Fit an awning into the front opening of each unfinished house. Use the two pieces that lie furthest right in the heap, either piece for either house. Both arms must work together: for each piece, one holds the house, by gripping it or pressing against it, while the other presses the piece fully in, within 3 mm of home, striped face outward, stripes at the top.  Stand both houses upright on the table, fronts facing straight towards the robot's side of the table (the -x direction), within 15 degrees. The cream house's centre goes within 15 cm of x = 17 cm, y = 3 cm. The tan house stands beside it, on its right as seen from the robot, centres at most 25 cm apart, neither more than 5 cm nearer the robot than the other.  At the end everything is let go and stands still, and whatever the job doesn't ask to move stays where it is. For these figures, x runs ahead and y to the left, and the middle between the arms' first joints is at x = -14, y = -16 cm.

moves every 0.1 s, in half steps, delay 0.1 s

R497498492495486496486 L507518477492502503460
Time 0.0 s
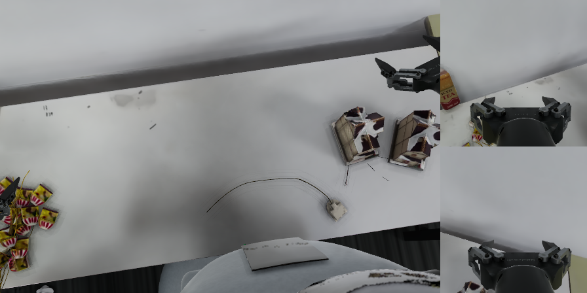C577 R585706350464557574590499544102e647658211 L401707290523556579596498473102e442676163

R496498485494472490486 L515536454486504506460
R506498492495482491490e546426533 L514528462489504504460
R507500490495482491500e544420537 L516528463489506504472e496454462
R498502481493472488500 L516538452486506506484e495444455
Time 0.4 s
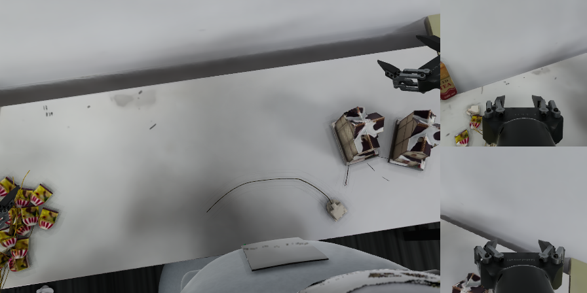C577 R583705346455562565581497558089e653649216 L403713283523563574596499471052e443672159

R504500491494480490500 L515532460487504505493
R504500491495480491500 L516530463488504506500
R501500485494472488500e523442540 L518538453486506506500
R503498493495480491500e520446536 L516528463489504504500e502466477
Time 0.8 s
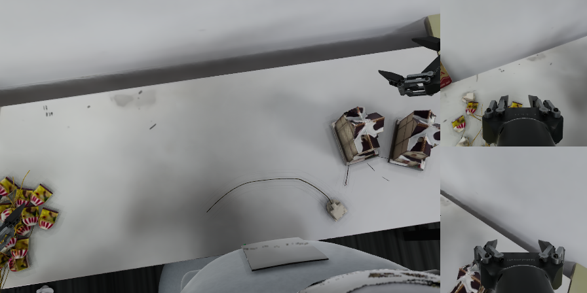C577 R582705343449568553569495573089e658639223 L406720273523572566595500468045e443664153

R503500490494480490500 L516526463489504504500e500464478
R500500482492472489500 L519538451484506506500
R503496493497480492500 L516530463489504504500
R504498495497482492500 L515528465489504504500
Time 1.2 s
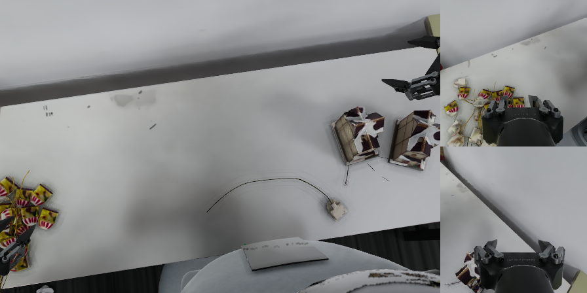C577 R582704341446573542556494583089e661631230 L409726265522577560594500465045e444658149

R499500484492472489500e508466544 L516538452486506506500
R501496494495480491500 L516528463489504504500
R503498493495480491500 L509510486
R500500482492470489500 Le491488496
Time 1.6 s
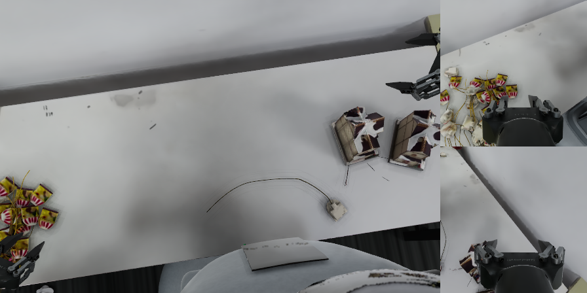C577 R581704337444578529541496591089e662626238 L411731259521582554593500463045e446655146

R500494487494466486500 Le491486496
R501496485494466486500
R499496484493466488500
R500498487491466487500
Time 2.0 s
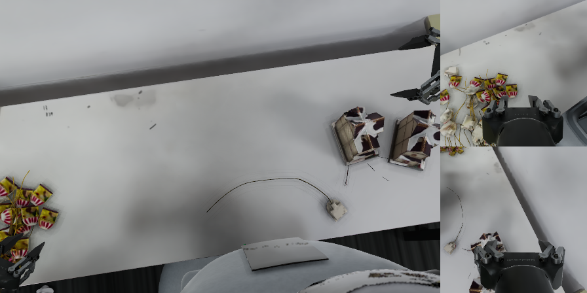C577 R580704333446584510516498599089e662620248 L411731259521582554593500463045e445653146

R500498487497466488500
R501500485502466487500
R500498482503466488500
R497498483505464489500
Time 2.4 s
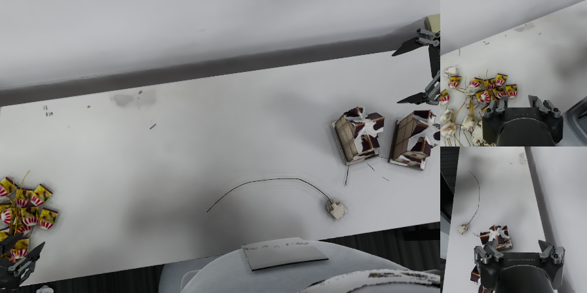C577 R580704329453588497491499600089e660614257 L411731259521582554593500463045e445653146

R494498484507464490500
R493498481505464489500 Le492490498
R494498480505464489500 Le490488497
R496498480505464489500
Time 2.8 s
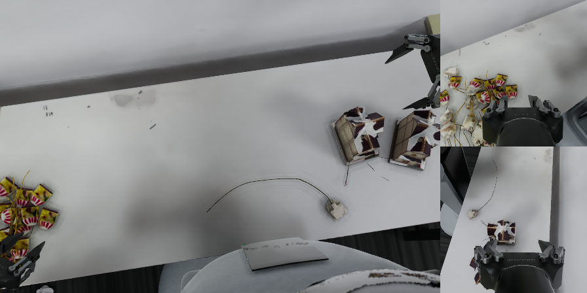C577 R580704325462592489465496594089e659610263 L411731259521582554593500463045e444652146

R494498480505464489500
R494498480505462489500
R494498480505462489500
R494498480507464490500
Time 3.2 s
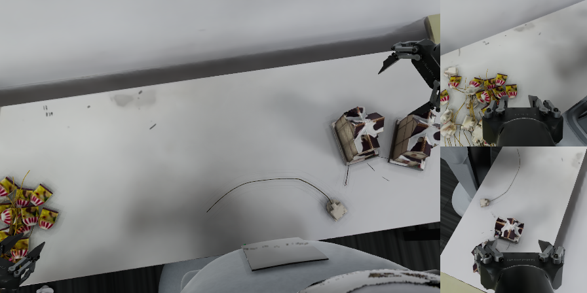C577 R579704321473595484442497581089e657607269 L411731259521582554593500463045e444652146

R495498487504478495500
R494498488503482495500
R499500488503478493500e488474521
R495498487503476493500e486470520
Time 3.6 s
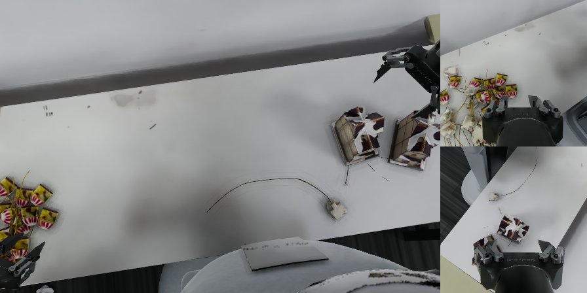C577 R578703319480596483429497570089e655604272 L411731259521582554593500463045e444652146

R499500493502488496500
R497500492502488496500
R500500491503484495500
R497500488503480495500
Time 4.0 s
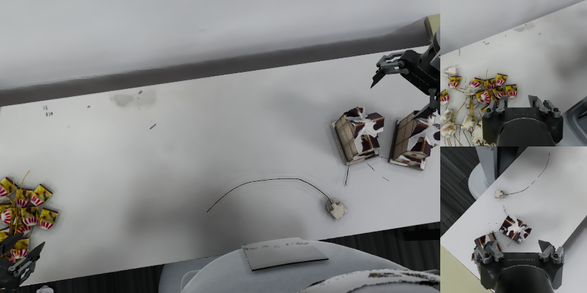C577 R578703317485597483422499562089e653600275 L411731259521582554593500463045e444652145

R499500488503482495500e486474515
R499500493502490496500e490478511 Le494492499
Le494492499
hold
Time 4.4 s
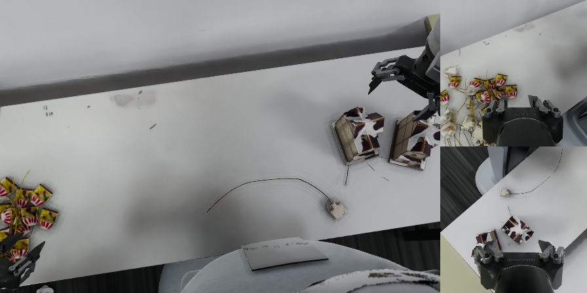C577 R578703316488598483417500556089e651597276 L411731259521582554593500463045e443651145

hold
hold
R497506496503484499500 L499512511
R495512496505470498500 L499524520500496500500
R491516491505466498500 L498530523500494500500
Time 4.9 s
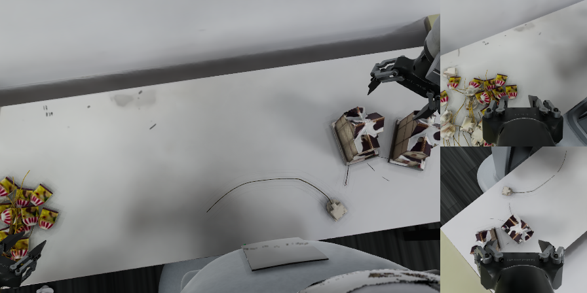C577 R578704316491598484411499547089e651597278 L411734261521582554593500464045e442653146

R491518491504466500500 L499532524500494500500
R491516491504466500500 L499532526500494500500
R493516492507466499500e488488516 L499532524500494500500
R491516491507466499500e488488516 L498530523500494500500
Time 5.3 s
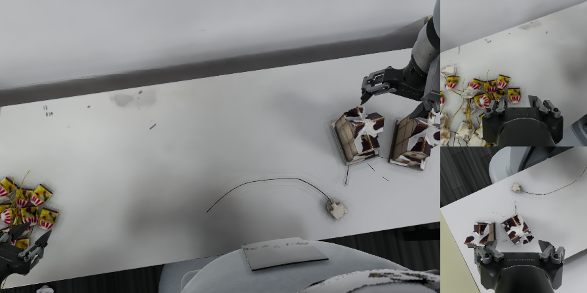C577 R576708315495599488403498523089e648596281 L411740266518582555595501467045e441657149

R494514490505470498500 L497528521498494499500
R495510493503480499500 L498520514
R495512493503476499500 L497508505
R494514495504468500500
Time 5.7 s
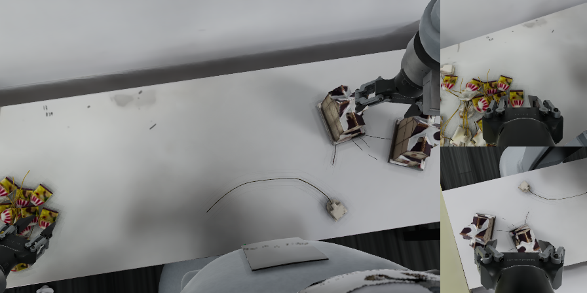C577 R575710314498600491400499504089e647594283 L411744269517582555595500470045e440661151

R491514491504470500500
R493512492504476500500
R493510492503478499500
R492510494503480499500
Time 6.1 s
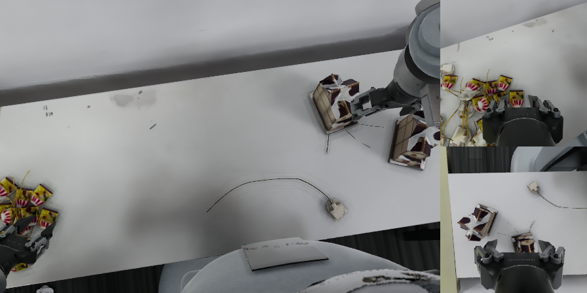C577 R574713313500600494401499484089e646595285 L411744269517582555595500470045e440661151

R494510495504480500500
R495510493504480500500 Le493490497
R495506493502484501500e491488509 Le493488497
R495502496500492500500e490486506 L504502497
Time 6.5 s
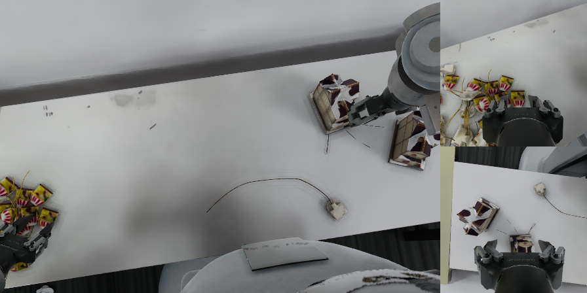C577 R573715312501600497404500471089e645595286 L411744269517582555595500470045e439660151

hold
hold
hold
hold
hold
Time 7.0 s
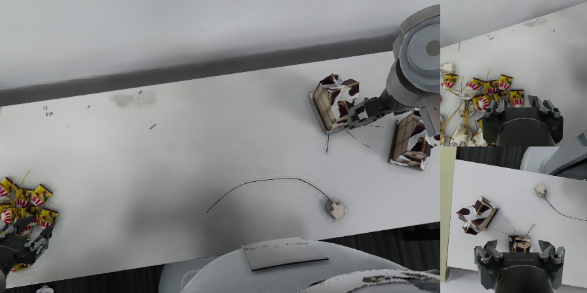C577 R573715313502600497405501470089e643593288 L411744268517582554595500470045e439660151

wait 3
R489500523
R478500547
R475500557502498501500
R479500548
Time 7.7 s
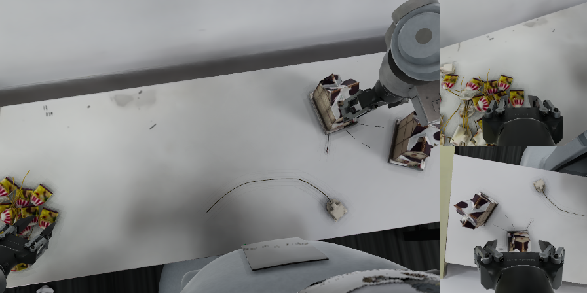C577 R569715319501600497405500469089e639592292 L411744269517582555595500470045e439659151

R484500539e464478529
R492500525e471476519
R498500523
R496500522
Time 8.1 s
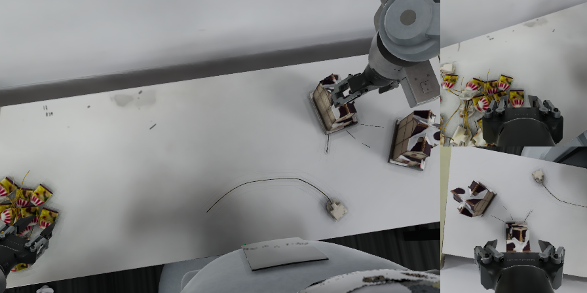C577 R567715324501600497405500469089e634589297 L411744269517582555595500470045e439659151

R494500522
R493500519
R492500516500498500500e479482512
R494500517e476480513
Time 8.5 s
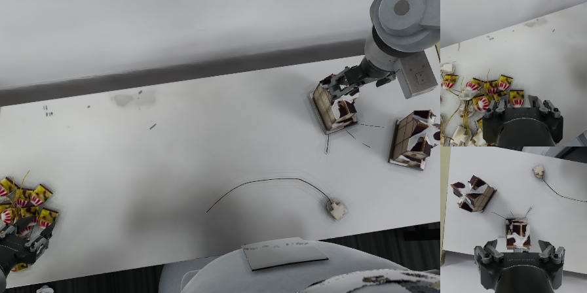C577 R565715327501600497405500468089e631588299 L411744269517582555595500470045e439659151

R500500518
R499500515
R500500509
hold
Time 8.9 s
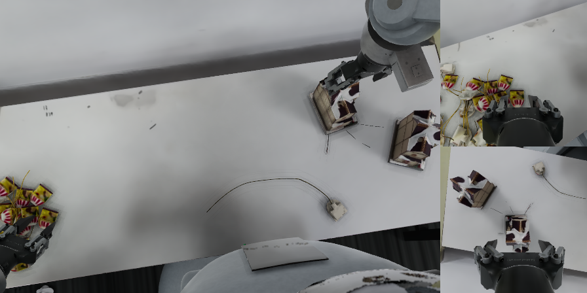C577 R565715329501600497405501468089e629586301 L411744269517582555595500470045e439660151

hold
hold
R498510504497498501500 L501512507
R496520503496496500500 L502522514
R497526505495496497500 L502524514
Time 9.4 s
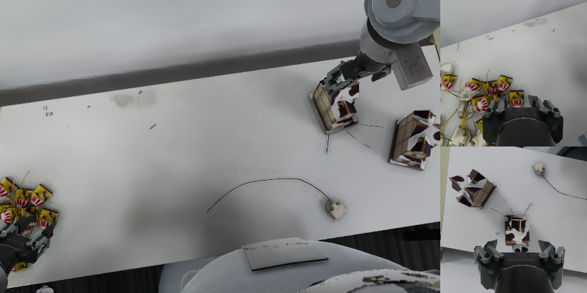C577 R564717329501600496406500467089e627586302 L411746270517582555595500470045e439660152

R495526506495496497500e466496526 L501520512
R497544505493498497500e454504536 L501512507
R505564504490500493500 L498506504
R508568502486500493500 L497504501
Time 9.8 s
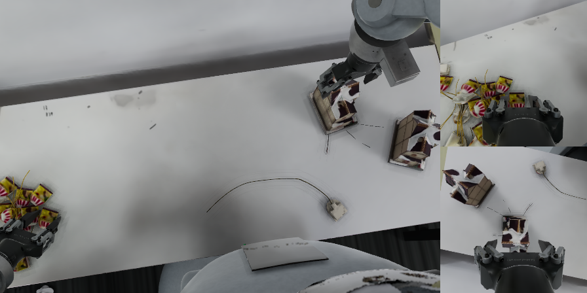C577 R563725330503599490406500465089e619589308 L412748272517582555595500470045e438662153

R506560501486500493500
R505542504487502494500e447514532
R501528503487502494500e445502527
R507512508494500495460 L497500501502500501475
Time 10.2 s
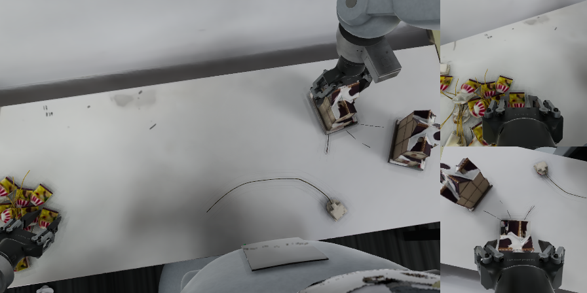C577 R563734329507598479406500465089e611594315 L412749272517582555595500470045e438662153

R506504505498500499460 L498500499502500501475
R504502502500500500463 L499500497500498500483
R504502502500500500482 L498500499500500500487
R504502502500500500482 L500500500500500500488
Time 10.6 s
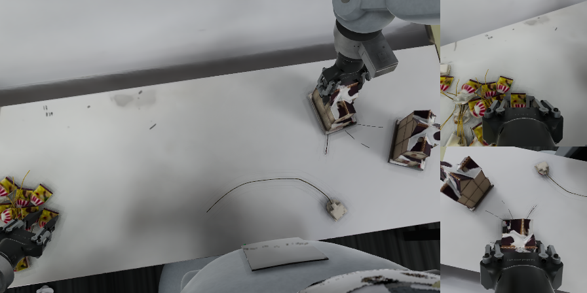C577 R563735330508597478406500465059e609594316 L412748272517582555595500470034e438663153

R504502502501500498482 L500500500500500500488
R502502501
hold
R500490500500502500490 L500486500
R498478499500504500490 L500472500
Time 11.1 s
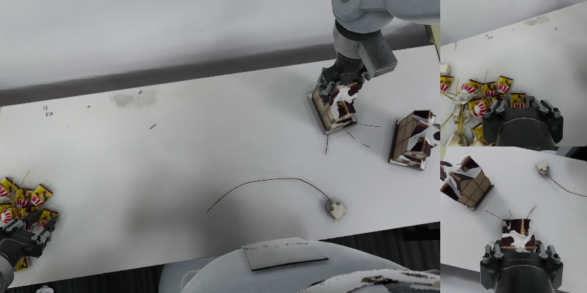C577 R563735330508597478406500466059e608592316 L411748272517582555595500470034e438662153

R485462499500514500490 L502446501
R470452497502524501490e473446491 L504430502
R480468499502514501490e476458495 L502452505e489476490
R497486501 L502482505e491486496
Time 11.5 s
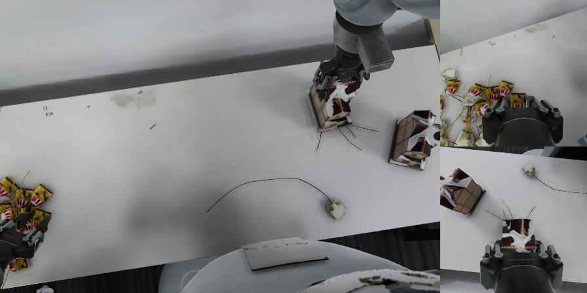C577 R559727330505598478403500477059e606587315 L411738272517582555595500470034e438659151

R502498496
hold
hold
R476498495500516500490 L515496505505514509490
R452498493500534500490 L525492512509526518490
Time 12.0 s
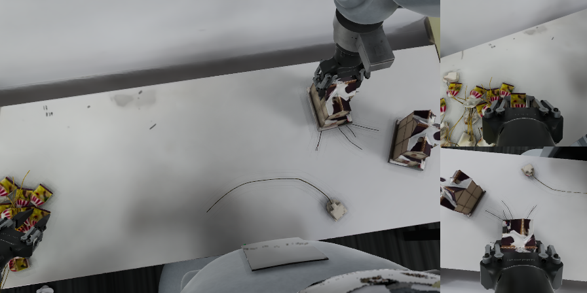C577 R558728329503597477402499482059e604586315 L412737272517582555594504467034e437657151

R444498496501536498490 L533488514512530521490
R445498498501536498490 L532488516512532521490
R444498497500536500490 L533490514512532521490
R444500496500538500490 L531488515512532521490
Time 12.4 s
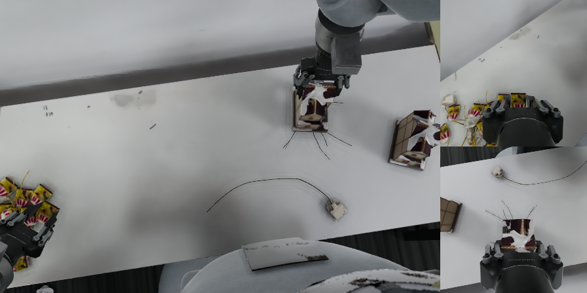C577 R546727327498597477401500511059e599585317 L417735275516579559582522448034e436653149

R444498497502538501490 L533488514511530519490
R444498496500536500490 L532488516512530521490
R444500491500536500490 L533490514512532521490
R444500491500538500490 L535490515510532520490
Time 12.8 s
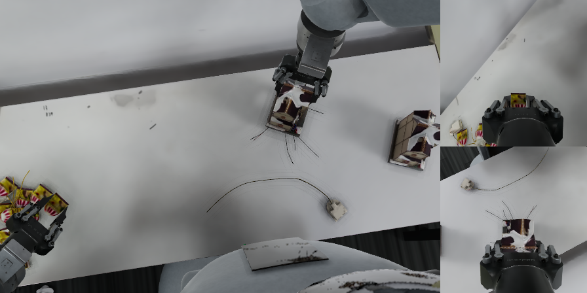C577 R535727327492598479408500539059e596586318 L423733278517577561564539434034e434650148

R447500490500538500490 L532490516510532520490
R447500490499536502490 L535488515513532519490
R448500488499536502490e505524509 L533490514513532519490
R450500489500536500490e505526509 L534490512510530520490
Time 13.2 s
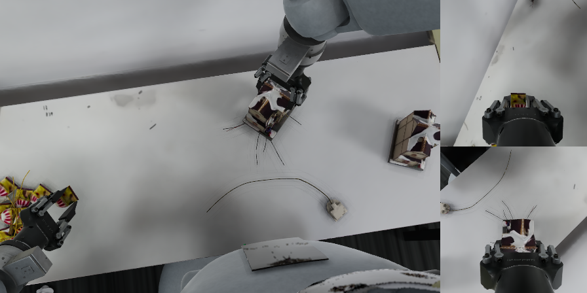C577 R525727326486598483423500563059e594588319 L429732280520575563540553425034e431647148

R447500486499538502490 L533490514512530521490
R448500488499538502490 L535490515513532519490
R451500487499536502490 L533494514510532520490
R450500489499536502490 L532494513510532520490
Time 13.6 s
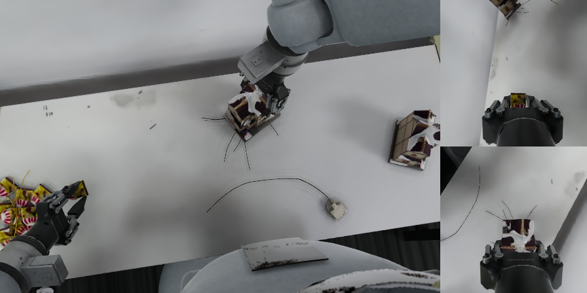C577 R515727325482598488444500583059e594593321 L435730283522573565514563424034e428645149

R451502487499536502490 L535492515513532519490
R451502487499536502490 L533494514513530519490
R451504486497536501490e474510508 L534496512510530520490
R453504486499538502490e465504508 L534496512510532520490
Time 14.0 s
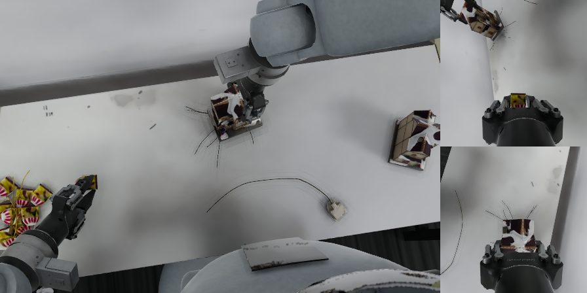C577 R505728322478597492470501595059e592598323 L440729286525572565486569429034e424644151

R461504493501536498490 L535494515512532521490
R460504490500536500490 L531496515514530522490
R455506487499536502490 L532496516514528522490
R456506486499536502490e457504506 L533498514514526522490
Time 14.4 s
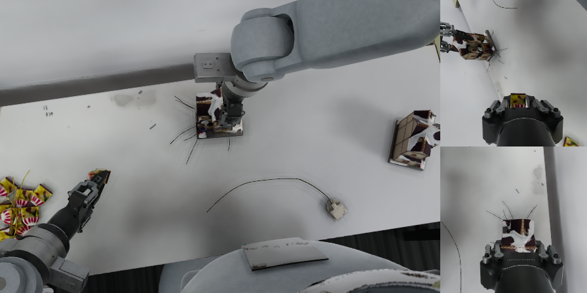C577 R498729322478597500499500600059e587601324 L446729289527570566460570442034e420643153

R459506489500536500490e451498505 L535496515516526523490e491506509
R462506491501536498490 L533498514516526523490
R463508493500536500490 L532498516516526523490
R460508492499538502490e453504502 L532500516516526523490
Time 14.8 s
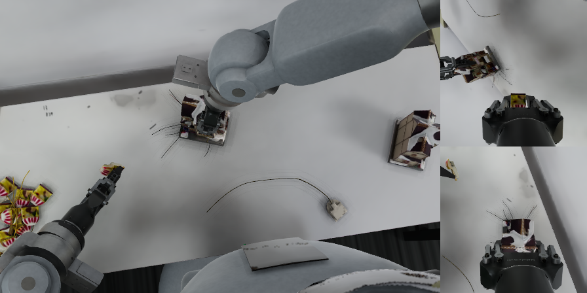C577 R490731320479598506526500596059e579603325 L452729291527568568437566459034e417644156

R469516494501538503490e454506503 L533500514514526522490
R480520499503536499490 L533502514513526524490
R492522498500522500490 L531502515515528525490
R492514498 L533502514516528523490
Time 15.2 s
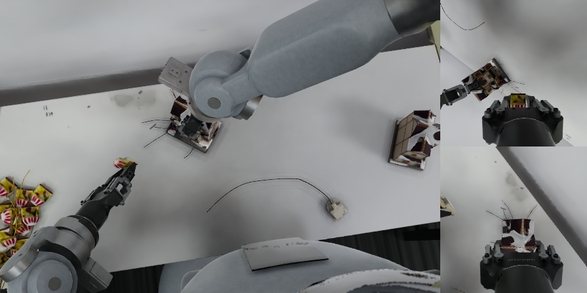C577 R486734319480597511548500587059e573606326 L458729295529565570420556480034e411645161

R496506503 L530506512513526524490
R499504502e508516502 L530508512513526524490
R499504502e508518502 L529506514515526525490
R499504502 L530508512516526523490
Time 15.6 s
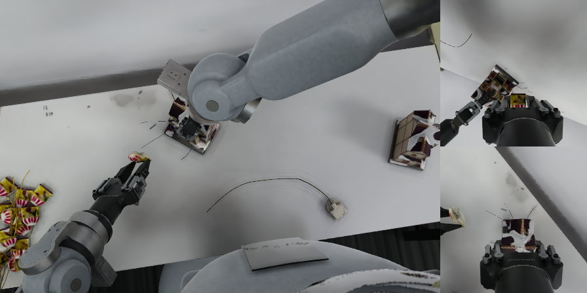C577 R486734319480597511549500587059e573608326 L464730297530563571409541502034e406646167

R499504502 L530508512514526522490
R499504502 L528508511513526524490
R499504502 L529506514515526525490
R501504503 L529508514515526525490
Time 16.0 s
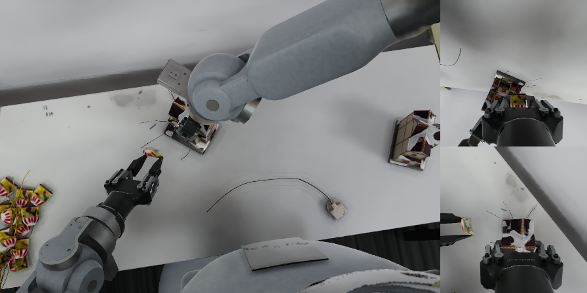C577 R486734319480597511549500587059e573608326 L470731300533561572406523524034e401649174

R501504503 L525508512513524524490
R499504502 L520508510509518518490
R499504502 L516506508506514514490
R501504503 L509504504505510509490e489502519
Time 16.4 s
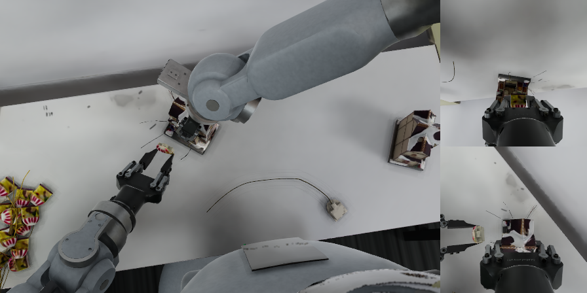C577 R486735319480597511549500587059e573608326 L474732302535560572408507539034e399651179

R501504503 L507502503505508507490e489498519
R501504503 L507504503505508509490
R502504501 L509502504505508509490
R502504501 L508502506505510509490
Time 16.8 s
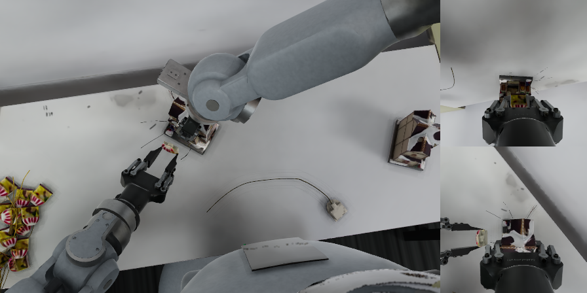C577 R486735319480597511549500587059e573608326 L476732303536560572410500544034e397652182

R501504503 L509504504505510509490
R501504503 L507504503505508509490
R502504501 L504504500e486496520
R502504501 Le487494518
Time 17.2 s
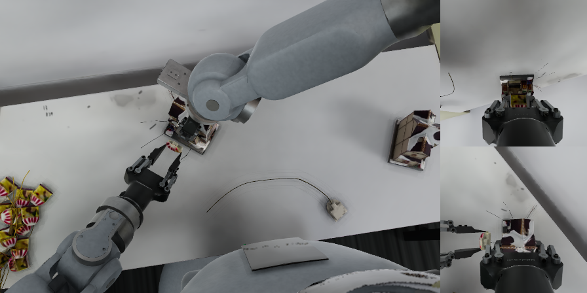C577 R486735319480597511549500587059e573608326 L478733304537559572413495549034e396652184

R501504503
R501504503
R502504501
R502504501
R501504503
R501504503
R502504501 L506528505
R502504501 L514554509
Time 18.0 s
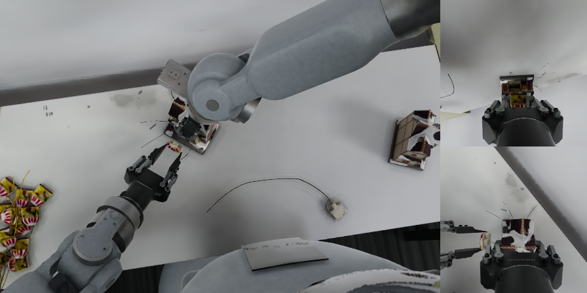C577 R486735319480597511549500587059e573608326 L478734305537559572413494549034e396654186

R501504503 L509546504
R501504503 L504532506e497516525
R502504501 L507530512e494518531
R502504501 L506528514
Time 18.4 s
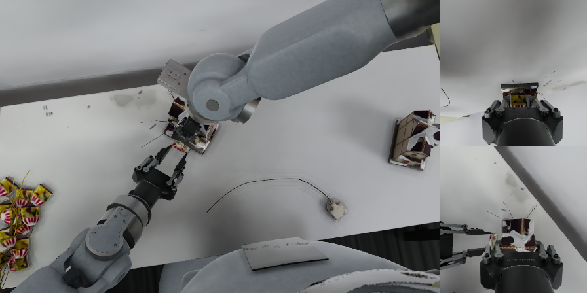C577 R486735319480597511549500587059e573608326 L480743306537559572413494549034e398660188

R501504503 L507518512
R501504503 L507508512
R502504501 L507506512e492506525
R502504501 L507502512e488502530
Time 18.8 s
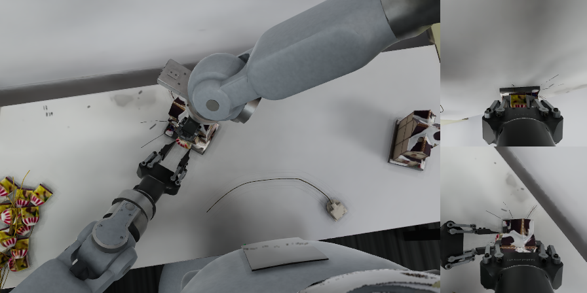C577 R486735319480597511549500587059e573608326 L482745309536559572413495549034e399663191

R501504503 L506500512
R502504501 L506500510
R502504501 L506500512
R502504501 L506500510e495504520
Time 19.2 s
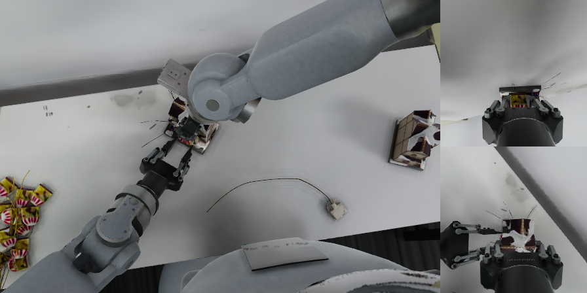C577 R486734319480597511549500587059e573608326 L483745311536560571413494549034e398664195

R500504500 L506500512e491502523
R500504500 L504500506
R501504498 L504500506
R500504496 L505500507
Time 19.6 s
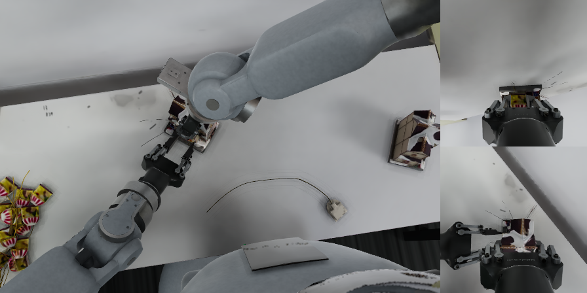C577 R486734320480597512549500587059e573608326 L483745313536560572413494549034e397665197

R500504496 L505498507
R500504491 L506498505e494500517
R500504491 L507500503e493498514
R499504488 L506500501
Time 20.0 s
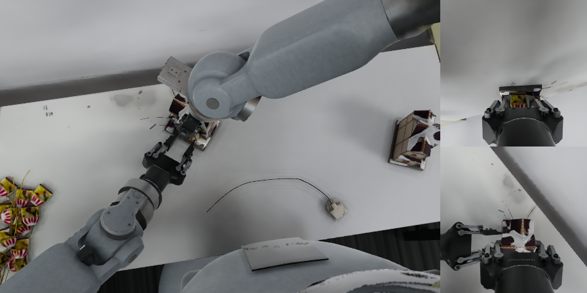C577 R486734321480597513549499587059e574608326 L483745314536560572413494549034e397665199

R499504488 L504498500
R497504488 L504498500
R497504488 L504500500
R497504488 L504500500
R497504488 L504498500
R498504486 L504498500
R498504486 L504498500500500500514
R497504488 L504500500500500500512
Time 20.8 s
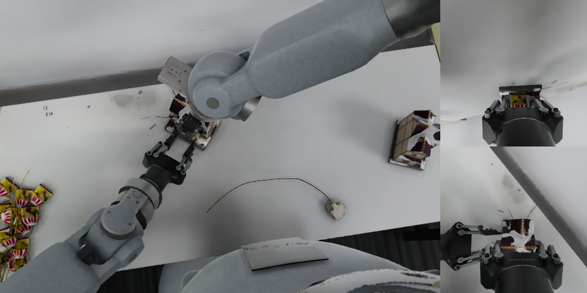C577 R486734321480597513549499587059e574608326 L484746314536560572413494549035e397665199

R497504488 L504500500500500500509
R499504488 L501500498
R501504489
R500504491
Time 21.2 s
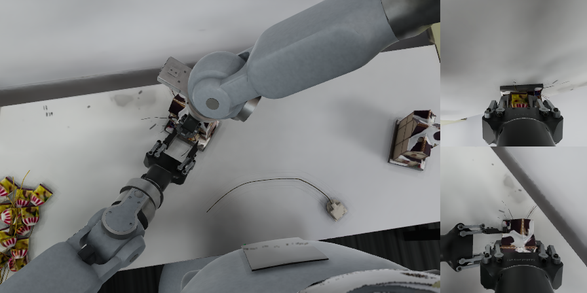C577 R486734320480597512549499587059e573608326 L484745314536560572413494549044e397665199

R500504491
R500504491
R500504491 L499500497
R500504491 L493498488
R500504491 L486494478
R500494491498496499490 L476482462e464442501
R500486491498492499490 L472468451e456422503
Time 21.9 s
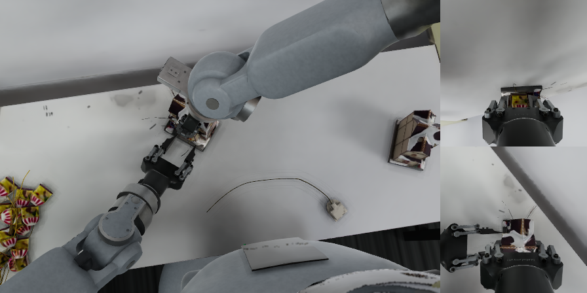C577 R486734320480597512549500587059e573608326 L481744309535560572413494548044e394660199

R500486496498492499490 L485478466
R496488509500484500490 L486486482491492487500
R494488513502472501490 L469486490484480477500
R494490517504470502490 L462484491483476476500
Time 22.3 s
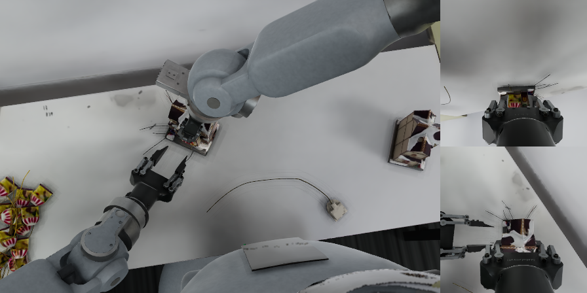C577 R485733318479598507535501594059e573606326 L476741303536561570409504542044e389649199

R497494516502470501490 L465482490485476475500
R497494516500468500490e479462492 L465482490485476475500
R498494519503470499490e471454491 L464486487483478476500
R498492523504468500490 L468482489483478476500
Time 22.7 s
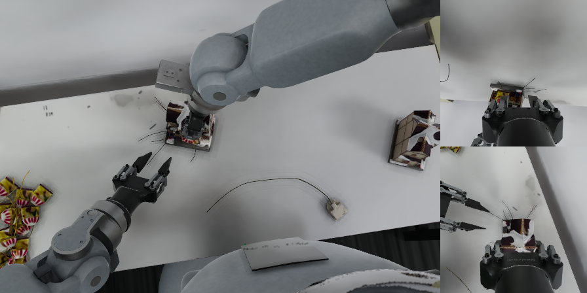C577 R485732319478597502512501599059e572602325 L469738301535564569406526523044e384638201

R497494516502468501490 L465482490483478476500
R497496516503484499490 L483488494491488487500
R496502513503486499490e477480493 L482490496494490490500
R497506512502480501490e476484495 L479490492490484484500
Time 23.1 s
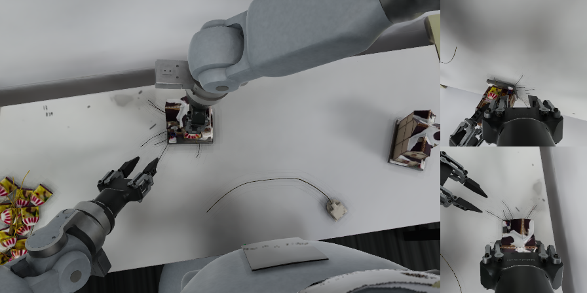C577 R484733319478597497495502600059e568599324 L464736299535566567409540508044e381627207

R498506517504480502490 L478490496489486486500
R498502514502490501490 L490492497495494491500
R498500508 L492492498496496494500
R497500510 L489496495495492493500
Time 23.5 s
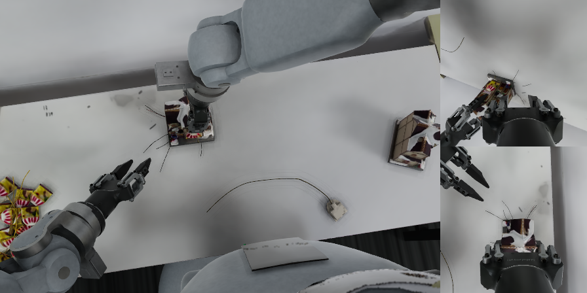C577 R484734320478597496486501599059e566597324 L460734298535567566412547499044e380620212

R498502508 L490494497495492493500
R497502505 L491496496495494493500
R497502505 L490496497496494494500
R497502505 L490498497496494494500
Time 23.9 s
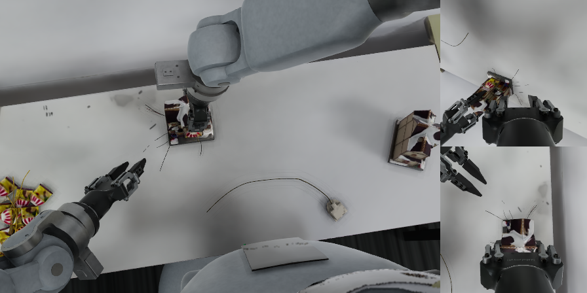C577 R484734321477597496486501599059e565598324 L458733297535567565415552493044e379615216

R500504504 L491496496496494494500
R501504503 L492498498
R501504503
R501502503
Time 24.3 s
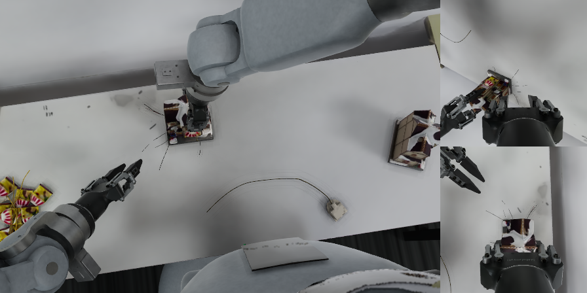C577 R484735321477597496486501599059e565598324 L457733296535567565416554490044e379612219

R501502503
R501502503
R501502503
R501502503
R501502503
R501502503501500498528 L485494495492490489500
R501500503501500498528 L471490491484480479500
R500500504502500501523 L465486490484478477500
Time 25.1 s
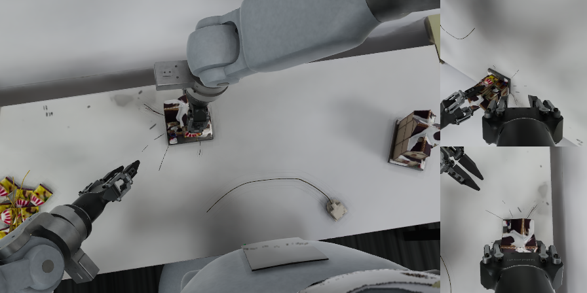C577 R484735321478597496486501599080e565598324 L454732295536569563423560479044e380607223

R500498504502500501507 L464488487483478476500
R501470503500500504500 L461492488482478478500
R500440500498500508500 L462490491484478477500
R496422503500500509500 L468494489485480480500
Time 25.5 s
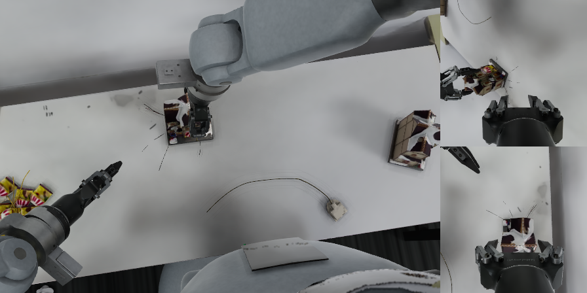C577 R484730322475597496486500599086e568595323 L447730292538569561440569459044e382596229

R496422498500500509500 L467496491486482482500
R497432496499500506500 L475494492488486483500
R526458497498494504500 L475496492489486486500
R555478496499486502500 L474498494488484488500
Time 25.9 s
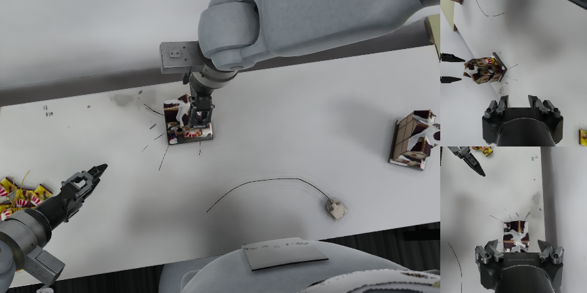C577 R485717321471596495484500599086e576587321 L442729290540570559455571446044e384590230

R575488496500486500500 L475498492489484486500
R546492496500492500500 L486496498495492493500
R545492495500492500500 L484498497494490495500
R559490493500486500500 L480498495490484489500
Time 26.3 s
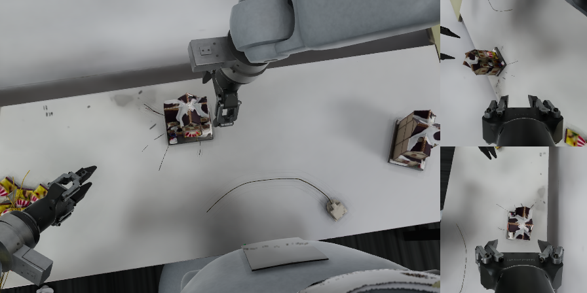C577 R497716321471596493476500597086e584582318 L438729289539571558466570437044e385587230

R575490496500486500500 L477498491488482488500
R544492497500492500500 L484498497494490495500
R545492495500492500500 L486498498493490492500
R559490493502486501500 L481498493490484489500
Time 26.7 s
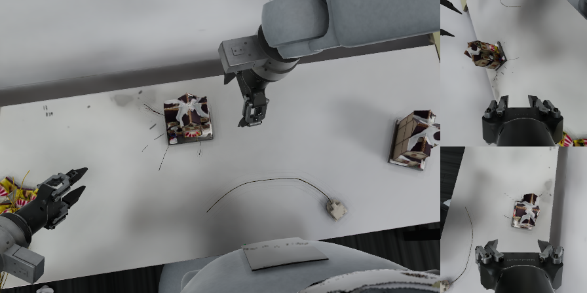C577 R508714320472596490468500595086e592578315 L435729288539572557479567429044e386585230

R575490496500488500500 L472498493489482490500
R545492495500492500500 L485500495493490492500
R544492497500492500500 L484500497493490492500
R559490493500486500500 L478500494489484490500
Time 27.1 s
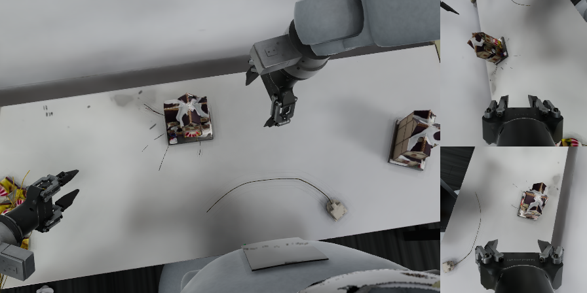C577 R519713319473596488460500592086e600575311 L431729286538573556491563423044e386583230

R575488496500488500500 L475500492487482489500
R544492497500494500500 L487500496494490495500
R541492498500492500500 L485502495495490493500
R558490495500486500500 L481502493490484489500
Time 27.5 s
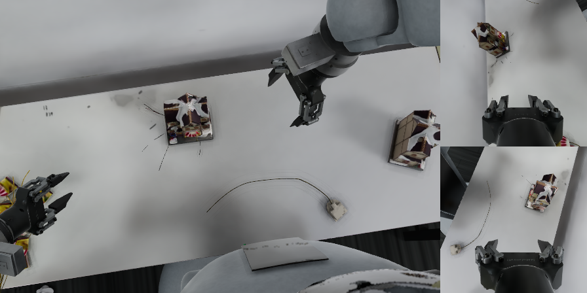C577 R530711318474596486453500588086e607572307 L427729285537575555504558419044e387581231

R572490497500486500500 L472502493487480489500
R542494496500492500500 L484500497494490495500
R542494496500494500500e535500479 L485502495493490492500
R560492495503488499500e543498470 L481502493490484489500
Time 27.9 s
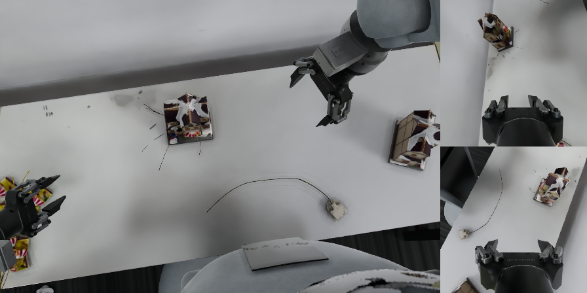C577 R542710318476596484446500584086e613570302 L423730283536576554517551416044e388580231

R573492495503486499500 L475504492487482489500
R540494495500492500500 L485502495492490494500
R542496496501494498500 L484500497495490493500
R558494495503488499500 L479502492490484489500
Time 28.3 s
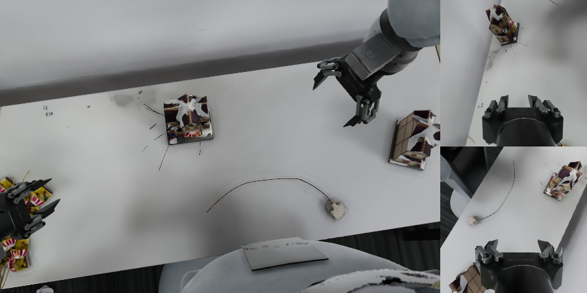C577 R553709317478596484439500579086e620570297 L420730282535577553529544415044e388580231

R571494494501486498500 L473504491487482489500
R541496498501492498500 L484502497494490495500
R542496500503492499500 L485502495493490492500
R558494499503486499500 L480504490488484488500
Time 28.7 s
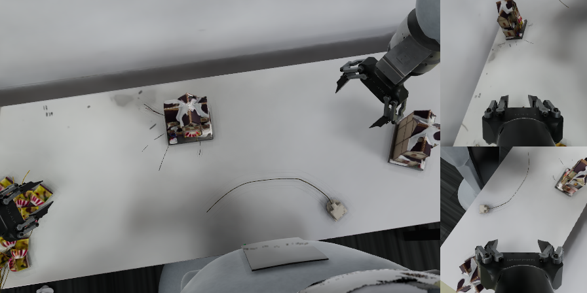C577 R564708317481597483432500574086e625569291 L416731281535578551541536416044e388579232

R571494494501486498500 L474504490487482489500
R541494498503494499500e531506473 L485502495494490495500
R542494500503494499500e533508469 L485502495495490493500
R557494496503486499500 L482502491490484489500
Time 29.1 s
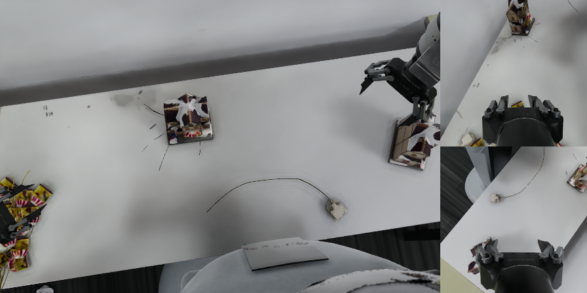C577 R576708316484597483427500568086e631569285 L412731280535579550552527419044e388579232

R571494496503486499500 L474504490488482488500
R542496500502494501500 L485502495492490494500e495504478
R537496502501496498500 L485504495494492495500e494504471
R544494501501490498500 L487500498494488490500
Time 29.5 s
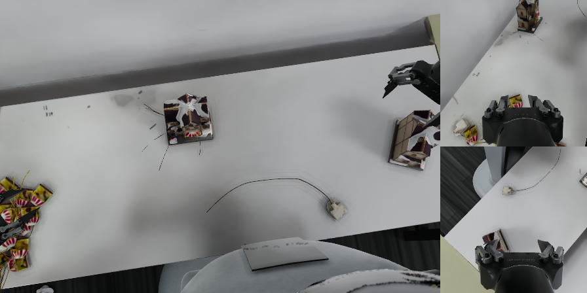C577 R586707314486597482422500562086e636570279 L408732278535581547562518423044e388580231

R546494502503492499500 L484502497493488492500
R537496502503494499500 L487500498495492496500
R529496500 L492500498495494496500e497504479
R523498502502496501500 L493500497495494496500e495506473
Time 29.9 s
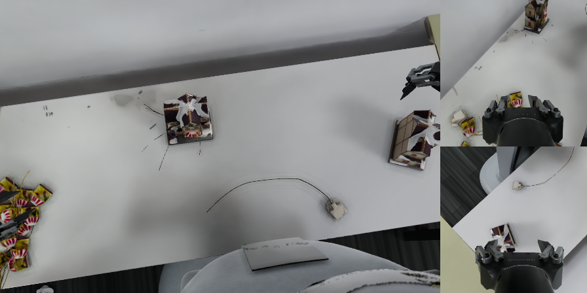C577 R594706314488598482418500558086e639570275 L405733277536581546568511427044e387580229

R512498503 L488500501496492494500
R503498504 L487502498495490493500
L487502498495492496500
L490502497495494496500
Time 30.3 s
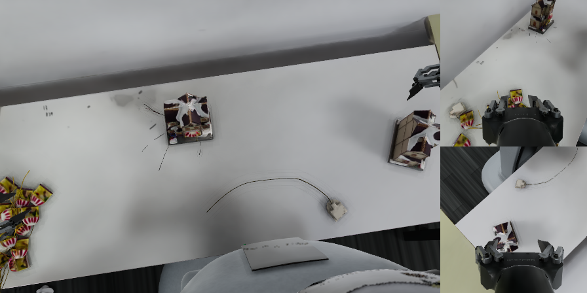C577 R596706314488598482418500557086e640570273 L403733276536581545573506432044e387581225

L491502496495492496500e496506480
L490502497495492496500e496508476
L494500499496494494500
L495498502
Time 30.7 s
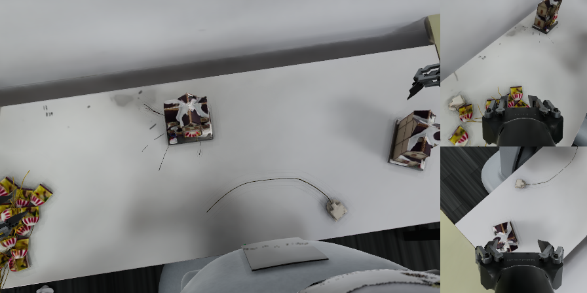C577 R596706314488598483418500557086e640570273 L401733275537582544576500436044e386582223

hold
hold
hold
R510512494503486499500 L507514508500498500500
R519524487504472497500 L513530515500494500500
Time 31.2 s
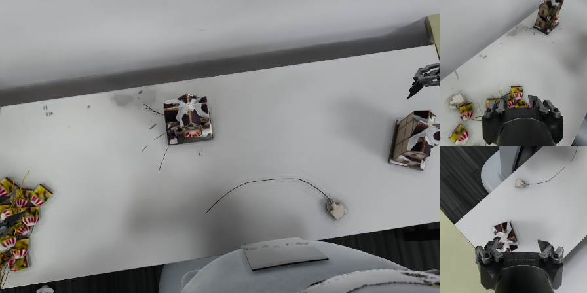C577 R598707315489598484415499553086e640571273 L401734276536582544577500436044e386583223

R509518482501482498500 L513520511
R508518484501484498500 L512516508
R513520486503480499500 L510520511500498500500
R510520483502482501500 L513522511500496500500
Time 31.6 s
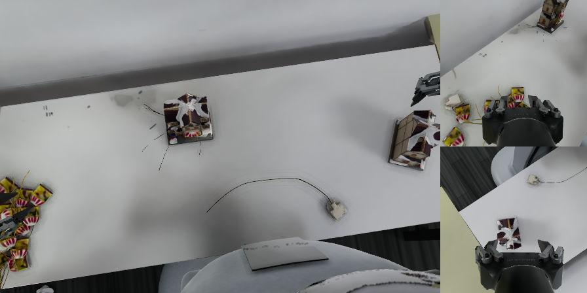C577 R601711313493599485408500540086e642573273 L404739278535582545579500438044e384587222

R502510486500490500500 L506512505
R501508489500490500500 L508510506
R503508493501488498500 L508512506500498500500
R503510490500490500500 L506512505
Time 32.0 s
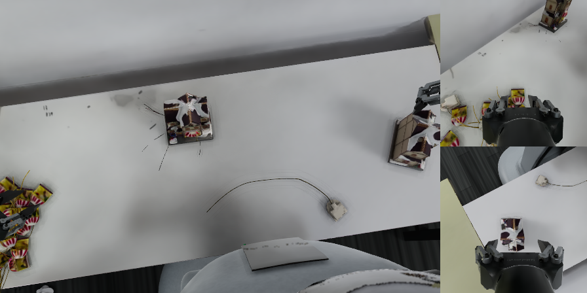C577 R603713312495599485405500532086e644575272 L405741280534582546580500440044e383591221

R503508490500492500500 L505508503
R503508490500492500500 L506508505
R503508490502492501500 L505510504500498500500
R502508492502492501500 L505510504
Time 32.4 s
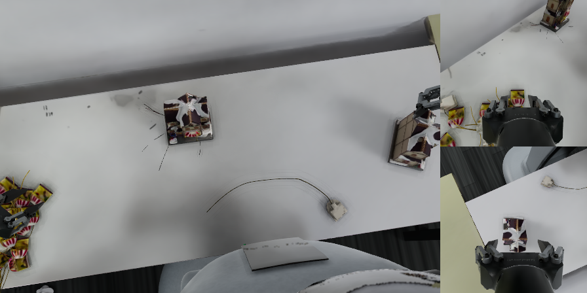C577 R604715311496599486403500526086e644576271 L406743281534582546581500441044e382593221

R499506493 L504506502
R498502495e492492507
R498500495e492492507
R502500496
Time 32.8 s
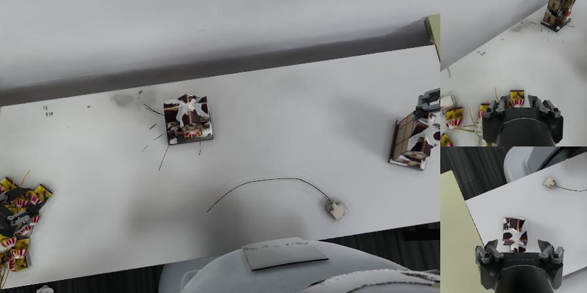C577 R604715310496599487403500524086e645576271 L406744281534582546581500441044e382594220

R500502496
hold
hold
hold
hold
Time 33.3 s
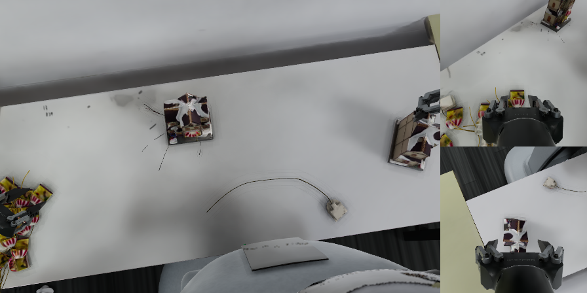C577 R604715310496599487403500524086e644576272 L406744281534582546581500441044e382595220

hold
R500508500 L504512506
R503518499498500499500 L506522510
R502522501 L508522511
R503520504497500501500 L504518511
R500542504495500502500e493520539 L503510508
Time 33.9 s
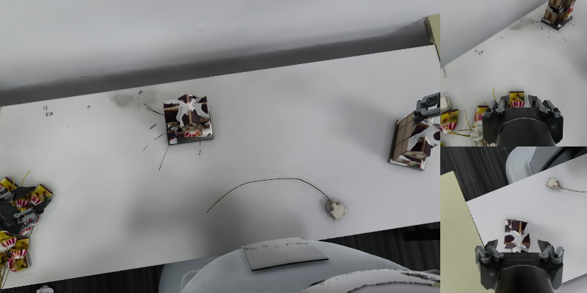C577 R604719309497599484403501524086e644578275 L408748283534582546581500441044e381598219

R502564505e490534553 L500504504
R504544502
R500534500495500502500
R498542508495500502500
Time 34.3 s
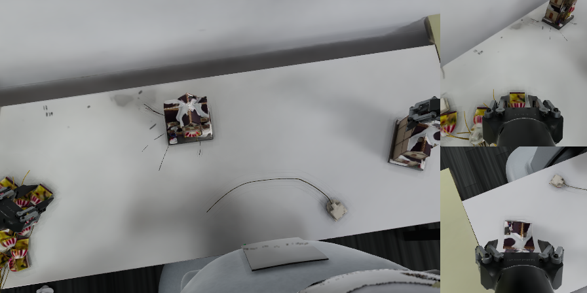C577 R604729309496598482403500524086e643583282 L408749283534582546581500441044e381600219

R502540505495500502500
R500526504495500502500
R501512507497500501460e489502519 L500500500502500501476
R499504506500502500460 L500500500502500501476
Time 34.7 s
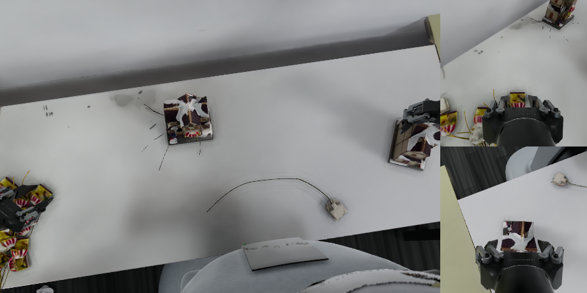C577 R604735309495597478403500523076e641587287 L407749283533582547581501441038e381600219

R500500504500502500465 L501500498500500500483
R502500501500500500482 L501500498500500500487
R502500501500500500482 L501500498500500500487
R502500501500500500482 L501500498500500500487
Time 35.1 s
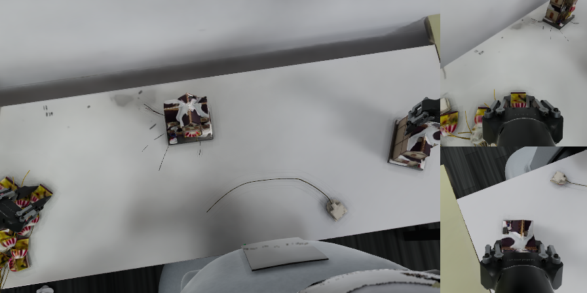C577 R604735309495597478403500524059e641586287 L408749283533582547581501441034e381598219

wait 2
R499488502500502500490 L500486500
R497478501500504500490 L500472500
R479462501500514500490 L501448503
R465454499500524500490 L503430504
R477470502502514501490 L503454504
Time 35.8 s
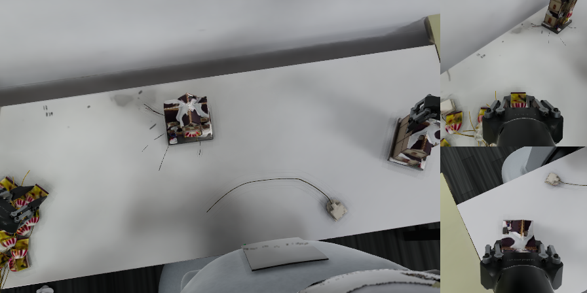C577 R601729309493597478406501534059e641583286 L407739283533582547581501441034e383592221

R491490500 L506486501
L504500500
R496498500
R496498500
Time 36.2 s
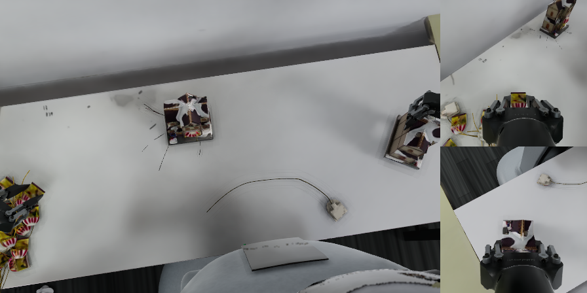C577 R600727309492597479406500535059e640581285 L408738283533582547581501441034e384588221

R496498500
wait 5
R471500501500516500490 L519496502508512506490
R442500501500534500490 L536492504515526514490
R429500495500536500490 L548490501515530514490
R430500493498534499490 L548490501515528516490
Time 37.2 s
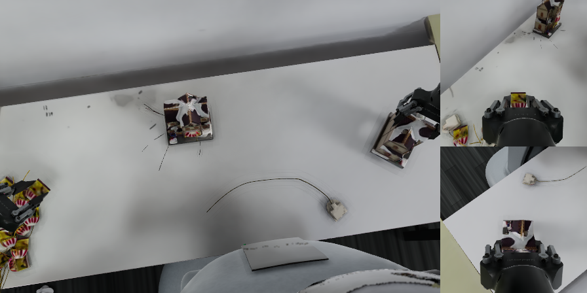C577 R591727310488598482416500554059e638581287 L413736284534580549571513430034e384587222

R427498494498534499490 L547490503516530517490
R428500497500536500490 L550488502517530515490
R429500495499536502490 L546490502517528515490
R430500493499534502490 L547492500516530517490
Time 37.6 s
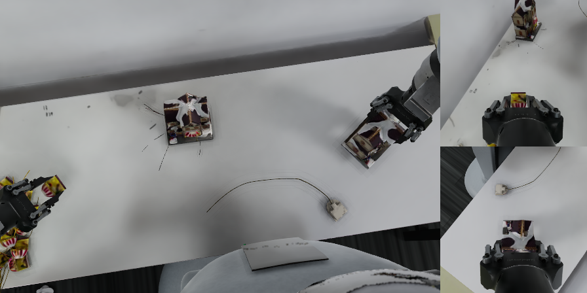C577 R577727310484598485434501575059e636583291 L422734286535578552551531420034e384587222

R432502494500534500490 L547492500515530516490
R432502494500536500490 L548490501515528516490
R435502493499536502490 L547490503516528517490
R436502494499534502490 L550490502517530515490
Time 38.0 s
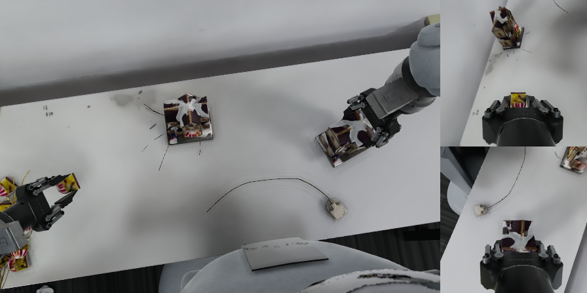C577 R563727310480598490457500590059e634587295 L430732286536576553527546416034e384587222

R438502495499536502490 L547490503517530515490
R436502494500536500490 L545490504517530515490
R437502492500534500490 L547490503517530515490
R437502492499534502490 L547490505516530517490
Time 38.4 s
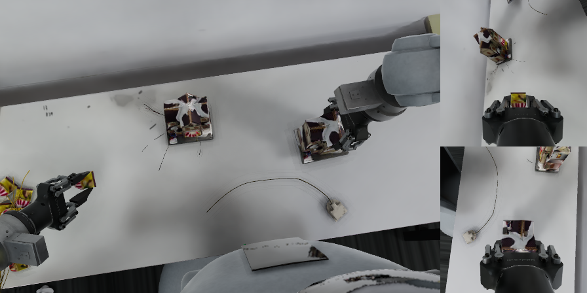C577 R551727310479598496484500599059e632592300 L439731287540574555502559419034e383589222

R441504494499536502490e461510539 L547492503517528515490
R441506494499536502490e450502545 L547492503517528515490
R449508495501534498490 L546494502516530517490
R450508494500534500490 L547492505516530517490
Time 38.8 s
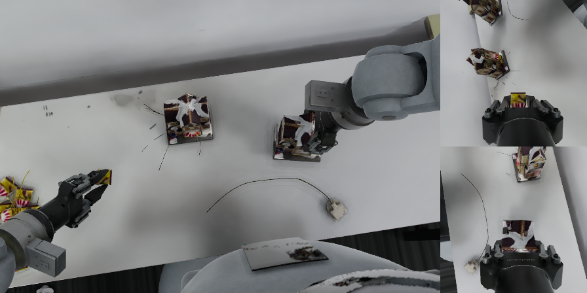C577 R540728310478598503513500599059e625595307 L448729289542572555477567430034e382593222

R446508492499534502490e448514539 L547494503517530515490
R447510495500536500490e430500544 L547494503517530515490
R453510497501534498490 L543496503518528518490
R452510495500534500490 L545496504518526518490
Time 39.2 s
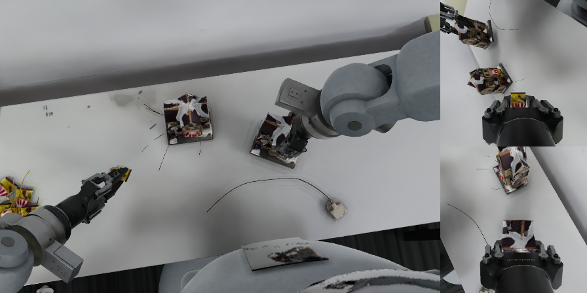C577 R529729309479597508539501592059e615599315 L456728290545571555453571447034e381598221

R453512497500536500490e430510535 L547498503518526518490
R452512499500536500490e429512532 L547498505520526518490
R466518501503534499490 L545498504520524518490
R473526500502534501490 L545500504520524518490
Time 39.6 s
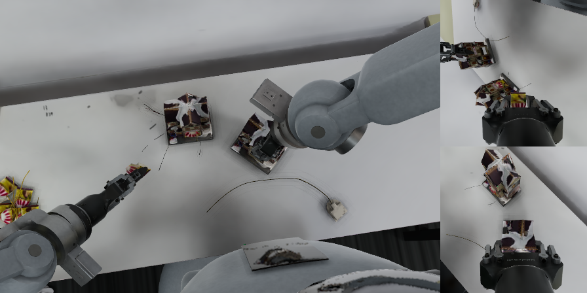C577 R521731309482597514563500578059e604603320 L465728291545569556435569468034e380606218

R488524497498518499490 L545500504520524518490
R496518500 L545500504518524518490
R500508504 L545500504518526518490
R499504502 L545502504520526518490
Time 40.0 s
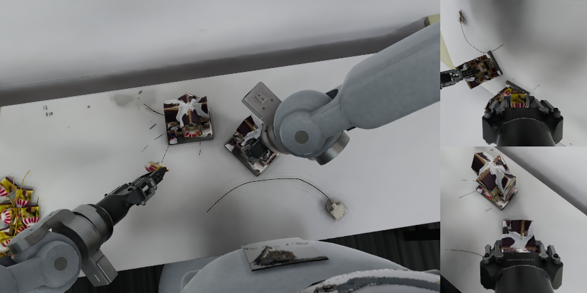C577 R519734308483598515569501573059e601607322 L474729292546568557421561492034e380618214

R499504502 L543504503519524520490
R501504503 L545504504519524520490
R502504501 L545502504520526518490
R502504501 L543502503520526518490
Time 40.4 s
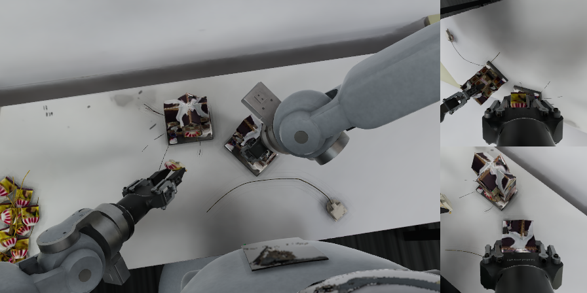C577 R519734308483597515569501573059e601607322 L483730293547566558413547516034e381631208

L542504505520524518490e519564469
L542506505518524518490e521566470
L540508504517524519490
L539506506519524520490
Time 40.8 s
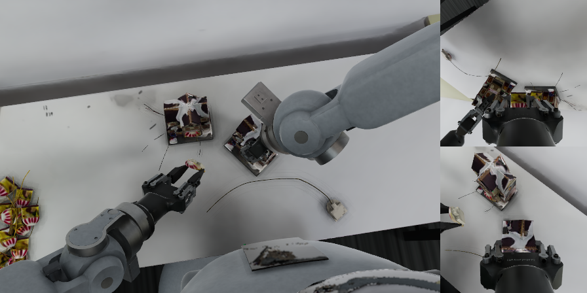C577 R519734308483597515569501573059e601607322 L491731294548565559413530538034e385644204

L543504503520526518490
L541506502519526520490
L537506502517524519490
L534504503514520513490
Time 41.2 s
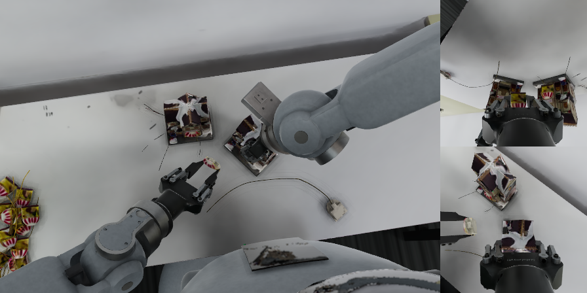C577 R519734308483597515569501573059e601607322 L499731295549564559419510557034e389653204

L526504501511516510490
L516504499506508505490
L514504498504506506490
L513502500505508507490
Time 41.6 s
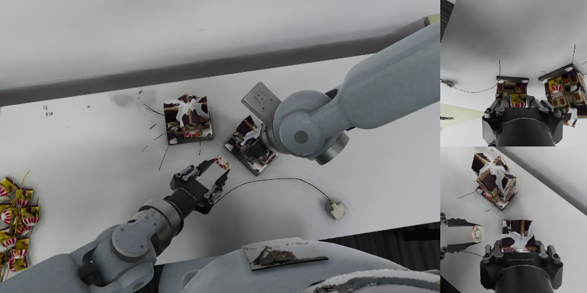C577 R519734308483597515569501573059e601607322 L503732296550564559423502564034e391657205

L514500502506508505490
L512502499506508505490
L512502497505508504490
L512502497505508504490
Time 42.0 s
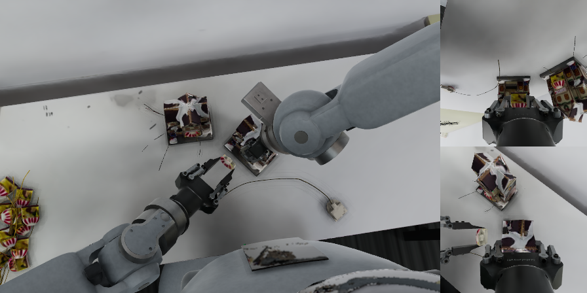C577 R519734308483597515569501573059e601607322 L505732296551563559427496568034e392659206

L513502500505506504490
L508502497e498500519
L504500497e493496519
hold
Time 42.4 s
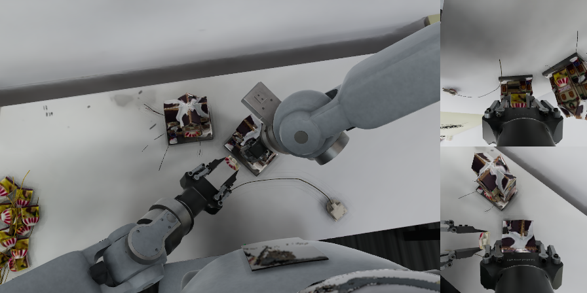C577 R519734308483597515569501573059e601607322 L507733296551563559429493570034e392661208

hold
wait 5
L511528501502500501490
L519552502
L512548499
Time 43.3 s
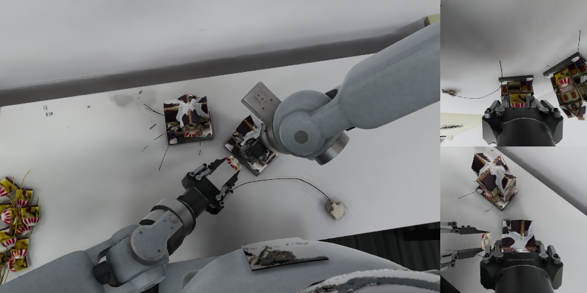C577 R519734308483597515569501573059e601607322 L509737296551562559429492570034e393663209

L506536505
L510532511e508518526
L512528512e506516534
L509520513
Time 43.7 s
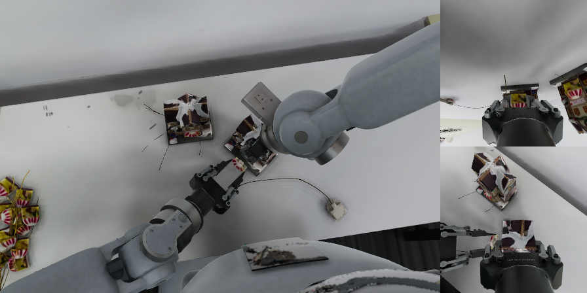C577 R519734308483597515569501573059e601607322 L511743298551562559429492570034e396668211

L512510512
L510506511
L509504509
L509502509e500504527
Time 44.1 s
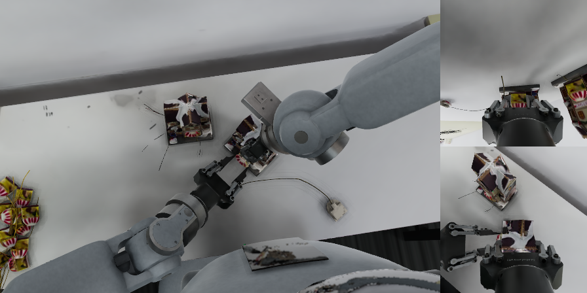C577 R519734308483597515569501573059e601607322 L513744300551562559429492570034e397670214

L507502508e499502530
L506500510
L505498507
L507500508
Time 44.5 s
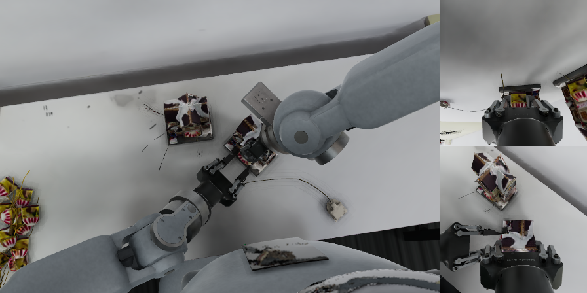C577 R519734308483597515569501573059e601607322 L514745301551563559429492570034e397671218

L509500509
L507498508e500502522
L505498507e497498525
L506498505
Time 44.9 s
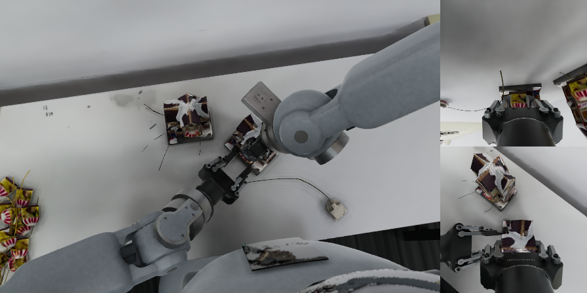C577 R519735309483597515569500572059e601607322 L515745302550563559429492570034e398671220

R500502496 L508498506
R500502496 L508498506
R500502496 L508498506
R498502495 L506498505
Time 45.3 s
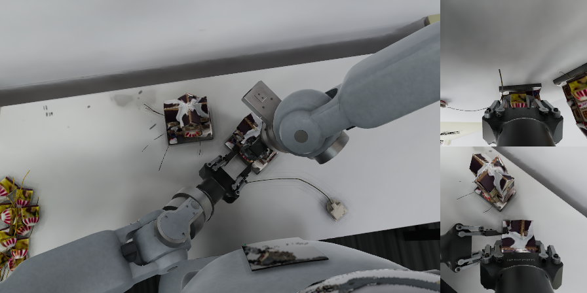C577 R519735309484597516569500572059e601607322 L515745303550563559429492569034e398671221

R498502495 L506498505
R499502493 L507498503
R499502493 L507498503
R499502493 L507498503
R499502493 L507498503
R499502493 L507498503
R499502493 L507498503502500501514
R499502493 L507498503502500501512
R499502493 L505498503501500498509
R499502493 L501496507
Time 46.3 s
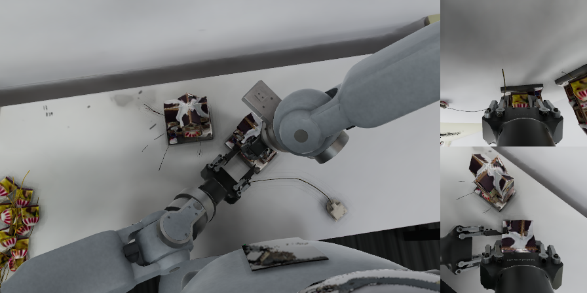C577 R519735309484597516569500572059e601607322 L516745302550563559429492570044e398672221

R499502493 L501496507
R499502493 L501496507
R499502493 L501496507
R499502493 L499496506
R499502493 L499496506
R499502493 L490492497
R499502493 L484490488
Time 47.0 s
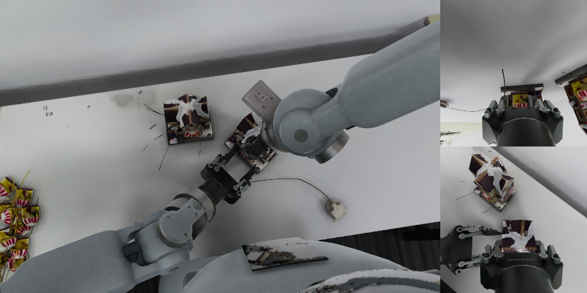C577 R519735309483597515569500572059e601607322 L515745303551562560429492569044e397670220

R499492497500494500490 L469482467
R501482503500488500490 L461474452e459438489
R501484507500490500490 L476482466e471456500
R500490518502484501490 L475474477497496496500
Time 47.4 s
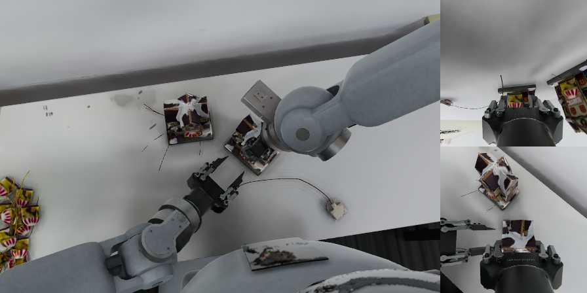C577 R519733309483598513565501576059e601605322 L509741296550563560428491569044e391661218

R499494521502472501490 L457462479496488494500
R503496526503478499490 L460472481497490496500
R502496528503478499490 L465468481498492495500
R500496527503472499490e482458496 L453462478497488492500
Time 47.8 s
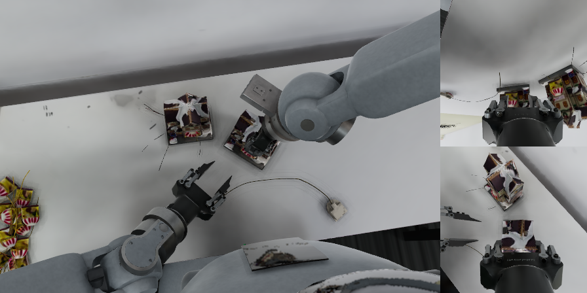C577 R518732311480597509549502587059e602601321 L501734293548561563423495564044e386651216

R502496528503480499490e474452499 L460472481496490494500
R504496529503478499490 L465470481496490494500
R504496529503470499490 L452462479496488494500
R502496528503478499490e469458496 L461472479497490496500
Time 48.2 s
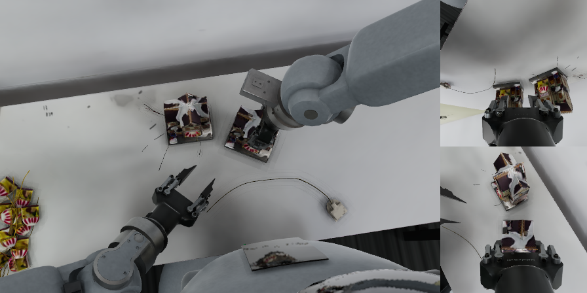C577 R518732315478597505531502595059e598595320 L491727290545560566418500557044e382638214

R500496527503482499490e458452495 L467474482498492495500
R503496526503478499490 L466472479496492494500
R503496526503480499490 L463476480495492496500
R501496521503486499490e478476496 L480484486497494496500
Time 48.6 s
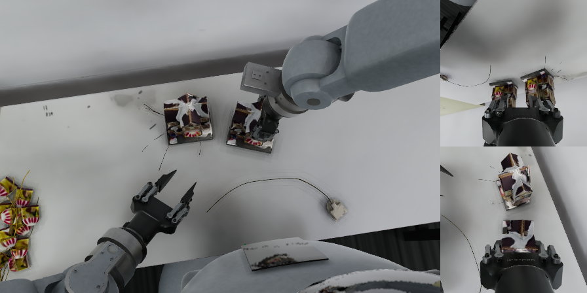C577 R518732318478597502516502599059e593589320 L483721287543559568414504551044e380626213

R499496524503478499490e470474497 L491496491
R501498529503468499490 L499500493
R501498529502480501490 L500502496
R499502524502486501490 L500502496
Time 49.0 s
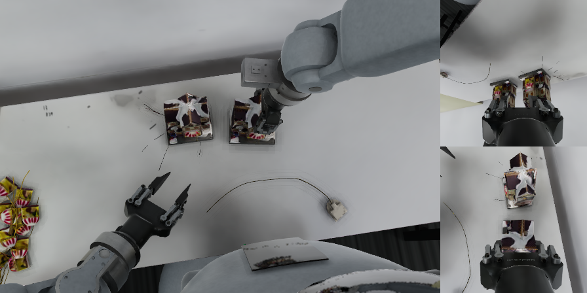C577 R518732321478597498500502600059e589586320 L482720287543559568414505550044e380622213

R499504520502484501490 L500502496
R499506520503484499490 L500502496
R499506515503486499490
R498504513502488501490
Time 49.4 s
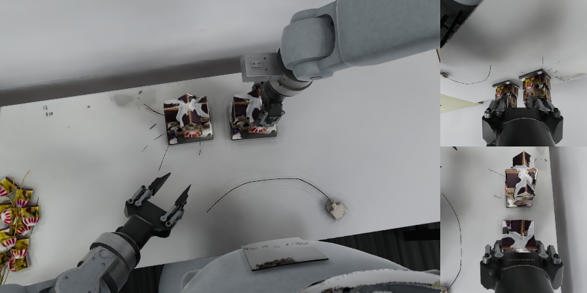C577 R518733324478597496488501599059e587586320 L482720286543560568414505550044e380622213

R500506509e512514503
R501508507e515520505
R496506503
R496502503
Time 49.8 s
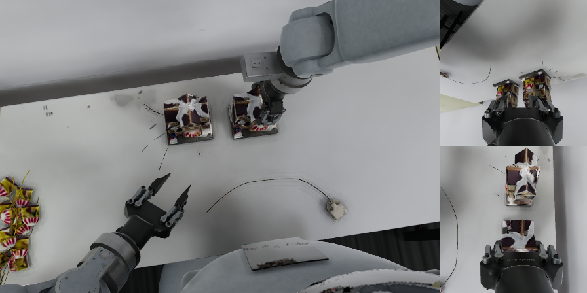C577 R518735325478597496485501599059e588588320 L482721286543560568414505550044e380622213

hold
hold
hold
R499500502500500500528
R499500502500500500528
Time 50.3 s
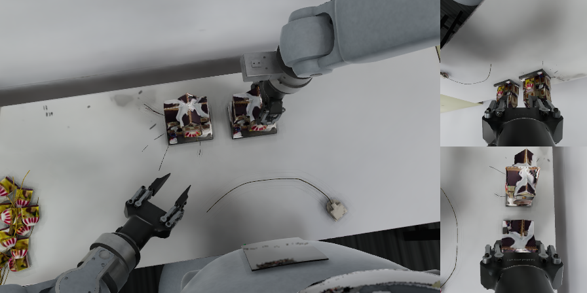C577 R518735324478597496486501599063e588588320 L482721286543560568414505550044e380622213

R498498504502500501523
R498498504502500501507
R497470501500500504500
R498440499498500508500
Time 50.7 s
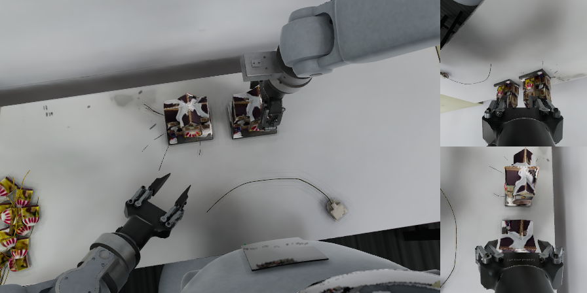C577 R518733324477597496486501599086e590586319 L482721286543560568414505550044e380622213

R498412504500500509500
R497402501500500509500
R516426503500500509500
R538454505500500509500
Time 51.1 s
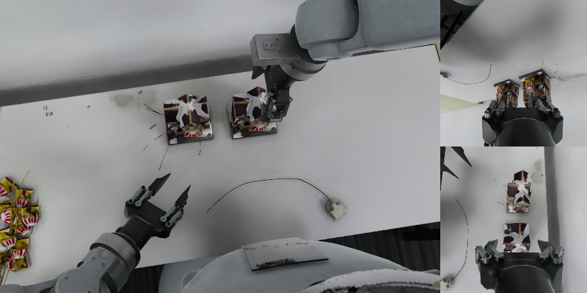C577 R519716325470595495485500599086e599577313 L482721286543560568414505550044e380622213

R553470505498502508500
R553470505499502506500
R531482504
R511494501
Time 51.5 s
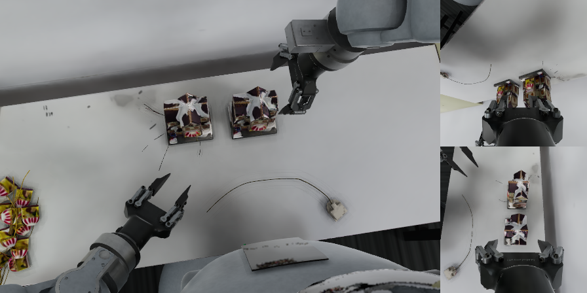C577 R528711327466594495486500599086e608574307 L482721286543560568414505550044e380622213

hold
hold
hold
hold
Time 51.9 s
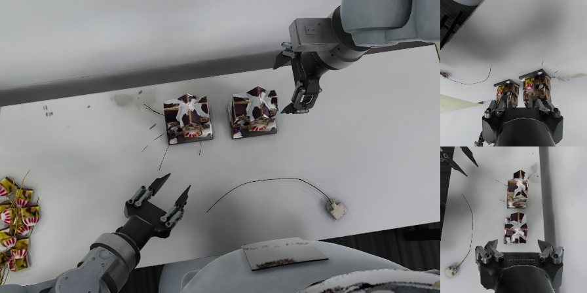C577 R528711326466594495486500599086e609573307 L482721286543560568414505550044e380622213

hold
hold
hold
hold
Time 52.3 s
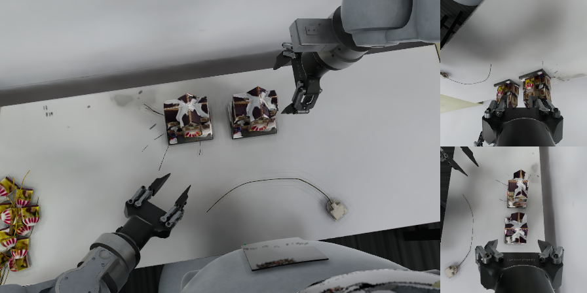C577 R528711326466594495486500599086e609573306 L482721286543560568414505550044e380622213

hold
hold
hold
hold
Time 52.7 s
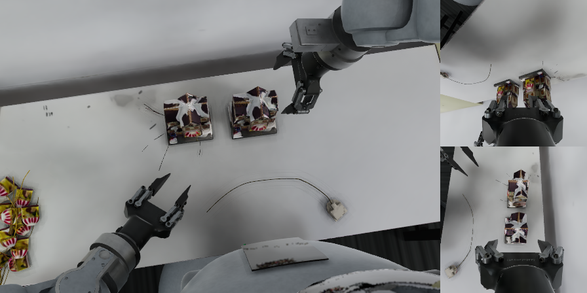C577 R528711326466594495486500599086e609573306 L482721286543560568414505550044e380622213

done
